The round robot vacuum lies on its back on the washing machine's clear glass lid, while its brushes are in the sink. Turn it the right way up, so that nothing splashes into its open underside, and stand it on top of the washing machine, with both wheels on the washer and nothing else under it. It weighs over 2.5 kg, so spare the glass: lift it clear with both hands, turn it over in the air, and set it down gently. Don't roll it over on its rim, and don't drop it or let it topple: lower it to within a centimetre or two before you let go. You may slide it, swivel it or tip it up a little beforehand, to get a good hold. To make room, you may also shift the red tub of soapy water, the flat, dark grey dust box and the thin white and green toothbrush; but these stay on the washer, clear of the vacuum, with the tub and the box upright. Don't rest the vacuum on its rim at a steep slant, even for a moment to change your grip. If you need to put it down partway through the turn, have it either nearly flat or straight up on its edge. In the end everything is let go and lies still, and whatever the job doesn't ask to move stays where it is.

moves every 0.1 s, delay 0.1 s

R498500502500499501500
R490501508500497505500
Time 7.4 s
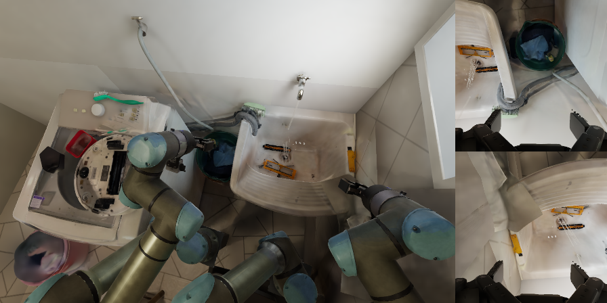C568 R585673285514588545405499531088 L456670329514587548405498532088

R479501518500494511500
R468500526500491517500
R457499533500489522500
R447497536499487526500
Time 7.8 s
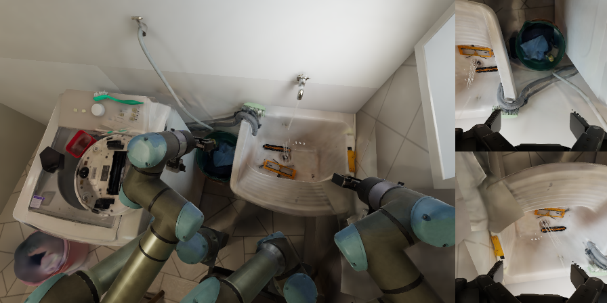C568 R577674292496589545404484523088 L456670329514587548405498532088

R437493539498487530500
R431488539496487533500
R425484539493487535500
R423480537490488536500
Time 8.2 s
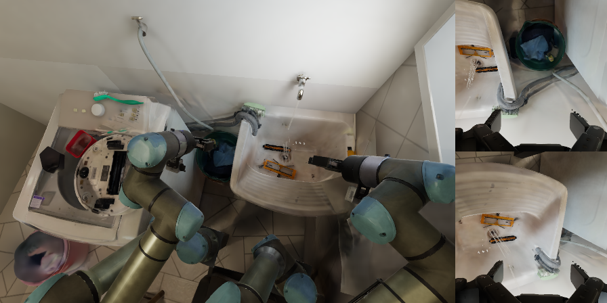C568 R553671305455581537415449510088 L456670329514587548405498532088

R422477536488489536500
R424475535485492535500
R426475534483493533500
R430476534481495530500
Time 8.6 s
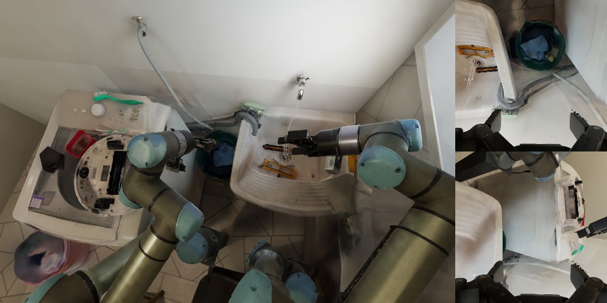C568 R524662317420557516444418512088 L456670329514587548405498532088

R434479533480496527500
R440483532480497523500
R445487529480497519500
R453491526482498515500
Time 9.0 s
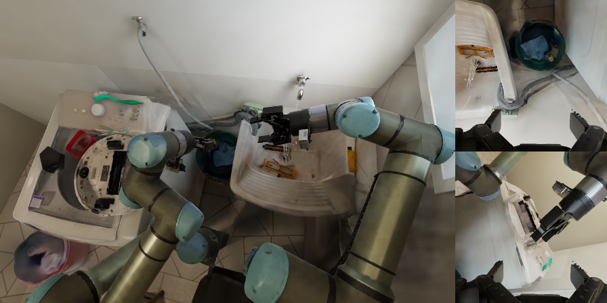C568 R500655329405530501472410533088 L456670329514587548405498532088

R461495522484499512500
R471498517488500508500
R482499510493500505500
R492500504497500502500
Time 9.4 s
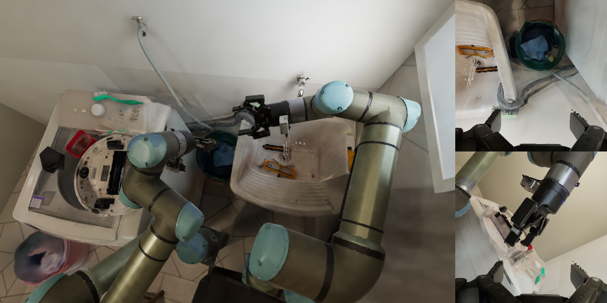C568 R486653336401516495484415550088 L456670329514587548405498532088

R498500501
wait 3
L497499501
L490498503499497501500
L479495506497495502500
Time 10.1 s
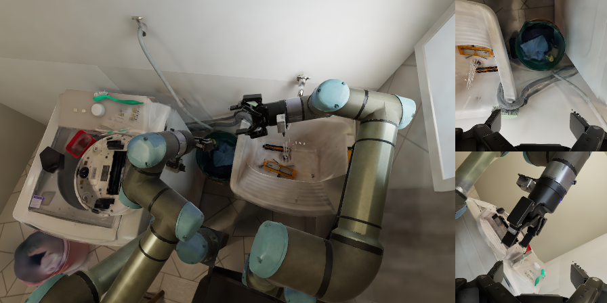C568 R485653336401515495485415551088 L455670329514587548405498531088

L467492509495491502500
L455490511494489503500
L445488510493487503500
L436487508492486503500
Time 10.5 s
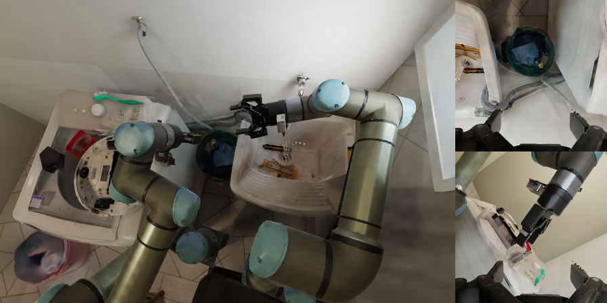C568 R485653336401515495485415551088 L442667332506590543402497520088

L428487505491484501500
L422487500490482500500
L417487494490481499500
L415487488490481499500
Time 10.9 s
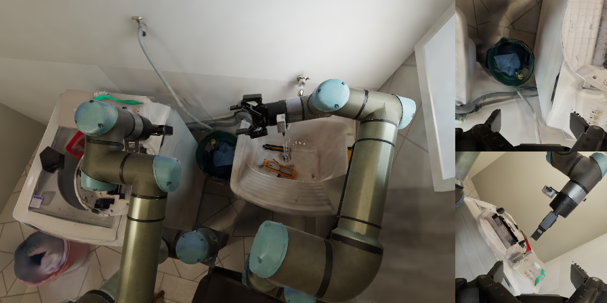C568 R485653336401515495485415551088 L416662332497594533400497500088

L414488482490481497500
L415489475490481496500
L418491468491481494500
L423492464493482494500
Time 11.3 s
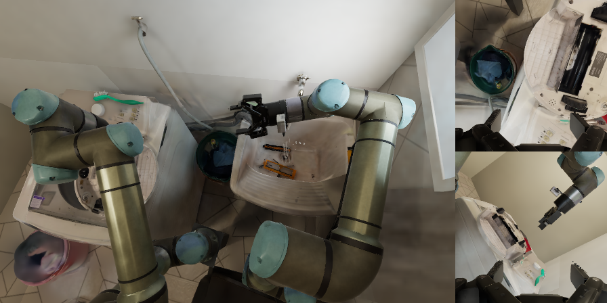C568 R485653336401515495485415551088 L384658324495598519403500476088

L430493461494484494500
L438494461495485494500
L448496463496487494500
L459497467497489495500
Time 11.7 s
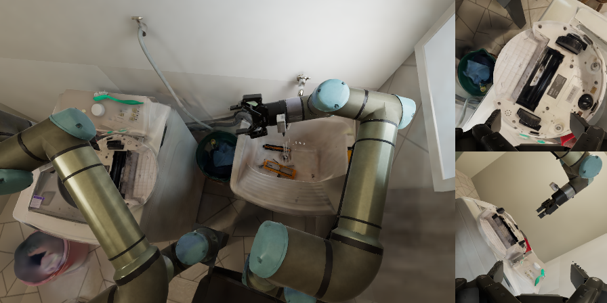C568 R485653336401515495485415551088 L362656311499599512409504458088

L470498474498492497500
L482498484499495498500
L492499493
L498499498
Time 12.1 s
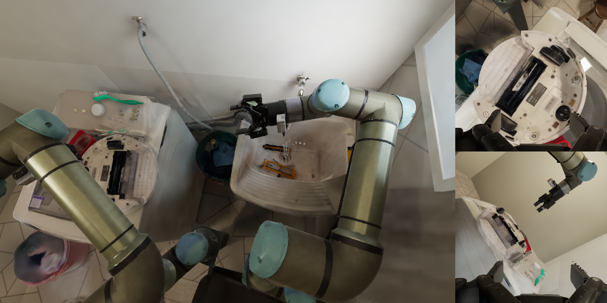C568 R485653336401515495485415551088 L350655301503600509415507448088

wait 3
L500502501
L501507504500496500500
L502515508500491499500
L504522512499486499500
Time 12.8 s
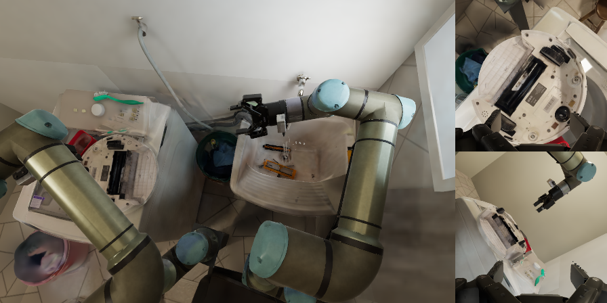C568 R485653336401515495485415551088 L350657301503600509417508445088

L506529514499483499500
L508534516499481499500
L509538515500479498500
L510540515500477498500
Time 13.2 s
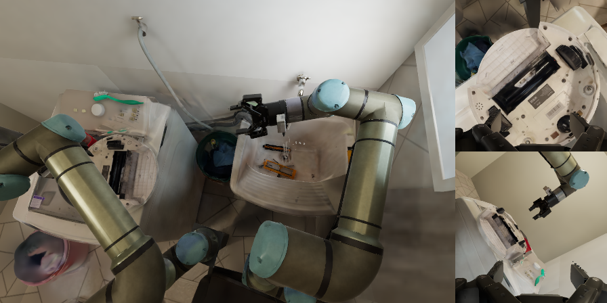C568 R485653336401515495485415551088 L352667307503600509431508428088

L512542514500476498500
L513541513500477499500
L513539510499479499500
L513534508500481499500
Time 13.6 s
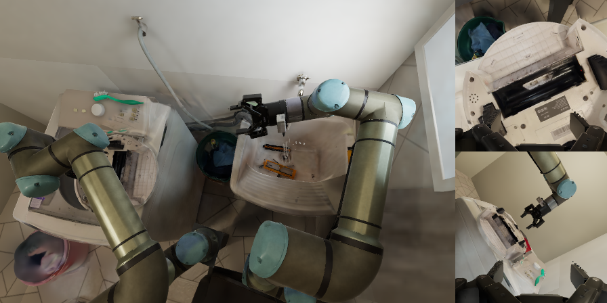C568 R485653336401515495485415551088 L356683312502600510455510411088

L511529506500484498500
L509522504500488499500
L506514503500493499500
L503506501500497500500
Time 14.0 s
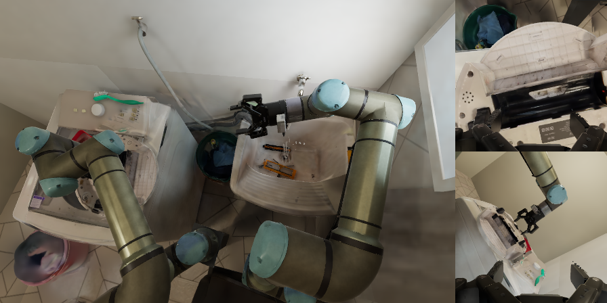C568 R485653336401515495485415551088 L359693314502600510473510404088

hold
hold
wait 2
L501507500
L501513501
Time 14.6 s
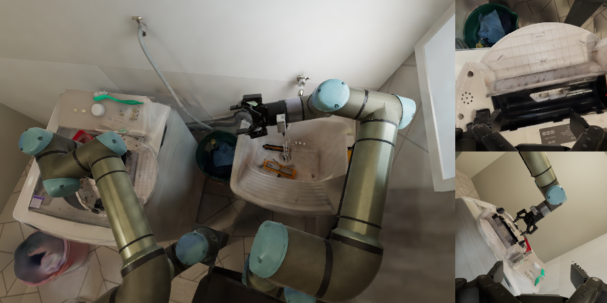C568 R485653336401515495485415551088 L360694314502600510475510404088

L501516502
L500516502
L501517502
L501515502
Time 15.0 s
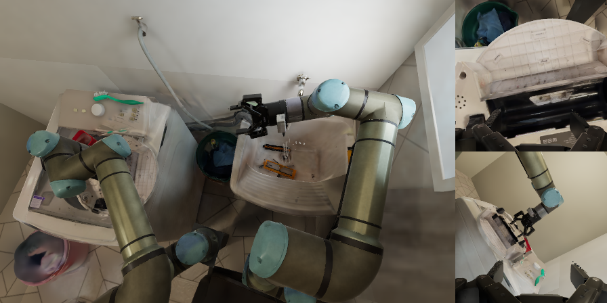C568 R485653336401515495485415551088 L360699314502599510475510404088

L501514502
L500515502
L500517503
L501517503
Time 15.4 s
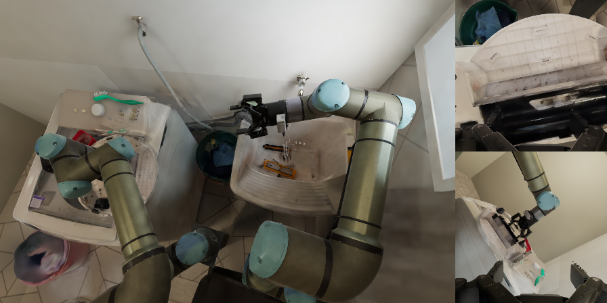C568 R485653336401515495485415551088 L360704315502599510475510404088

L501517502
L501515501
L500508505500506501500
L500503508500512501500
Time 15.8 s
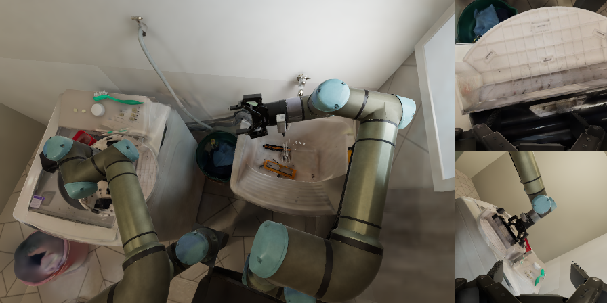C568 R485653336401515495485415551088 L360710315502599510474510404088

L500499509500515502500
L500498508500514501500
L501497504500513501500
L501498501500512501500
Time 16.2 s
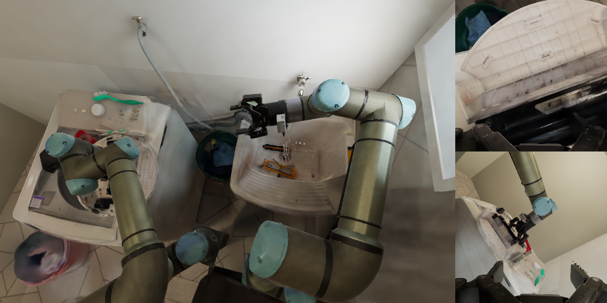C568 R485653336401515495485415551088 L360710318502600509458509410088

L502498496501511501500
L502499494501511501500
L502499491501512501500
L502499490500513501500
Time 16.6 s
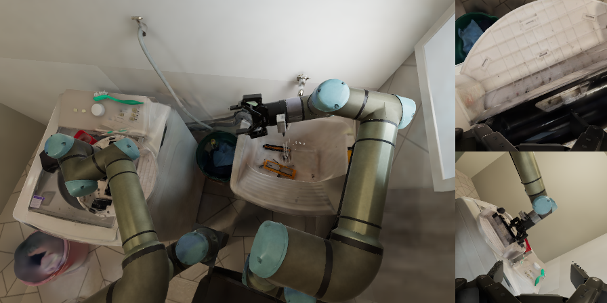C568 R485653336401515495485415551088 L361709316502600510445509417087

L502500489500514502500
L501500489500514502500
L501500488501514502500
L501500487500514501500
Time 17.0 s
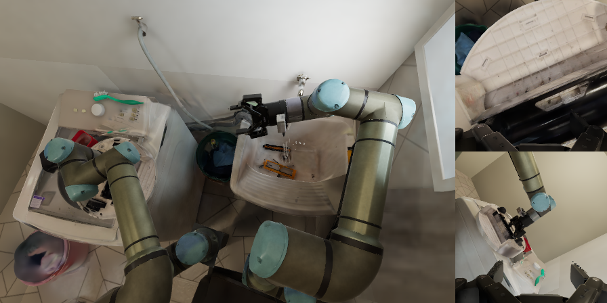C568 R485653336401515495485415551088 L362709312501600509432508427087

L501500487500514501500
L500500487500514501500
L500501486501514501500
L500501486501514501500
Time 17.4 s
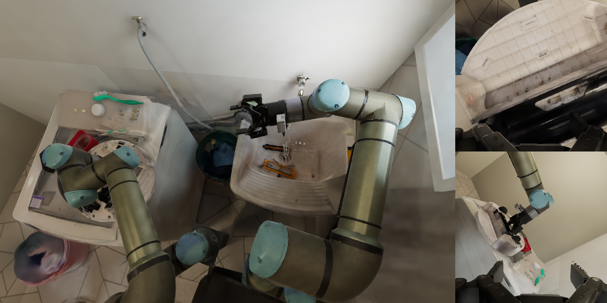C568 R485653336401515495485415551088 L362709308502600509420507440087

L500500486500514501500
L499500486500514501500
L499500485500514501500
L499501485501514502500
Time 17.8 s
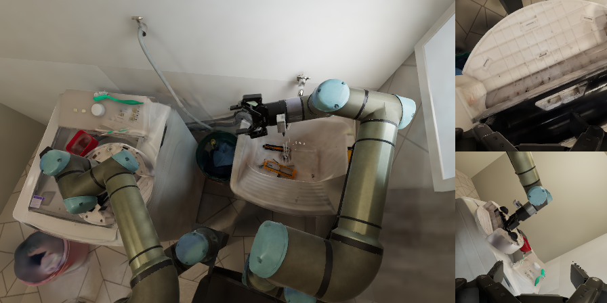C568 R485653336401515495485415551088 L362709303502600509411506456087

L499501485500514502500
L499501485500514502500
L498500484500514501500
L498501484501514501500
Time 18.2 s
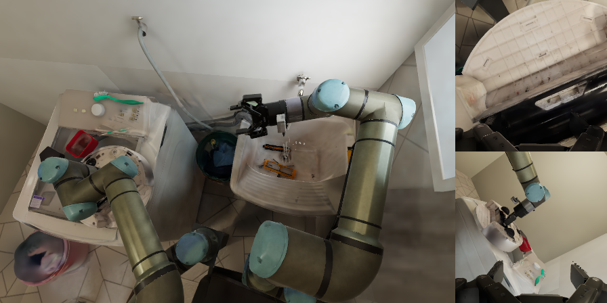C568 R485653336401515495485415551088 L362710297501600509404504472087

L498501484501514501500
L498501484500514501500
L499500489500509501500
L498500489500509501500
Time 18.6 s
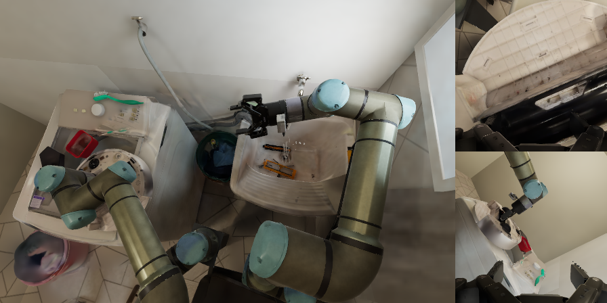C568 R485653336401515495485415551088 L361710291502600509401503489088

L498501488500510501500
L498501490500509501500
L498501490500508501500
L498501488500510501500
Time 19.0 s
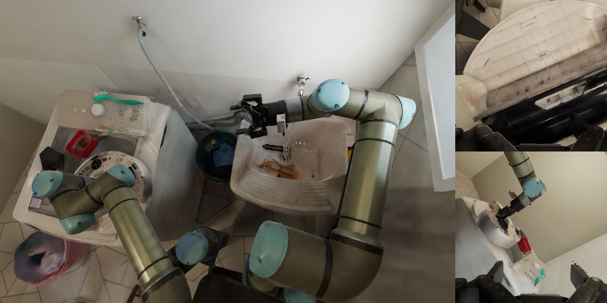C568 R485653336401515495485415551088 L361710288502600509400502500088

L498501488500509500500
L498501488500509500500
L498501488501510501500
L498501489500509501500
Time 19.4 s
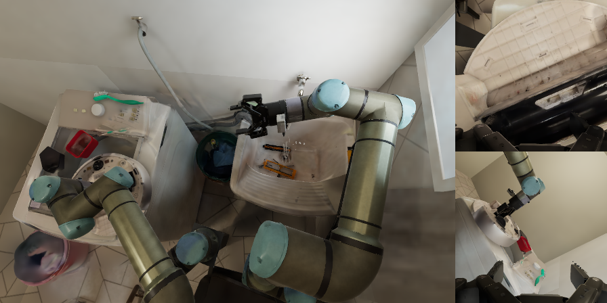C568 R485653336401515495485415551088 L360710283502600509401501511088

L498501489500509501500
L497501487500510501500
L497500489500509501500
L498500489500509501500
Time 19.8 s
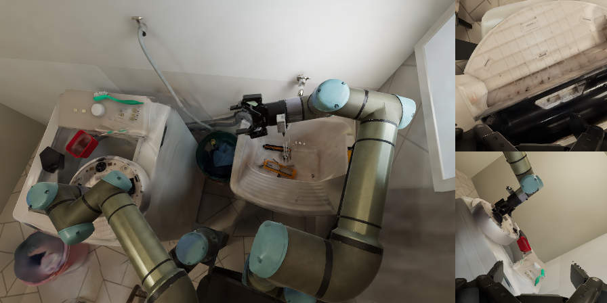C568 R485653336401515495485415551088 L359711279502600509403499524088

L497500488500510501500
L497501489500509501500
L497501489500509500500
L498501487500510500500
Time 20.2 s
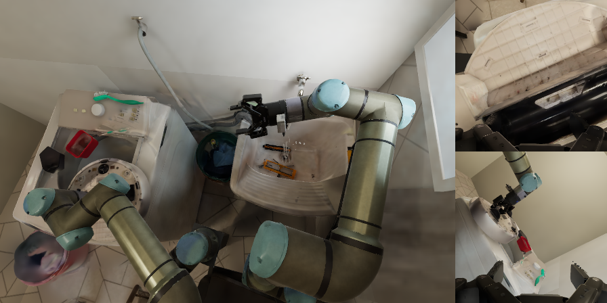C568 R485653336401515495485415551088 L358711275501600509406498534088

L498501488500509500500
L497501489501509501500
L497501488501510501500
L497501488500509501500
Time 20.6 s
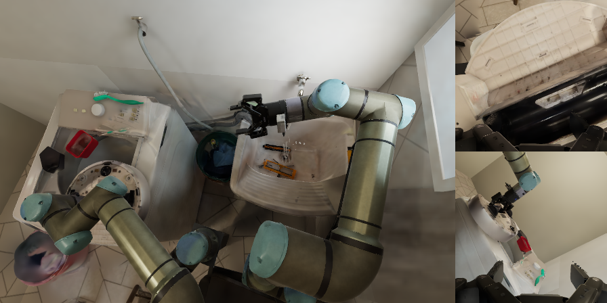C568 R485653336401515495485415551088 L357711271502600510411497545088

L498501488500509501500
L497501487500510501500
L497501488500509501500
L497501489500509501500
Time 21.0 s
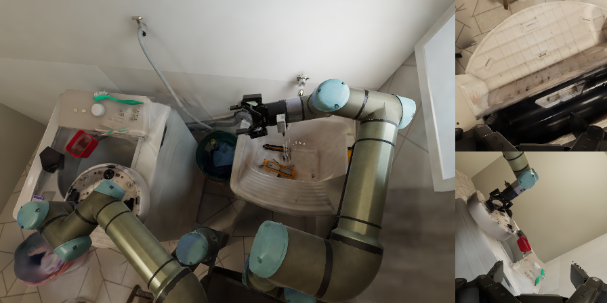C568 R485653336401515495485415551088 L356711266502600510417496556088

L497501487500510501500
L498501489500509501500
L498501489500509500500
L497501487500510501500
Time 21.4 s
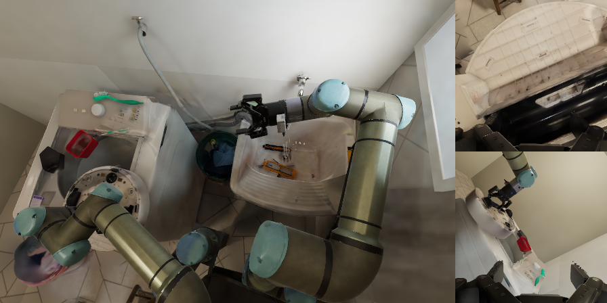C568 R485653336401515495485415551088 L356711263502600510424495565088

L497501488500509501500
L497501489500509501500
L497501488500510501500
L498501489500508500500
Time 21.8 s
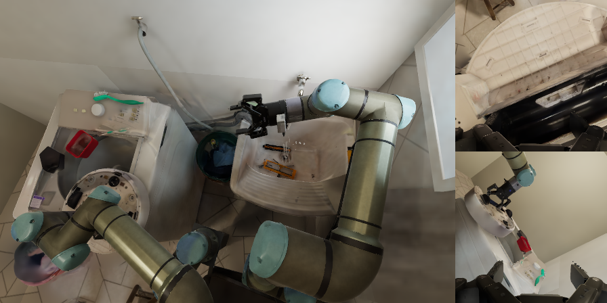C568 R485653336401515495485415551088 L355712259502600510432494573088

L498501489500509501500
L497501488500510501500
L497501489500509501500
L497501489500509501500
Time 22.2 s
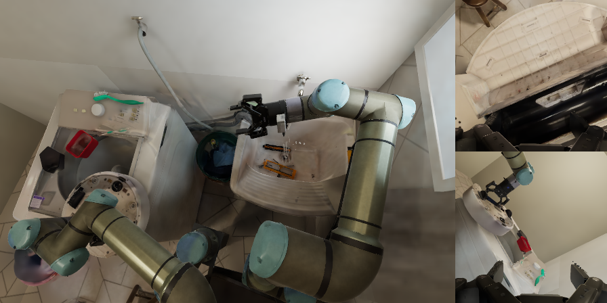C568 R485653336401515495485415551088 L354712254502600510442493581088

L497501488500510501500
L497501484500514501500
L497501484500514501500
L498501484500514501500
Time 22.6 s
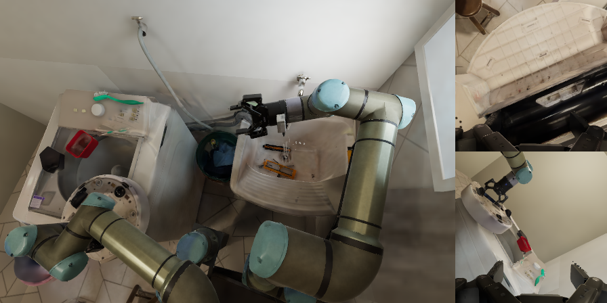C568 R485653336401515495485415551088 L353712250502600510454492588088

L497501484500513501500
L497501485500513501500
L497501485500514501500
L500500500500500500500
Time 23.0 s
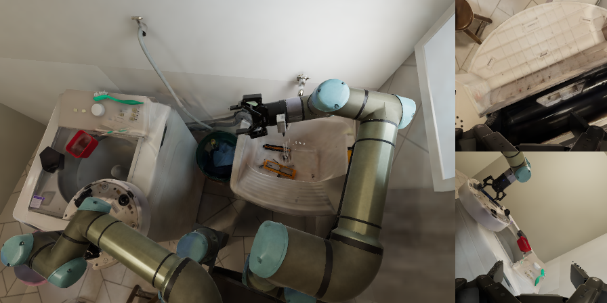C568 R485653336401515495485415551088 L352712245502600510468491594088

L500500500500500500500
L501500505500494499500
hold
hold
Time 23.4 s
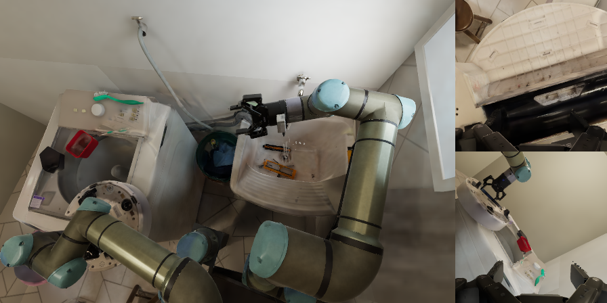C568 R485653336401515495485415551088 L352712244502600509469492595088

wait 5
L498505501500499500500
L496511502500497500500
L495516502499495500500
L496514502499496500500
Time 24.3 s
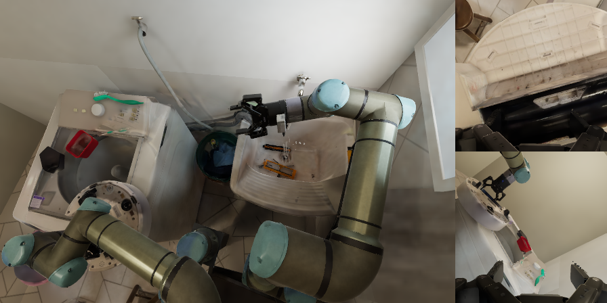C568 R485653336401515495485415551088 L351715245502600510467491594088

L500507499500503501500
L502502497500510501500
L503498494500512501500
L502497492500511501500
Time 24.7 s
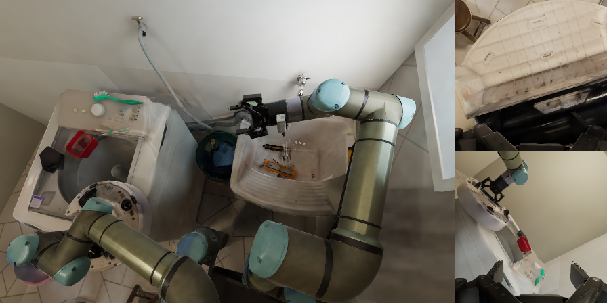C568 R485653336401515495485415551088 L351717244502600509471491595088

L500494490500510501500
L500494488500511501500
L500494487500511501500
L500494486500512502500
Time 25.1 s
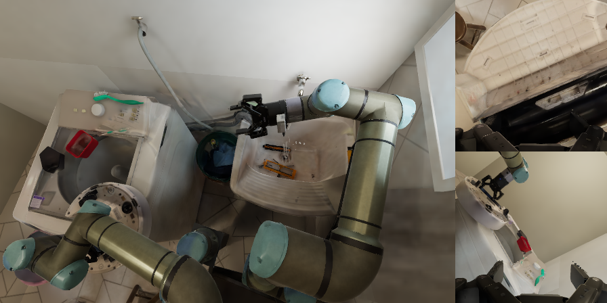C568 R485653336401515495485415551088 L352715241502600509485491598088

L500494486500512502500
L500494486500512502500
L501496489500509501500
L501496491500507501500
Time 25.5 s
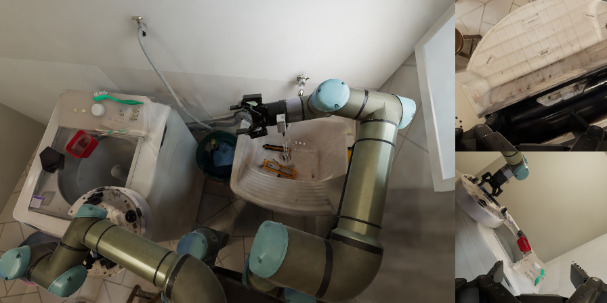C568 R485653336401515495485415551088 L352713236502600509500491600088

L499496499500498500500
L497495505500490499500
L497491506500490499500
L499487502500496499500
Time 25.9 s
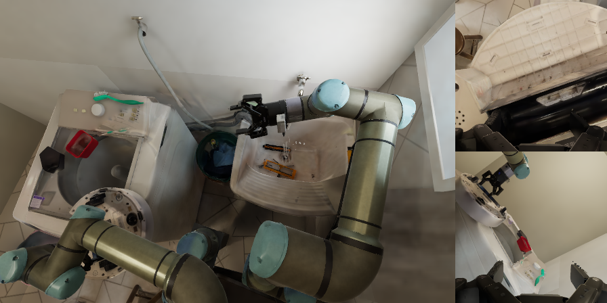C568 R485653336401515495485415551088 L351712236501600510496491599088

L500484499
L500483498
L500484498
L500483498
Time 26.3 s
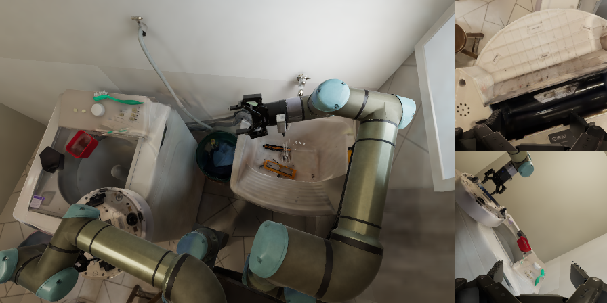C568 R485653336401515495485415551088 L351706236502600510495491599088

L500484499
L499485499
L500492499
L500497499
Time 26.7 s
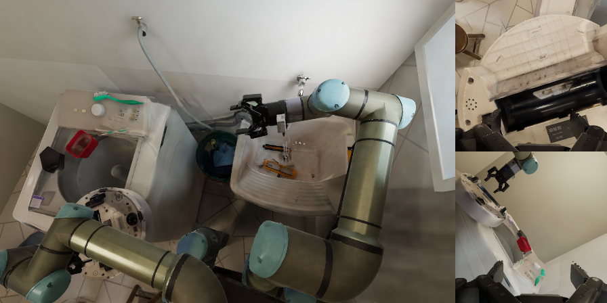C568 R485653336401515495485415551088 L351701236502600510495490599088

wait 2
L500500500500499500500
L499500499500496499500
L497499499500491497500
L495498498501486494500
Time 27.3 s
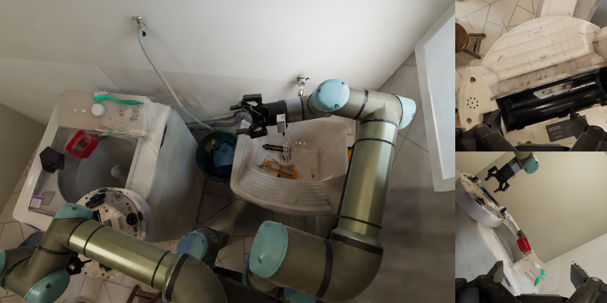C568 R485653336401515495485415551088 L351700235502599510492491599088

L493497498502482492500
L492497497502478490500
L490498497501474489500
L489498496501471487500
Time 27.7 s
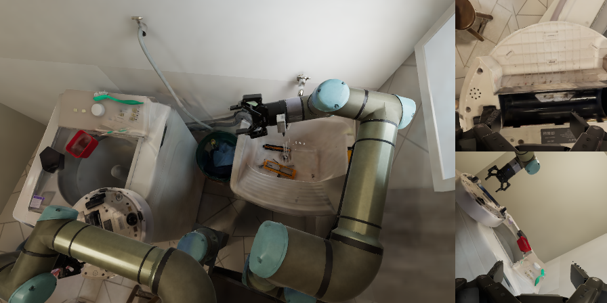C568 R485653336401515495485415551088 L349699234510599513467491594088

L487498495501468486500
L485497493501465484500
L483498492500463483500
L481498490500462481500
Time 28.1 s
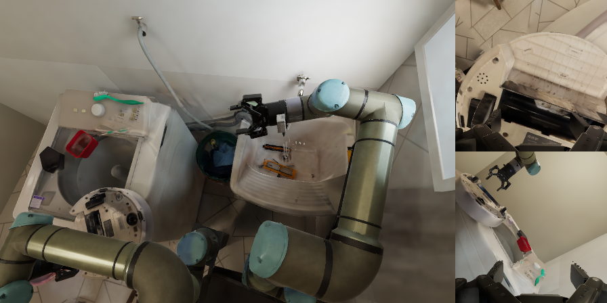C568 R485653336401515495485415551088 L344699232521595522431499572088

L480499489499462480500
L478499488499461479500
L478501486498461479500
L477501484498462478500
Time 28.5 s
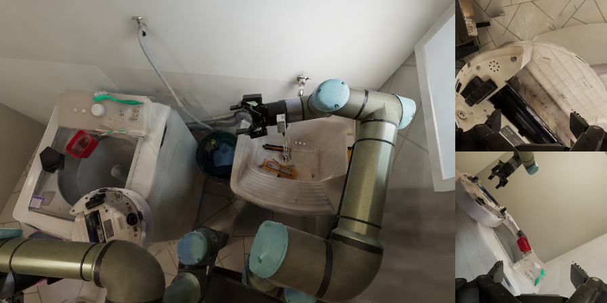C568 R485653336401515495485415551088 L337698228531589534407521531088

L477502483498463477500
L477502482498464477500
L478504481498466477500
L479504481498469478500
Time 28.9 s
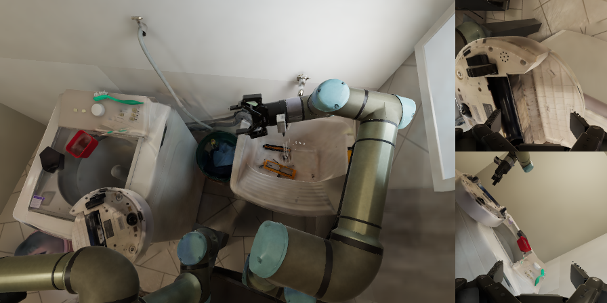C568 R485653336401515495485415551088 L329699221536580549413548486088

L480505481498471479500
L481505481498474481500
L483505482499477482500
L486504484499481485500
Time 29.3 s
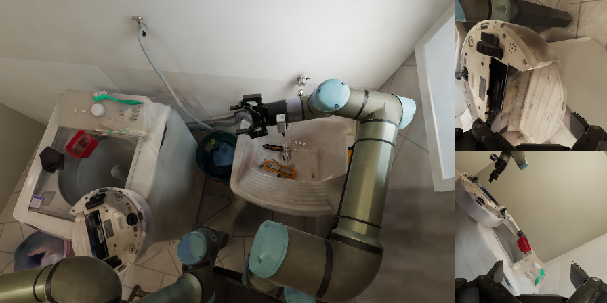C568 R485653336401515495485415551088 L322701214536571561439567458088

L489503487499485487500
L492503490499489491500
L494502494500493494500
L498501498500497498500
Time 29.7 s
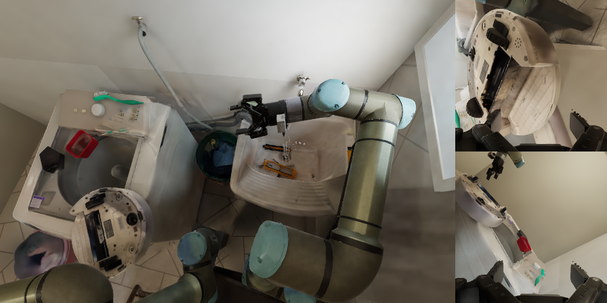C568 R485653336401515495485415551088 L318702210534566567458574448088

hold
hold
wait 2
L501504501502501498500
L503514504507504494500
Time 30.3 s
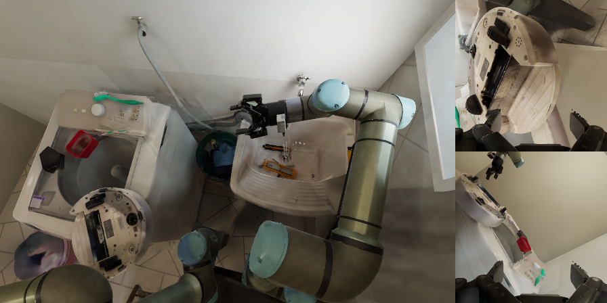C568 R485653336401515495485415551088 L318702209534565567460575448088

L505527508515507488500
L506537511522509483500
L506541512527507480500
L504541512529504480500
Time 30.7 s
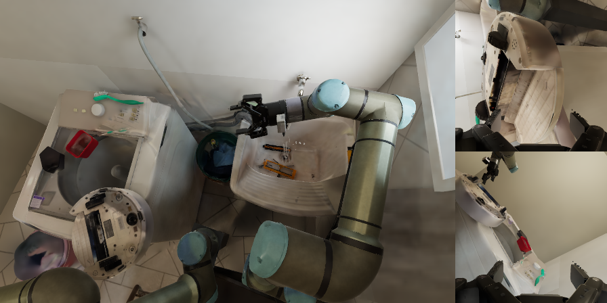C568 R485653336401515495485415551088 L320712212549544575469589468088

L500537511529501481500
L496532508526498483500
L494525506521496486500
L495517504513496491500
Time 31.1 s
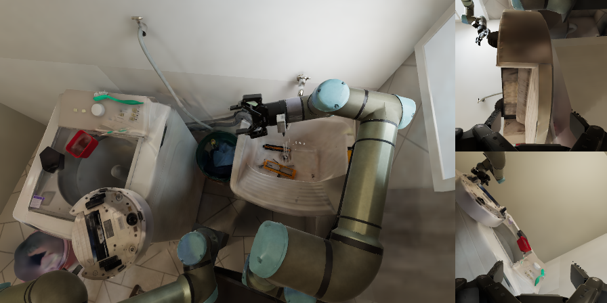C568 R485653336401515495485415551088 L320724216555503583490599502088

L498508501506498496500
L499503500
hold
hold
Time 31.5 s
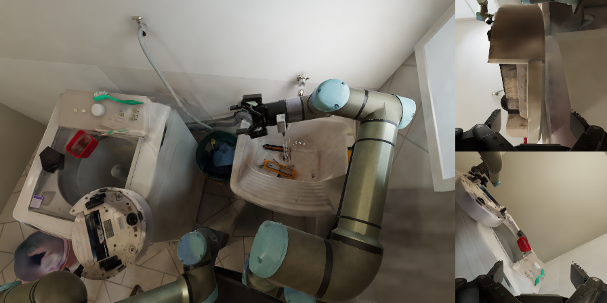C568 R485653336401515495485415551088 L319727217553493584495599511088

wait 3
R496499501
R483497503497499502500
R463493505494499505500
R443491506490498508500
R426491505487498509500
R412495504483498508500
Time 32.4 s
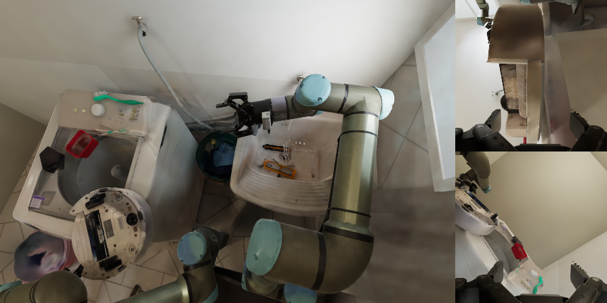C568 R470651337401508492489420558088 L319727217553493584495599511088

R399500500480498506500
R389508493478498503500
R381517483477498499500
R378527472477498495500
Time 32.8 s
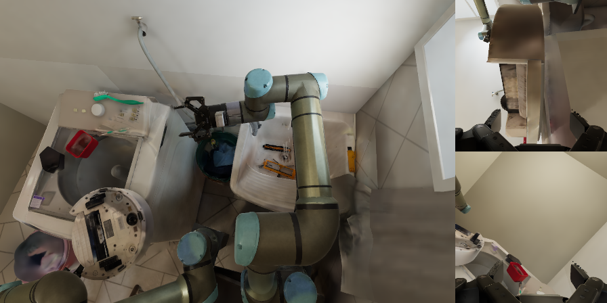C568 R432651335401499489492437577088 L319727217553493584495599511088

R378537459477497490500
R384546447479496486500
R393552435481495482500
R406555427485495481500
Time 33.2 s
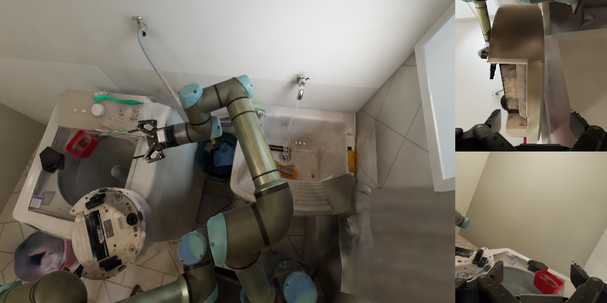C568 R389665318402509484482463591088 L319727217553493584495599511088

R421555423488494480500
R438550426491494481500
R454542434493494483500
R469533449496495487500
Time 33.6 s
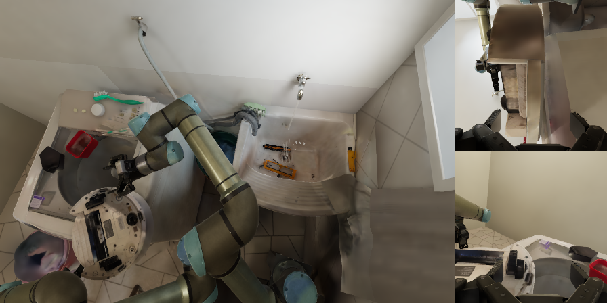C568 R362684290408530474468483593088 L319727217553493584495599511088

R482521467497497492500
R492509486499498497500
R498502497
hold
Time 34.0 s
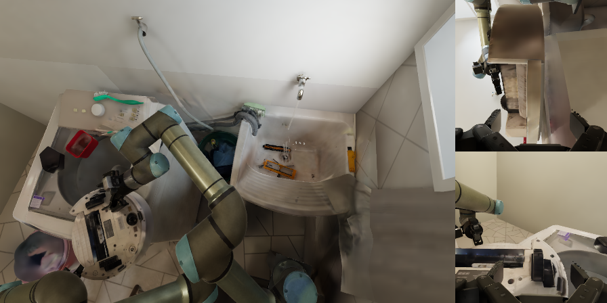C568 R356691279413538469463489592088 L319727217553493584495599511088

hold
hold
hold
R495503499500500501460 L505500502500506500467
R490506498499500502460 L510500505499513501467
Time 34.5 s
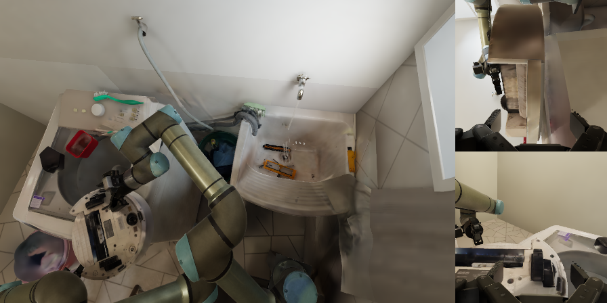C568 R355691279413538469463488592087 L319727217554493584495599511087

R489507497499500502460 L510500506499514501468
R489508497498500503469 L509500507499513502486
R489508497499500503486 L509499506500513502500
R489507497499499503493 L510499507500514502500
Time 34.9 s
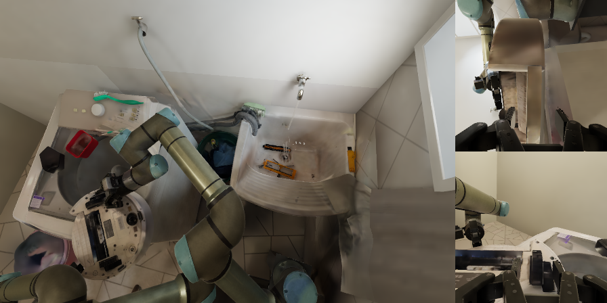C568 R352694278411535469463489592042 L323727219566495575496599511055

R490505497 L509499505499512501500
R491506497499499502500 L509500505499511501500
R491505497 L508499505499511501500
R492505498499500502500 L507498505500510501500
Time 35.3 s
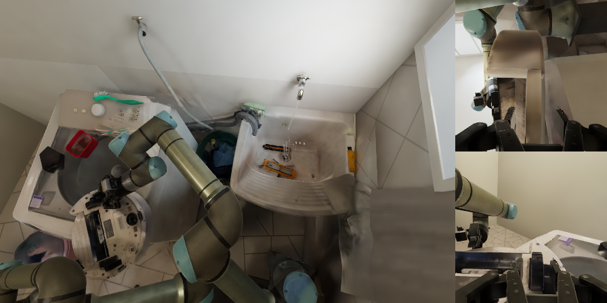C568 R348696277411532468463488592039 L326727221577496563496599511055

R493504498 L506499505500509501500
R493505498499500502500 L506499504500508502500
R494504497 L506499504499508502500
R494504498 L505498503499507501500
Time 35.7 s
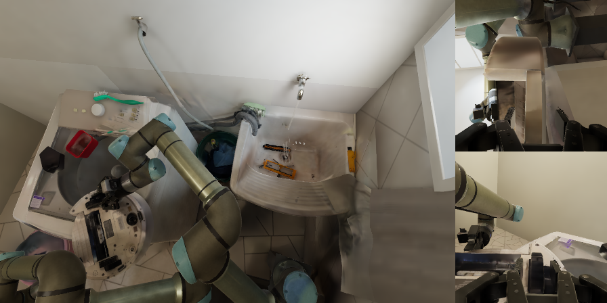C568 R346697277410530468463488592039 L328727222584497555496599511055

R495504498499500501500 L505498503499506501500
R495503499 L504499503500505501500
R497502499 L504499502500504501500
R497499498 L503499502500504500500
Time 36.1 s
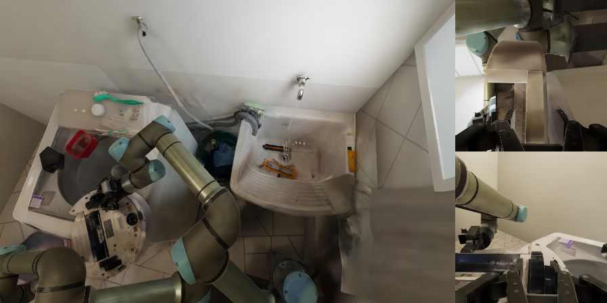C568 R344699276410528467463489592039 L329727223587499549496599510055

R497501499500500501500 L503499502500504500500
R497502499 L503499503500504501500
R497502499 L503499502500504501500
R497500498 L503499502500503501500
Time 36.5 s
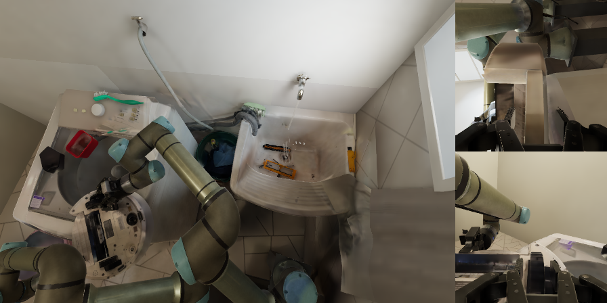C568 R343699276410528467463489592039 L330727224590499545496599511055

R497501499499499501500 L503499502500503500500
R498502500 L503499502500503500500
R498502499 L502499502500504501500
R498501500 L502498501500503501500
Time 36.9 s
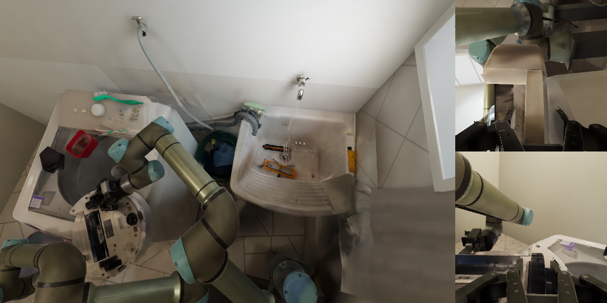C568 R342699276410526466462489592039 L331727224591499541496599511055

R497502499 L502498502499503501500
R497502499 L503499501499503501500
R497502499 L503499502500504501500
R497502500500500501500 L503499502500503500500
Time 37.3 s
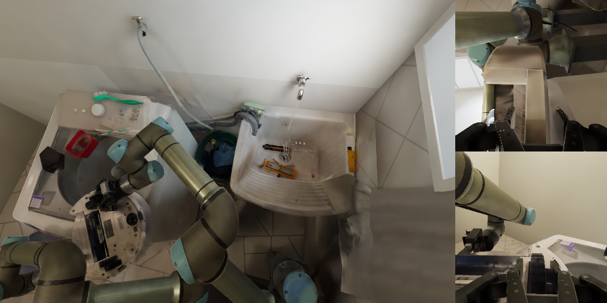C568 R341700275410526466462489592039 L332727224593500538496599510055

R498501500 L502499502500503500500
L501499501
R500498498
R500498499
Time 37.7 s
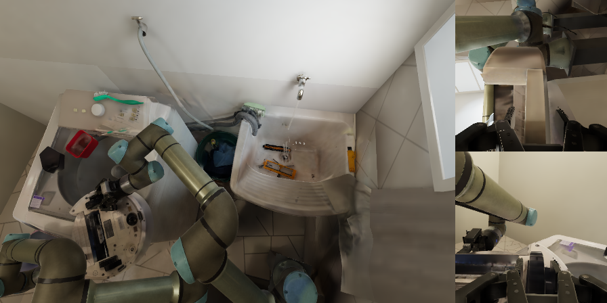C568 R341701276409526466462489592039 L332727225594500535496599511055

R500498499
hold
hold
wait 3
R500500500500500500461 L500500500500500500460
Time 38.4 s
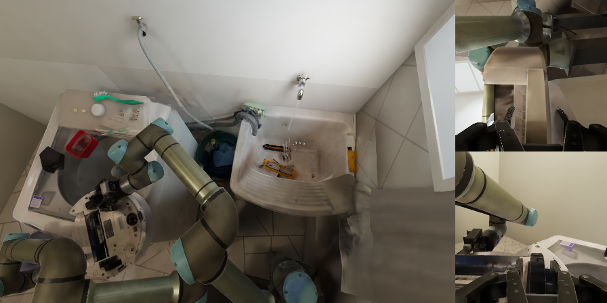C568 R341700275409526466462489592039 L332727225594500535496599511055

R500500500500500500461 L500500500500500500460
R500500500500500500463 L500500500500500500460
R500500500500500500480 L500500500500500500464
R499501500500500500481 L501499500500500500474
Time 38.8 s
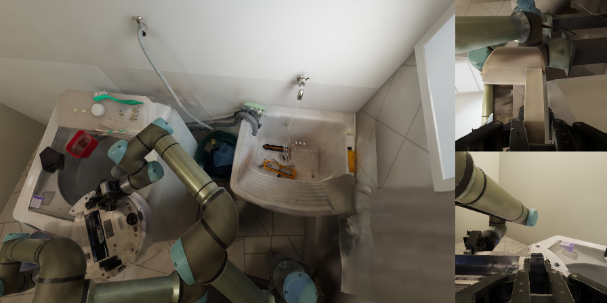C568 R341700275409525466462489592020 L332727225594500535496599510027

R499501500500500500481 L501499500500500500474
L501499500500500500474
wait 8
R500498499 L500497500
R500496499 L500494500
R501491499500500501490 L500490499499500501490
R502487498500500502490 L500486499
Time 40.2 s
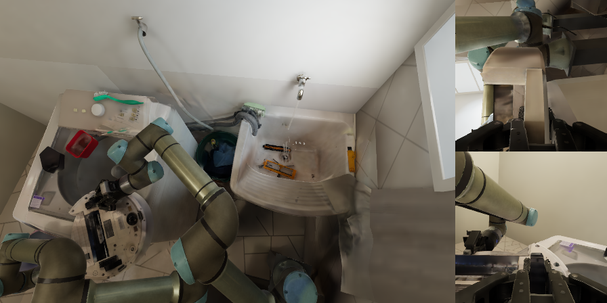C568 R341700275409526466463489592020 L332726225594501535495599510027

R503484497500500503490 L501483499499500501490
R503482497500500503490 L501482499499500501490
R503481497501500503490 L501482499499500502490
R503481496501500504490 L500482499
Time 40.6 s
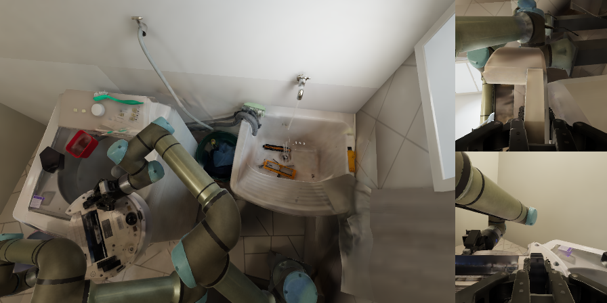C568 R342695275408523467464488592020 L332721224594503535493599509028

R504482496501500504490 L501483498500500502490
R504483497500500504490 L501484499500500502490
R503486497 L501487499
R503488497 L500490499500500502490
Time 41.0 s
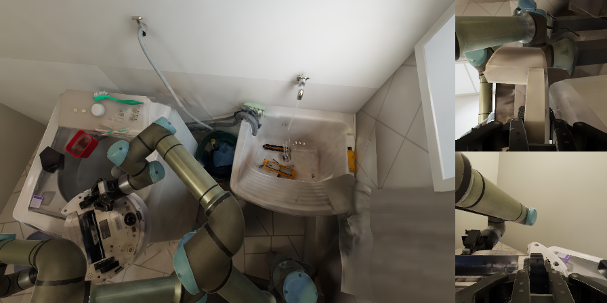C568 R343690275407520468465486593020 L333716224594506534490599509029

R502492498 L501494499
R501494498 L501496500
R500496498
R500497498
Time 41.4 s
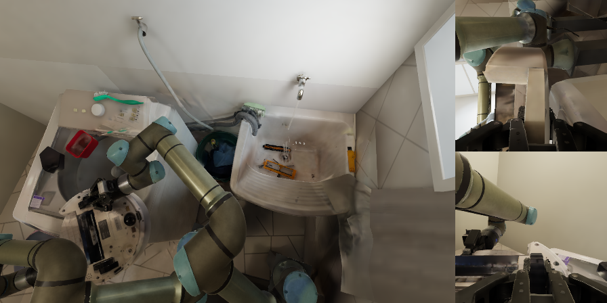C568 R343688275407519468465486593020 L333714224594508534488599509029

R500497498
R500497498
R500497498
R500497498
R500497498
R500497498
R500497498
R500497498
R500497498
R501494498501499502490 L500496500
R502492498 L501493499500500501490
R504487497501500504490 L501488499500500502490
R505485497500500504490 L501486499500500503490
R506483497501500505490 L501484499501501504490
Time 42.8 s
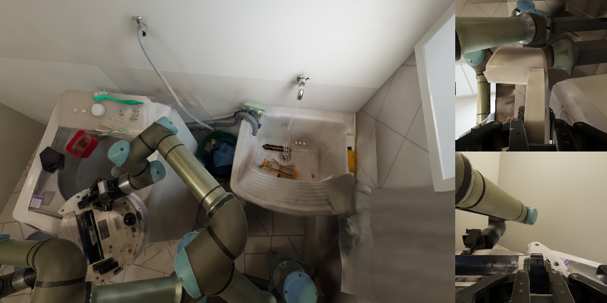C568 R344686274407517468465485593020 L333712224594510534486599509029

R506482497501500505490 L501483500501501504490
R505487498501501504490 L501487500501501503490
R506487498501501505490 L501488500500500503490
R507486498501500505490 L502486500500500504490
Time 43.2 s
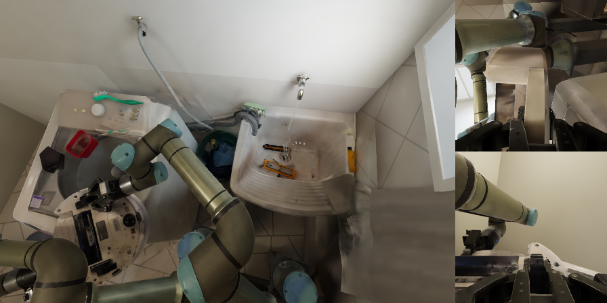C568 R346682274406512469467483593020 L333707224593514533481598510029

R506487498501500504490 L501488500500500504490
R506487498501500504490 L501488500501501504490
R507487498501501506490 L501487500501501505490
R507487498501501505490 L501488500501501504490
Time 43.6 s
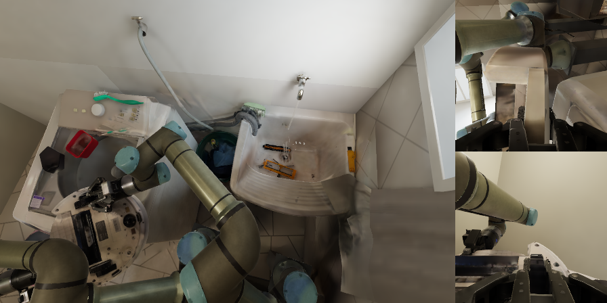C568 R348678274405507469469480593020 L333703224593519533476597510029

R507487498501501505490 L501488500500501504490
R508487498501501505490 L501487501501501505490
R507488498501501505490 L502488501501501505490
R507488498501501505490 L502488501501501505490
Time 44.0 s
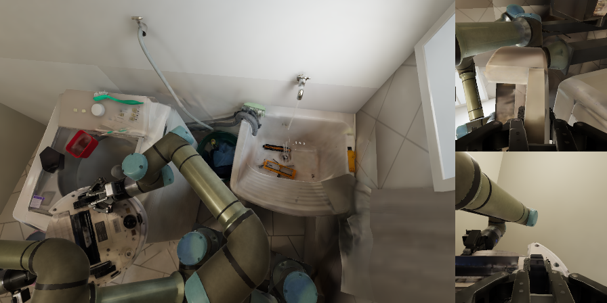C568 R351675273404501471471478593020 L333699224592525532470595511029

R508487498502501506490 L501487501501501505490
R508488498502501506490 L502488501501501504490
R508488498502501506490 L501488501501501505490
R508488499501501506490 L502487501501502506490
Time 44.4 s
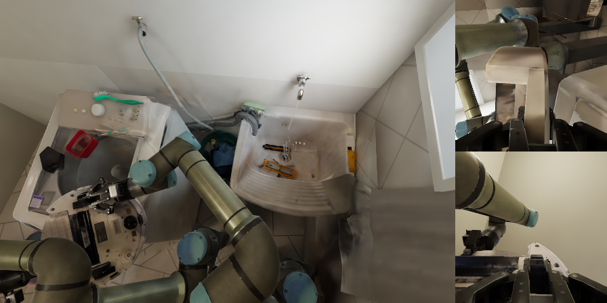C568 R354671273404495472474475593020 L334695224590530531465593513029

R508489498501501505490 L502488501501502505490
R508489498502501506490 L502489501501502505490
R509488498502502507490 L501487501501501506490
R508488498502501506490 L501488501501501505490
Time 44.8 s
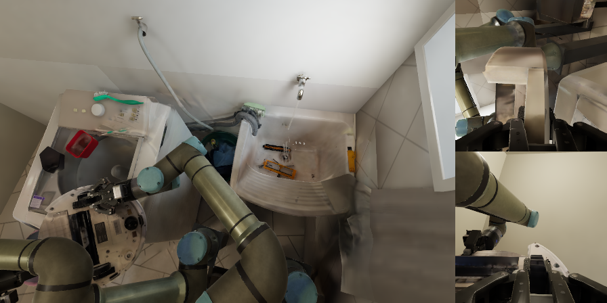C568 R356669272404489474478472593020 L334691224589536529459590515029

R508489498502502506490 L501488502502501505490
R509489498502502506490 L502488502502502506490
R512486498502503508490 L503484502502502508490
R512486498503502508490 L503484502502503508490
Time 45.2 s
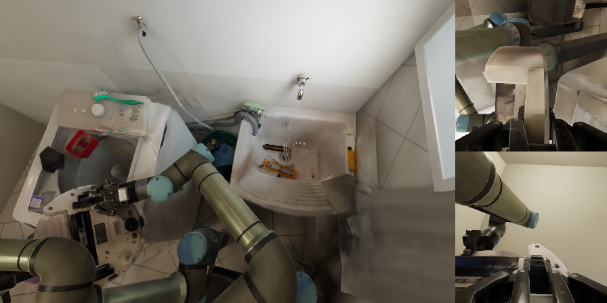C568 R360665272405482476482469593020 L335686224586543528452586517029

R512486497503502509490 L502484502502503508490
R512487497503503509490 L502485503503503508490
R512487497503503509490 L502485503503502508490
R512487497503503508490 L502486503503502508490
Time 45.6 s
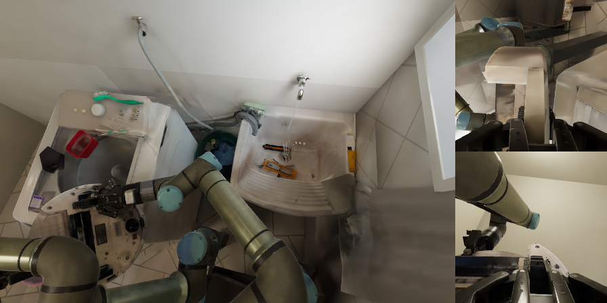C568 R364661271406472478489465593020 L335681225582551526444580521028

R512488497504503508490 L502486503503503508490
R511489497504503508490 L502487503503503508490
R511489497504503508490 L502487503503503508490
R511489497503503508490 L502487503503503508490
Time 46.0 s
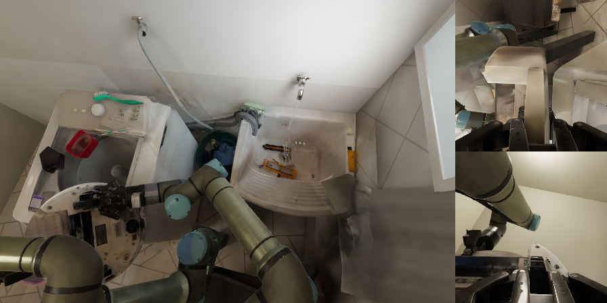C568 R368658270409464480496461592020 L336676226577558525437573526028

R511489497504503508490 L501487504504503507490
R511490497504503508490 L501488504504503507490
R510490497504503508490 L501489504504503507490
R510491497504503507490 L502490503503503507490
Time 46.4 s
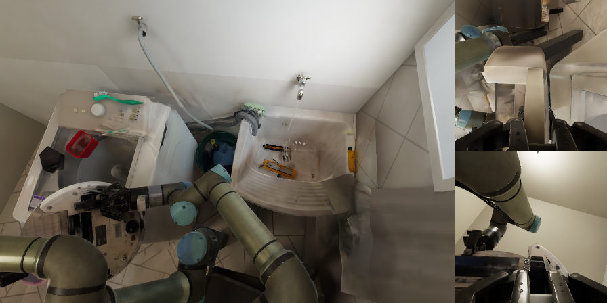C568 R372656269412456482503457590020 L336672227573564525431566531028

R507492498503502506490 L501493502503502505490
R506493498503502505490 L501494502502502504490
R506493498503502505490 L501494503503502504490
R506494498503503505490 L501494503503502504490
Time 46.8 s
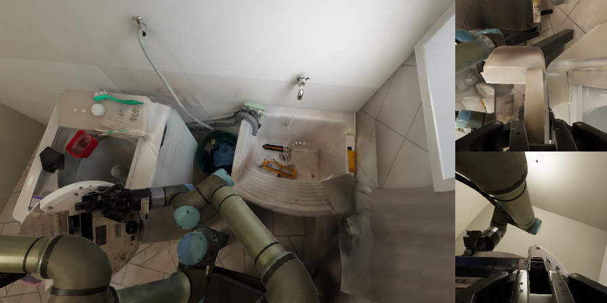C568 R375654268415451483508455589020 L337669228569568525428560535027

R506494498504502505490 L501494502503502504490
R505495498503502505490 L501495502503501504490
R505495498503502504490 L501495502502501504490
R505496499502502504490 L500496502502501503490
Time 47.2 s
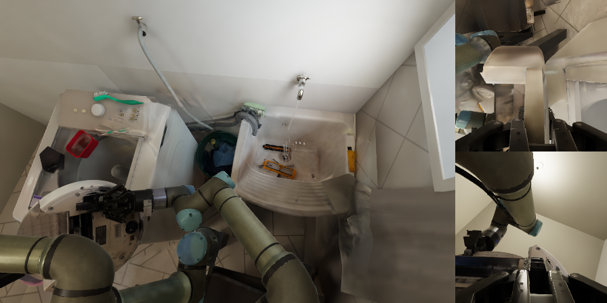C568 R377653268417447483513452587020 L337667229566571526426554539027

R504496499503502503490 L500497502502501503490
R504495499503501504490 L500497502502502503490
R503496500502502503490 L500497502502501503490
R503496499502501503490 L500497502502501502490
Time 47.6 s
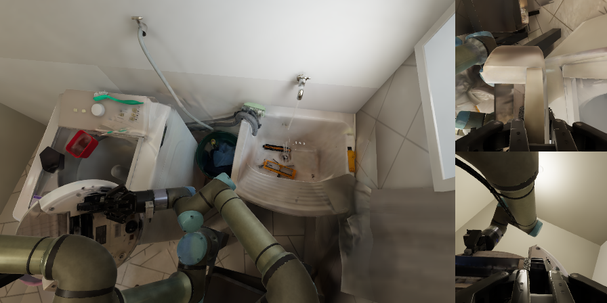C568 R378652267419444483516451585020 L337666229563573526424551541027

R503496499502502503490 L500497501502501502490
R503495499502501503490 L501498501
R503497499502501503490 L500498501502501502490
R503497500502501502490 L500497501502501503490
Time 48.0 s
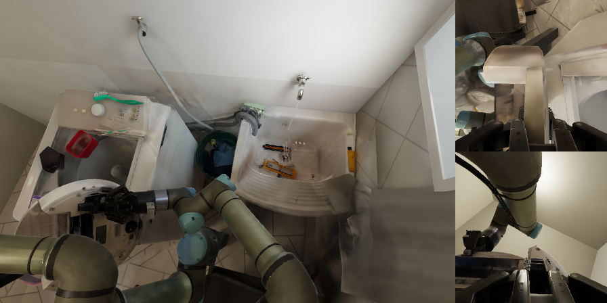C568 R379652267420442483519450584020 L337665230562574527424548543027

R503497499502501502490 L500497502502501503490
R503497500502502503490 L500498502502501502490
R503496499502501503490 L500498502
R503496500502501503490 L500498502502501502490
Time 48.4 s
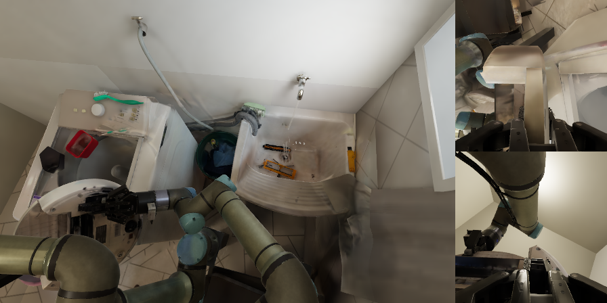C568 R380651266421441483521448583020 L337665230560575528423545545027

R503497500502501502490 L500498501502501502490
R503497500502502503490 L500498502502501503490
R502498500
R501497501
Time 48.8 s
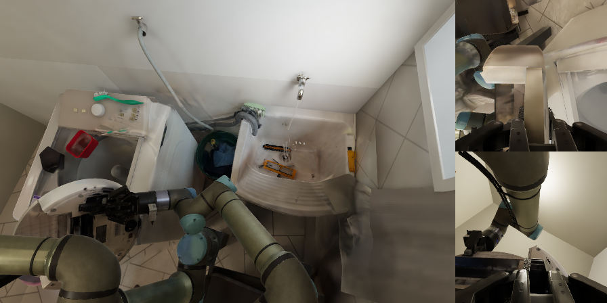C568 R380651266423439483524447582020 L337664231559576528423542547027

R500498500
R500498500
R500498500
R501498500
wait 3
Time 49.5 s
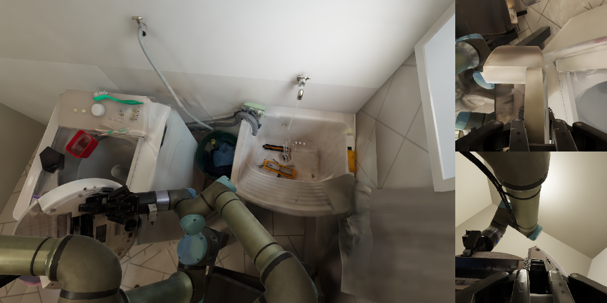C568 R381651266423438483525447581020 L337664231558576529422542547027

hold
R501499500501500501490 L500499500501500501490
R502498499502501502490 L500498501502501502490
R504499499503502503490 L500497502504502503490
R504500498504502504490 L500496502504502504490
R505500498505502505490 L500496503505503506490
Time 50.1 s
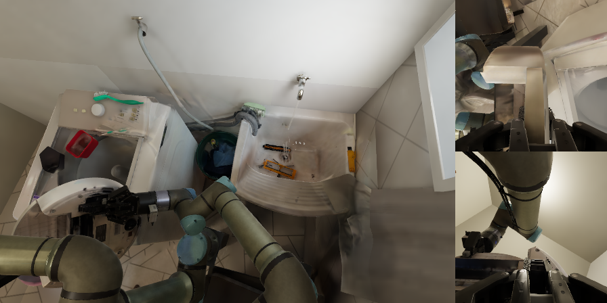C568 R382650265425436482527446579020 L337663232557577530422538550027

R505500498506503506490 L499496503505503506490
R505501497506503506490 L499496503506503506490
R505501497506503506490 L499496503507503506490
R504502498506503505490 L499497503507502506490
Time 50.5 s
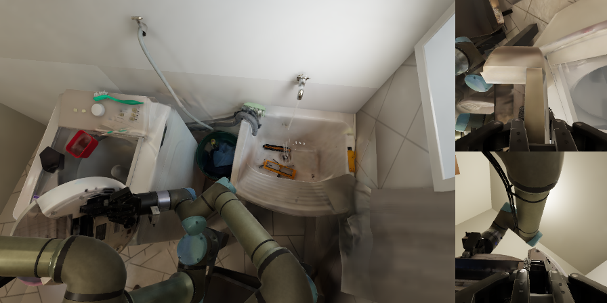C568 R383649264429432480534442574020 L337662233553578533422529555027

R504502498506503505490 L499497503507503506490
R503503498506503505490 L499498503506502506490
R504503497506503505490 L499498503507503506490
R503504498507503505490 L499499503507502506490
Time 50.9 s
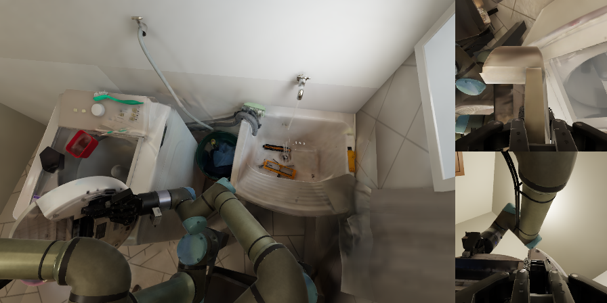C568 R385649263433429477541439568020 L337661235548579538422518560027

R503504497507503505490 L499499503507503505490
R502504498507502505490 L499499503507502506490
R503503498507502505490 L499498503507502505490
R502503499507502505490 L499498503508502505490
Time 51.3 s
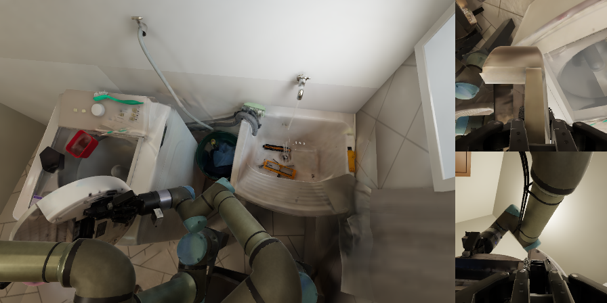C568 R386650262437427473547437562020 L336661236544579543423509563027

R502503498507503505490 L499498504508502505490
R501503499507502505490 L499499503508502505490
R502503498507502505490 L500499503507501505490
R501503498508501504490 L500498502507502505490
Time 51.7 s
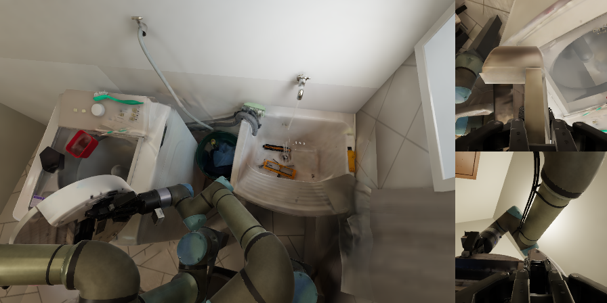C568 R387651261442425467553435554020 L336660237540577550425496566027

R502503498508502504490 L499498503507501506490
R501503498508501504490 L499498502508502505490
R501504499507501505490 L499498503508501505490
R501504499507501505490 L500498502508502505490
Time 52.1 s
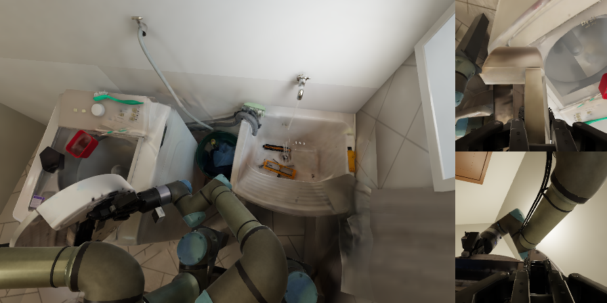C568 R388651260446425461558433547020 L336660238536574556427486567027

R501504499507501505490 L500498503507501505490
R502504499508501504490 L500498502507501505490
R501505499508501504490 L500498502507501505490
R501506499508501504490 L500498502508501505490
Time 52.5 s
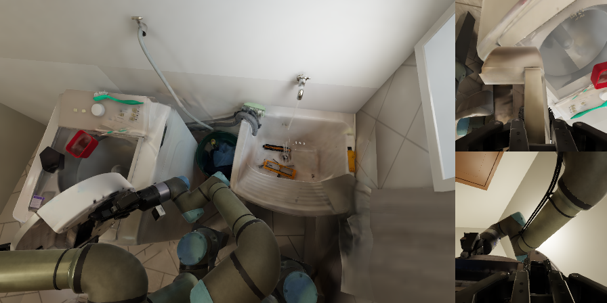C568 R389652260451426454563433540020 L336660239533571562429475566027

R501506499507501505490 L500498502508501506490
R502506500507501505490 L500499502508501506490
R502507500507501505490 L501499502508501506490
R502507500508501505490 L501500502507501505490
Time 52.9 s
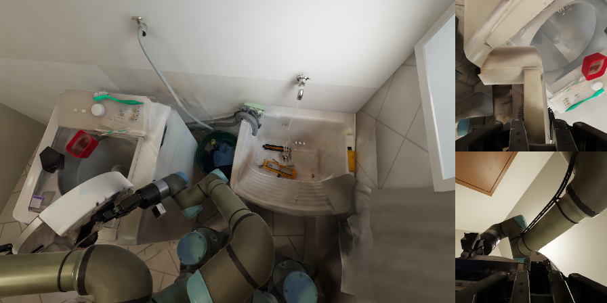C568 R390654259455427448568434533020 L336659240529567568432464564028

R502508500508501505490 L501500502507500505490
R502509500507501505490 L501501502507500505490
R502509500507501505490 L502500502508500506490
R502509500507501505490 L502501502508501506490
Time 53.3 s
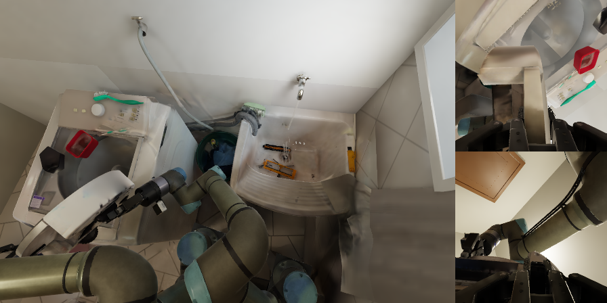C568 R391656259460430441573437526020 L337660241526563574435455561028

R502509500507501505490 L502501501507501506490
R502510500507501505490 L502502501507501505490
R503511500507500505490 L503502501507501506490
R503512501507500505490 L504502501507501506490
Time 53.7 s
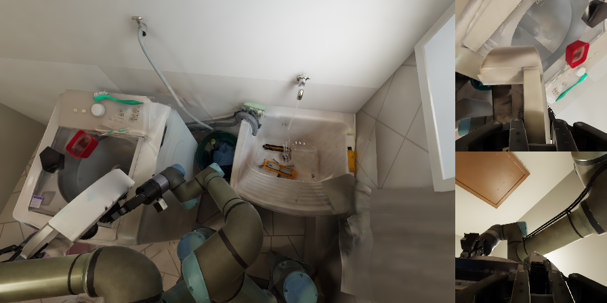C568 R392659259464433435578440519020 L338661242522558579440445558028

R503512501507500505490 L504502501507500506490
R503512501507501505490 L504502501507500506490
R503513501507501505490 L504503501507500506490
R503514501506501506490 L504503501507501506490
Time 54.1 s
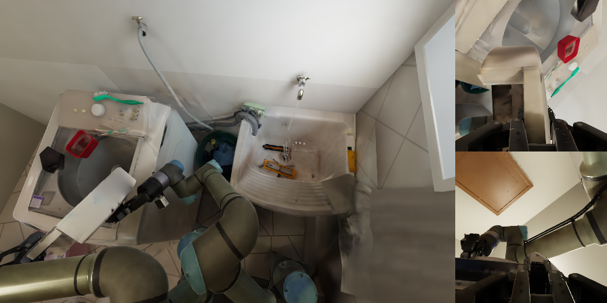C568 R394663259468437429582444514020 L339662242519552583445436553028

R503514502506500506490 L504503501507500506490
R504514502506500506490 L505503501507500506490
R504514502506500505490 L505504501506500507490
R504515501506501506490 L505504501506501507490
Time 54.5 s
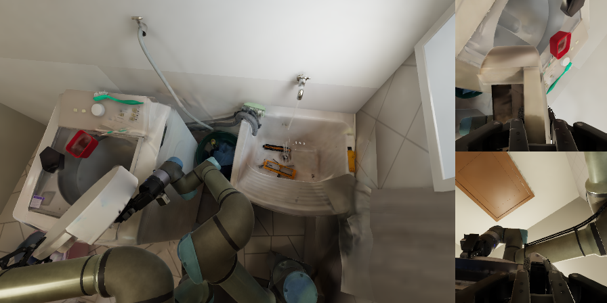C568 R396668259473440424586450509020 L341664242516547587450428548029

R503515501506501506490 L505504500506501507490
R504516502506501506490 L506504500507500507490
R504516503506501506490 L506505500507500507490
R504517503506501506490 L507505501506500507490
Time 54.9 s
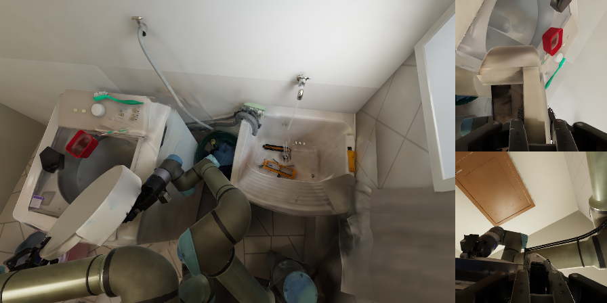C568 R398673259478445420590457504020 L343666243513541590457420543029

R503517502505501506490 L506505500506501507490
R502512502503501504490 L505503500504500504490
R502512502503501504490 L504503500504500504490
R502513502504501504490 L505504500504500505490
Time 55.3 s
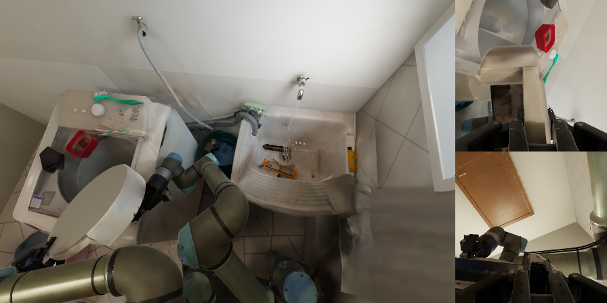C568 R399678259481448416593464501020 L346668243511536592464415538030

R502513502503501504490 L505503500504500505490
R502512503503501504490 L505503499504500505490
R502514503503501504490 L505504500504500505490
R501513503503501503490 L505504499504501505490
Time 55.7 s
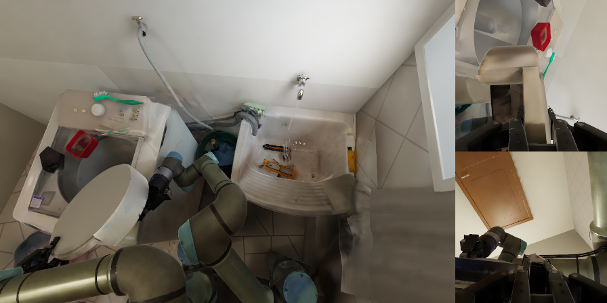C568 R401682260483452414595469499020 L348669243509533594469411534030

R501513503502501503490 L505504500504500505490
R501513503503501504490 L505504500504500505490
R501512503502501504490 L504504500504500504490
R501512502503501504490 L505504499504501504490
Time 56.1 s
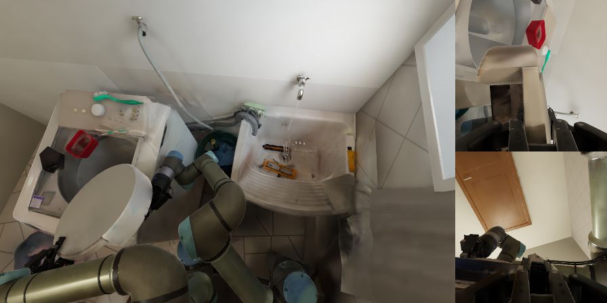C568 R402687260486455412597475497020 L350671243508529595475408530030

R502514503503501504490 L506506499504500505490
R501513503503501503490 L504505500503500504490
R501513503502501503490 L504505500503500504490
R501514502502501504490 L504505500503500504490
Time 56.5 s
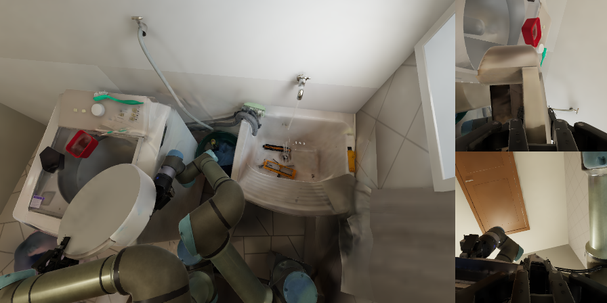C568 R403691260488458410598480496020 L352673243508526596480406527030

R501513503502501503490 L504505500503500504490
R500512503502501503490 L504506500503500504490
R501513503502501503490 L505507499503500504490
R500513503501501503490 L504507499503500503490
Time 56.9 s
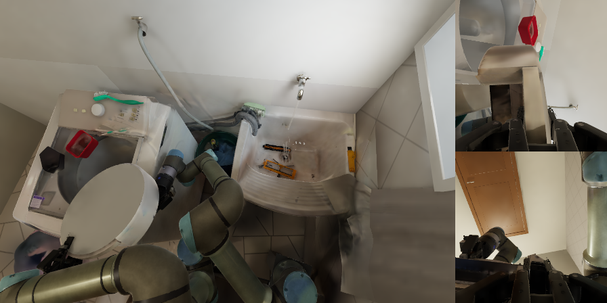C568 R404695261489460409599486495020 L354675244507523597485404523030

R500512503501501502490 L503507500502500503490
R500513503501501503490 L503508500503500503490
R500512503 L503507500502500503490
R499512503501501502490 L503507499502500503490
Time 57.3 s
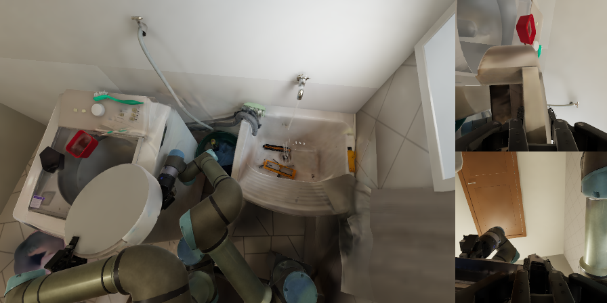C568 R405700261490462408599490494020 L355678244507520598489403520030

R500514503501501502490 L503509500502500503490
R500513503 L503508500502500503490
R499512503501501501490 L502509500
R499512503501501501490 L501509500501500501490
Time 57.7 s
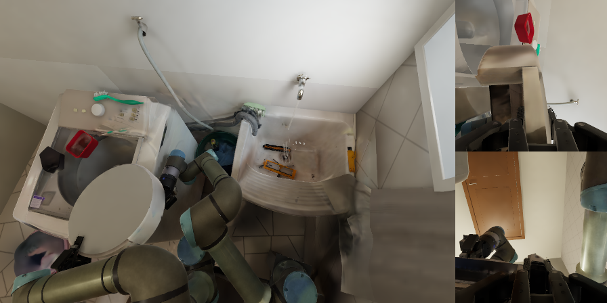C568 R406704262491464407600494493020 L356681244506518598493402518031

R499513503 L501509500502500502490
R499511503 L501508500
R499511503500501500490 L501508500
R499511503 L501509500501500501490
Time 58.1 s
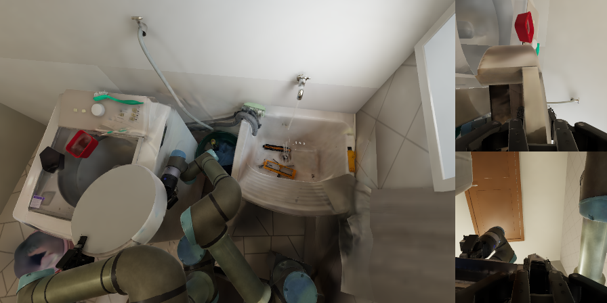C568 R406708262492465407600495493020 L357684244506517598495402517031

R499509503500501501490 L501507500
R498508503 L500506500
R498508503 L500506500501499501490
R498508503 L500506500
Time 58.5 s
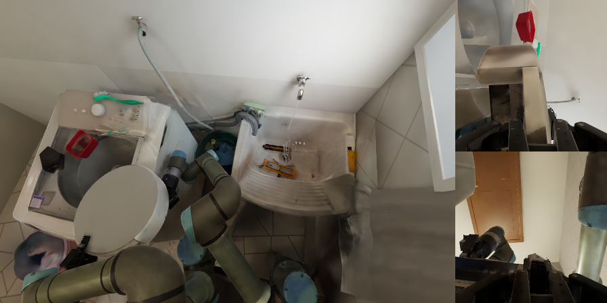C568 R406711262492466406600497492020 L358687244507516599496401516031

R499507502500501500490 L500506500
R499506502 L500505499
R499505502 L500504499
R498505503 L500503499
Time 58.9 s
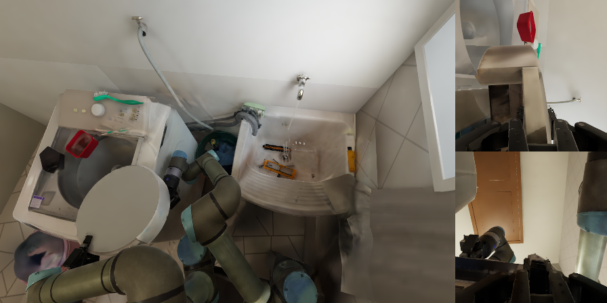C568 R407713263492466406600498492021 L358689244506515599497401515031

R498505503 L500504500500500501490
R498506503 L500504500
R498505502499501500490 L500504500
R498504502 L500503500
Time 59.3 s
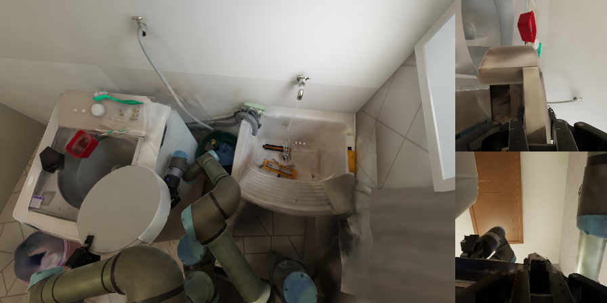C568 R406715263492466406600498492020 L358690244506515599497401516030

R499504502 L500503500
R499504502 L500503500
R498504502 L499503500
R498504502 L499502500501500501490
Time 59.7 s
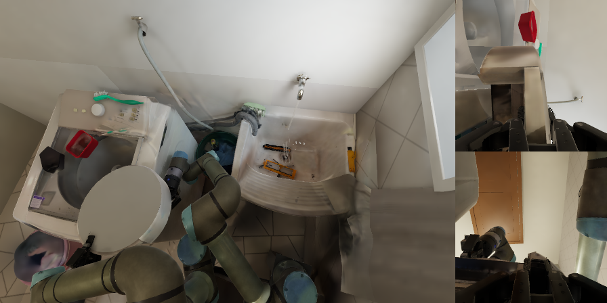C568 R407716263492466406600499492020 L358691245506515599497401516029

R498504502500500500490 L499502500
R499504502 L500502500
R499504502 L499502500
R499504501 L499503500
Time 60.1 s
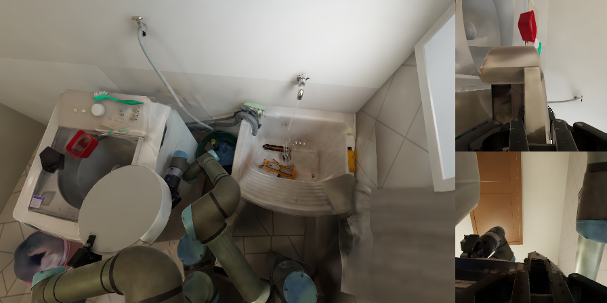C568 R407717263492467406600499492020 L359692245506515599498401515028

R499504501 L499503500
R499504501 L499503500
R499503501
R499502501
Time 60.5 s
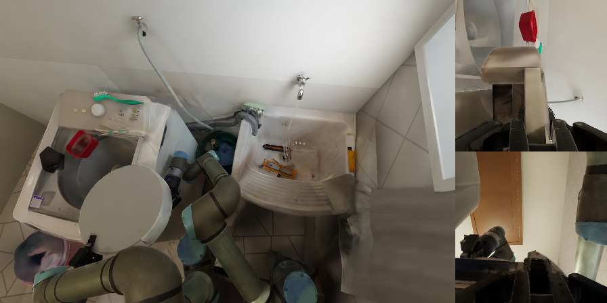C568 R407718263492467406600499492020 L359693245506515599499401515028

R499502501
R499502501
R499501501
R499501501
R499501501
R499501501
R499501501
R499501501
R499501501
R499501501
R499501501
R499501501499501500525 L499500500498500498490
R499501501499501500525 L499500500496500495490
R499501501499501500525 L500499500496500496490
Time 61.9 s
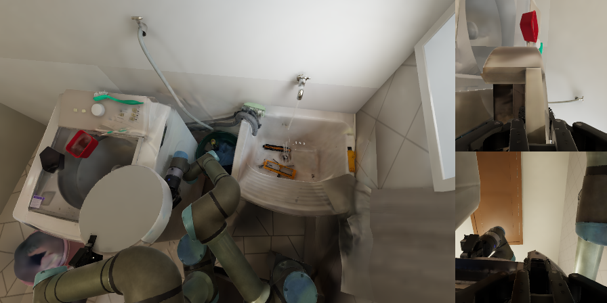C568 R407718263492467406600499492025 L358693245506516599497401516027

R498500501499500499514
R498506500502500499500
R498513498504500499500
R499518495506500499500
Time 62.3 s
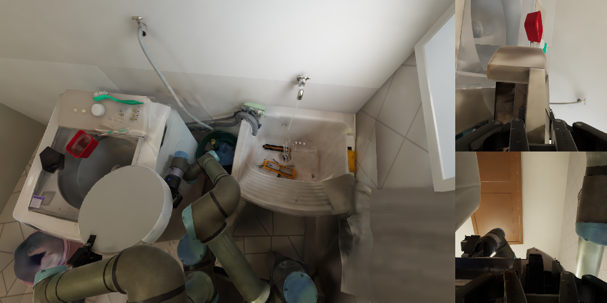C568 R406719263492468406600499492044 L358693245506518598494402518027

R499518495505501499500
R499517495505501499500
R498518496506500499500
R499518496506500499500
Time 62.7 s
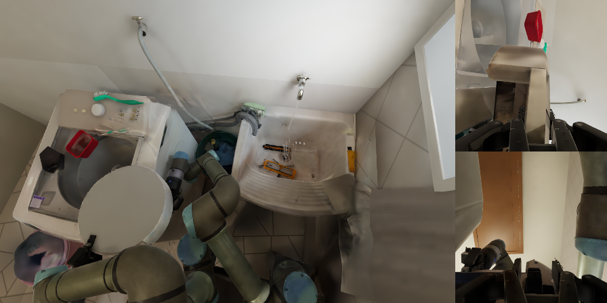C568 R406725262491475404600499491044 L358693245507518598494402519028

R499512497504500499500
R501511496504500499500
R503513496505500499500
R504517495507500499500
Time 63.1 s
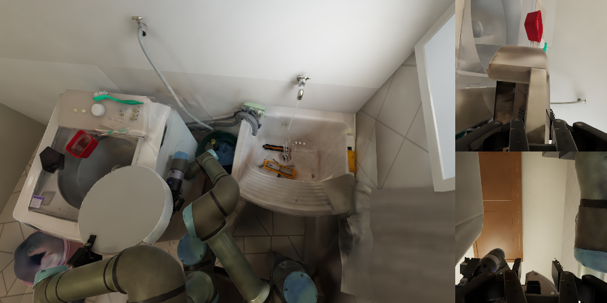C568 R407729260492481402600499492044 L358693245507518598494402519028

R504517496507501499500
R504517496508500499500
R503511498505500500500 L494500501500502500490
R501505499 L489499502500504501490
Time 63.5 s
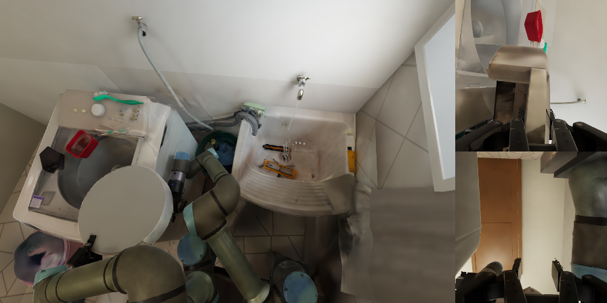C568 R408735259492490401600499492044 L358693245507518598494402519028

L488499503500504501490
L488499503499504501490
L487499504499505501490
L484498504499507501490
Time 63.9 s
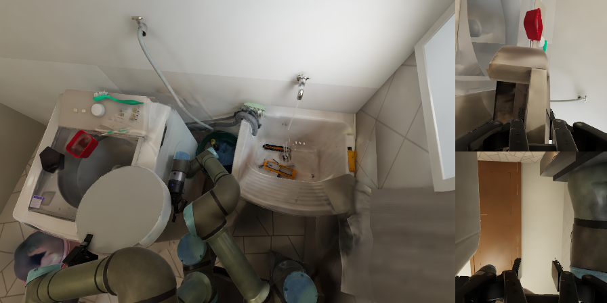C568 R409735259492491401600499492044 L354693245512519598496402519028

L485498504500506501490
L485498505499506501490
L485499506499506502490
L484499506499507501490
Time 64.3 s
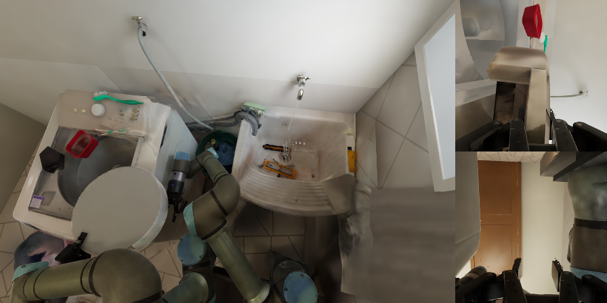C568 R409736259492491401600499492044 L349692247519520596498402521028

L484499506500507501490
L486499505500506501490
L486499506500506502490
L486499506499506501490
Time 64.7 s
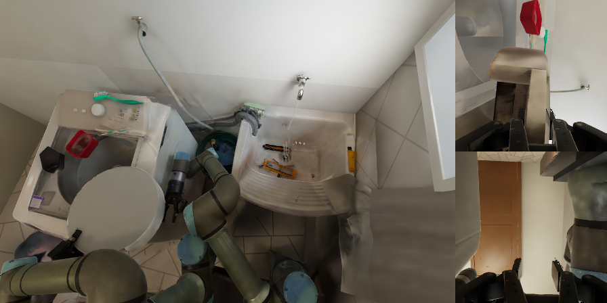C568 R409736259492491401600499492044 L344691249527521594501402521028

L484499507499507501490
L485499507500506501490
L487499506500506501490
L487499507500506501490
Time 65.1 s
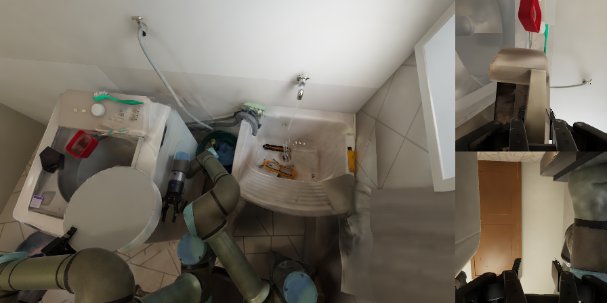C568 R409736259492491401600499492044 L339691251534522592504402522028

L486500508500506501490
L485500508500507502490
L485500509500507501490
L488500507500506501490
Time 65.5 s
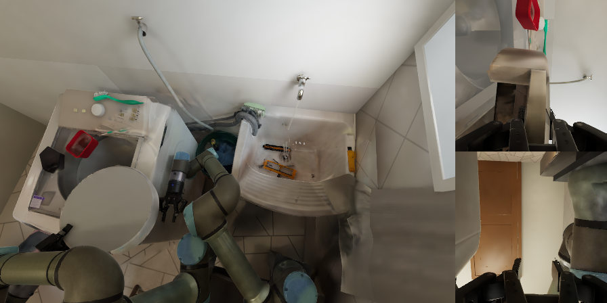C568 R409736259492491401600499492044 L334691253541522589507403521028

L489501507500506501490
L488500508501506501490
L486500510501507501490
L486501510501507501490
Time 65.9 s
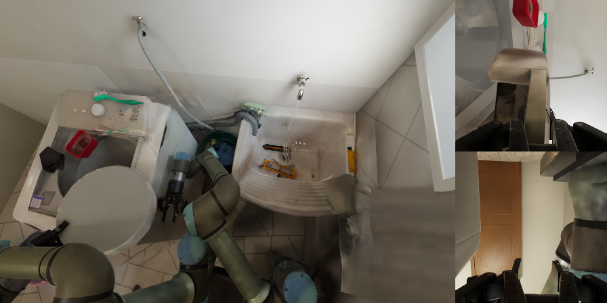C568 R409736259492491401600499492044 L330691256547522585510403520029

L489501508500506501490
L489501508500506501490
L489501509500506500490
L487502511501507501490
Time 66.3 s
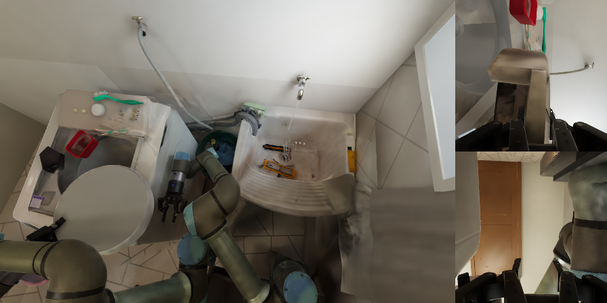C568 R409736259492491401600499492044 L326691259554523581512403519029

L487502511501507501490
L490502508501505501490
L491502508500505500490
L491502509501506500490
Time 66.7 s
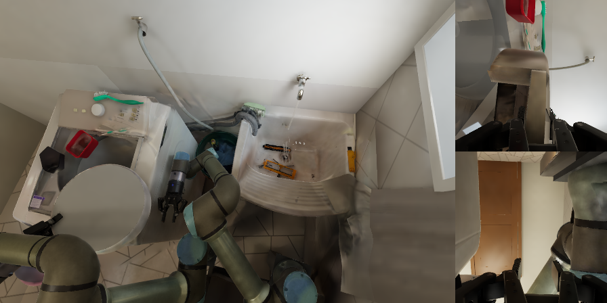C568 R409736259492491401600499492044 L322691262560522577514403517029

L490502510501507500490
L491502509501506501490
L494502506500504500490
L494502506500504501490
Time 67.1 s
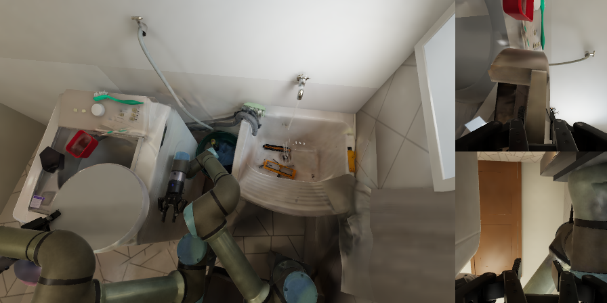C568 R409736259492491401600499492044 L319691265565522573515402516029

L494502506501504500490
L493501507501504500490
L495501506
L496503503501501500490
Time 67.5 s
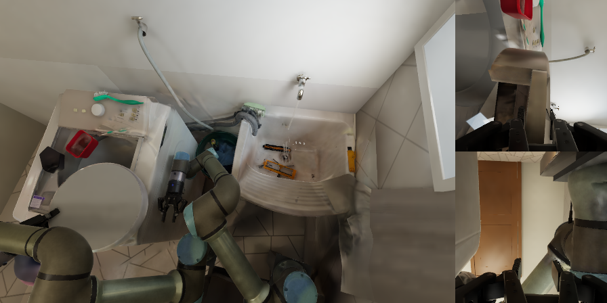C568 R409736259492491401600499492044 L317692267568521570516402514029

L497505500503501500490
L496507500504501499490
L497506499503501499490
L497505499503500499490
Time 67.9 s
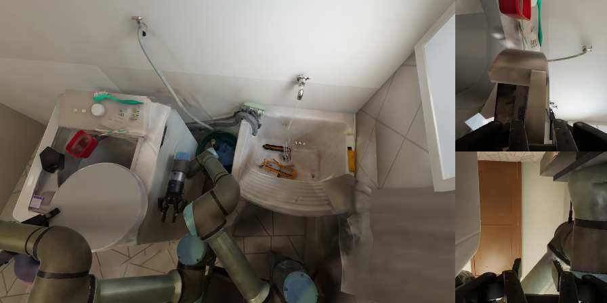C568 R409736259492491401600499492044 L316693267569518570515402511028

L498504499
L498504499503500499490
L498504499
L498504499
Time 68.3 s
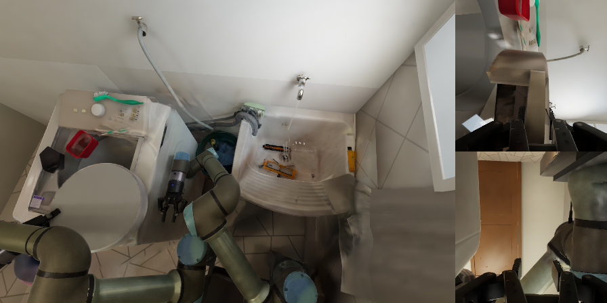C568 R409736259492491401600499492044 L315695267570516570514401508028

L498503499501500500490
L498504499502501500490
L498503499
L498503498502500499490
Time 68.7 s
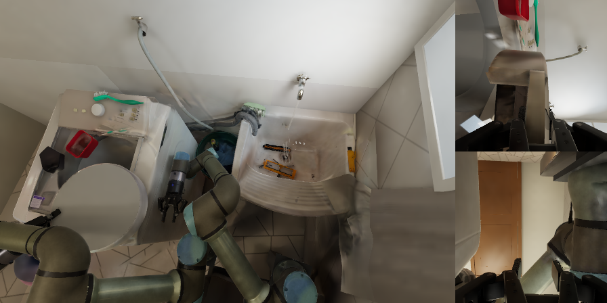C568 R409736259492491401600499492044 L315696267570514570513401506027

L498503499
L498503499502500499490
L498503499
L498503499502501500490
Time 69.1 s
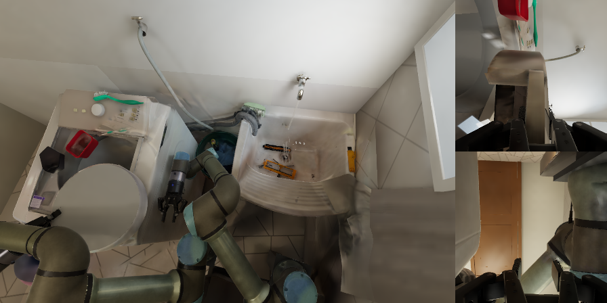C568 R409736259492491401600499492044 L314696266570512570512401505027

L498503499
L498503499502500500490
L498503499
L498503499
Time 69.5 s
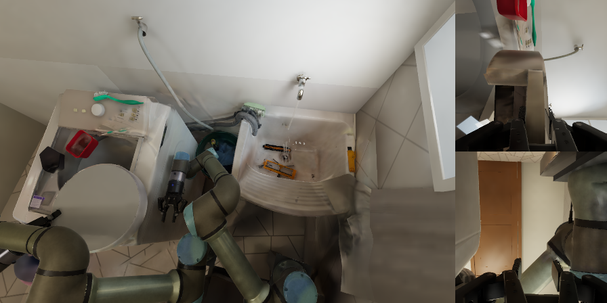C568 R409736259492491401600499492044 L314697266571510570512401503027

L499503499
L499502499
L499502499
L499502499
L499502499
L499502499
L499502499
L499502499
L499502499
L499502499
L499502499
L499502499
L499502499500500500532
L500502500500500500532
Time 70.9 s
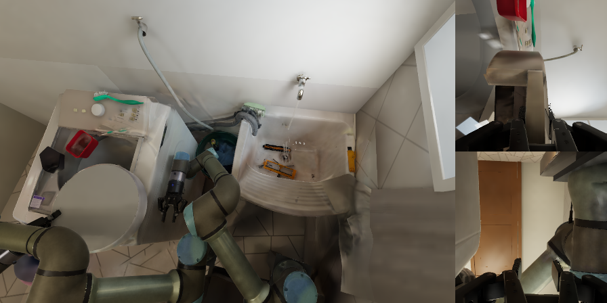C568 R409736259492491401600499492044 L314697266570510570512401502027

L500502500500500500532
L500501500500500500522
L499500500500500501508
hold
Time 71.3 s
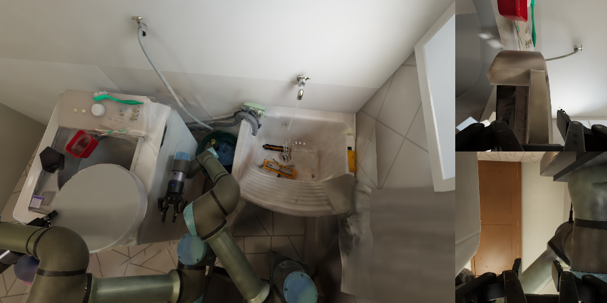C568 R409736259492491401600499492044 L314698266570510570512401503059

hold
hold
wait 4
L500499494501498500500
L499499488501496500500
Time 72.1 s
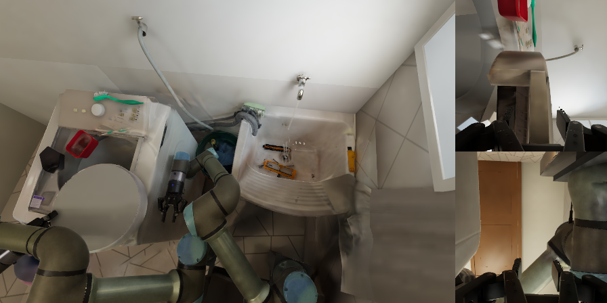C568 R409736259492491401600499492044 L314698266570511570512401503058

L498499484501494500500
L497499485501494500500
L497499485501494500500
L497499484501494500500
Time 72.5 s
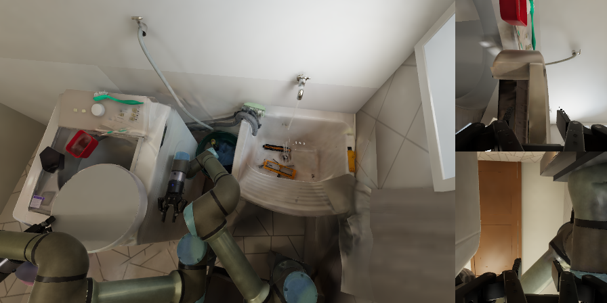C568 R409736259492491401600499492044 L313697261565510575512401502058

L498500488500495500500
L498500489501495500500
L498500488501495500500
L498499484501494500500
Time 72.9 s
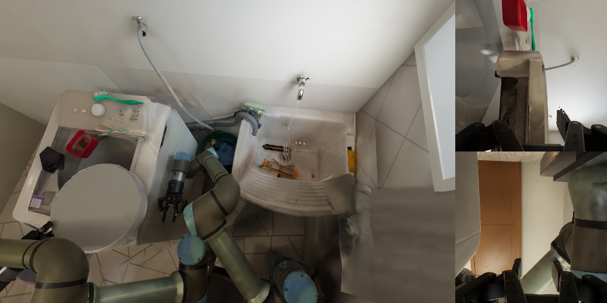C568 R409736259492491401600499492044 L312697256560509579512401502058

L498499484500494500500
L498499485501493500500
L497500485501493500500
L498500489501495500500
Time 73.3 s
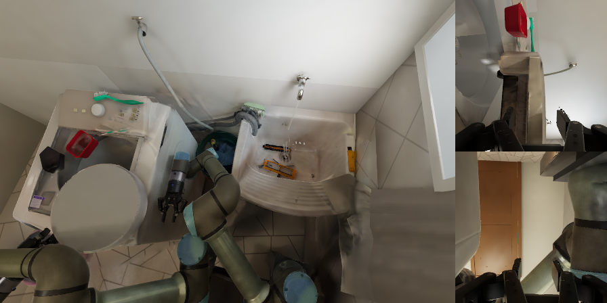C568 R409736259492491401600499492044 L311697250554508584512401502058

L498500488500496500500
L498500487501495500500
L497499484501494500500
L497499485501494500500
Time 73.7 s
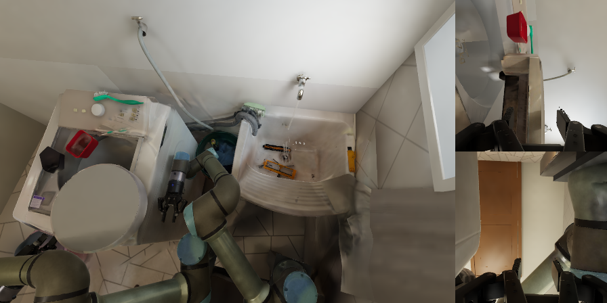C568 R409736259492491401600499492044 L310696245548508587512401502058

L498499485500494500500
L498500486501494500500
L498500489501495500500
L501496490501496500500
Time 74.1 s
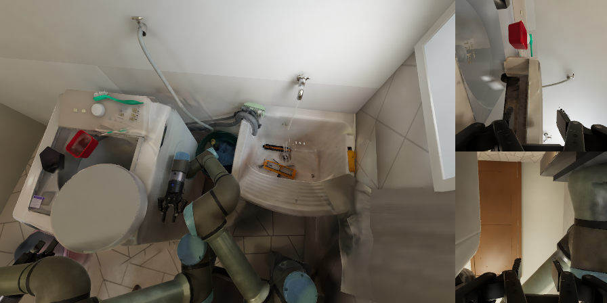C568 R409736259492491401600499492044 L310696240541507591512401502058

L504493491500496500500
L507489490500496500500
L507489491500496500500
L506489491501496500500
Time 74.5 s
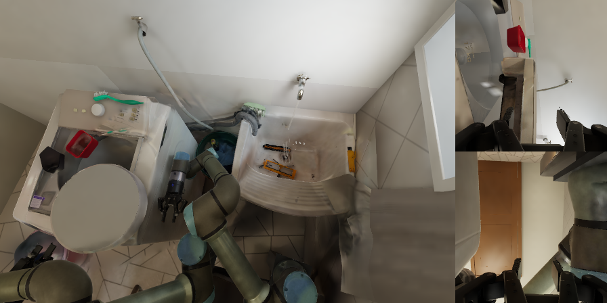C568 R409736259492491401600499492044 L311693236537507593512401503058

L506488491501496500500
L506489491501496500500
L504494494
L502498498
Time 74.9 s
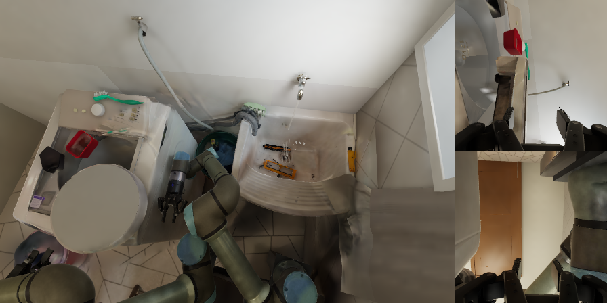C568 R409736259492491401600499492044 L313689233532506594512401502058

hold
hold
hold
hold
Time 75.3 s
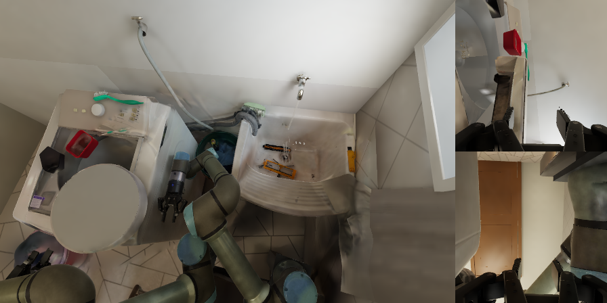C568 R409736259492491401600499492044 L314689233532506595512401502058

hold
hold
hold
hold
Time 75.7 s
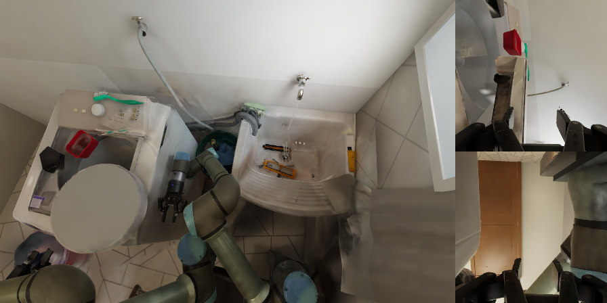C568 R409736259492491401600499492044 L314689233532506595512401502058

hold
hold
hold
hold
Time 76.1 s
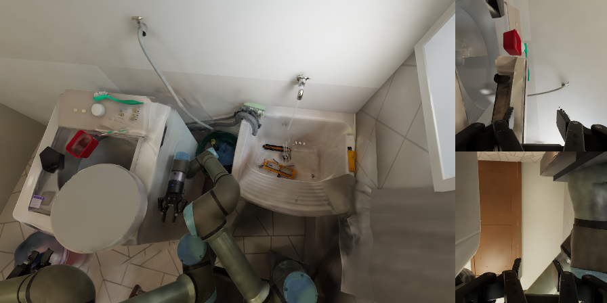C568 R409736259492491401600499492044 L314689233532506595512401502058

done
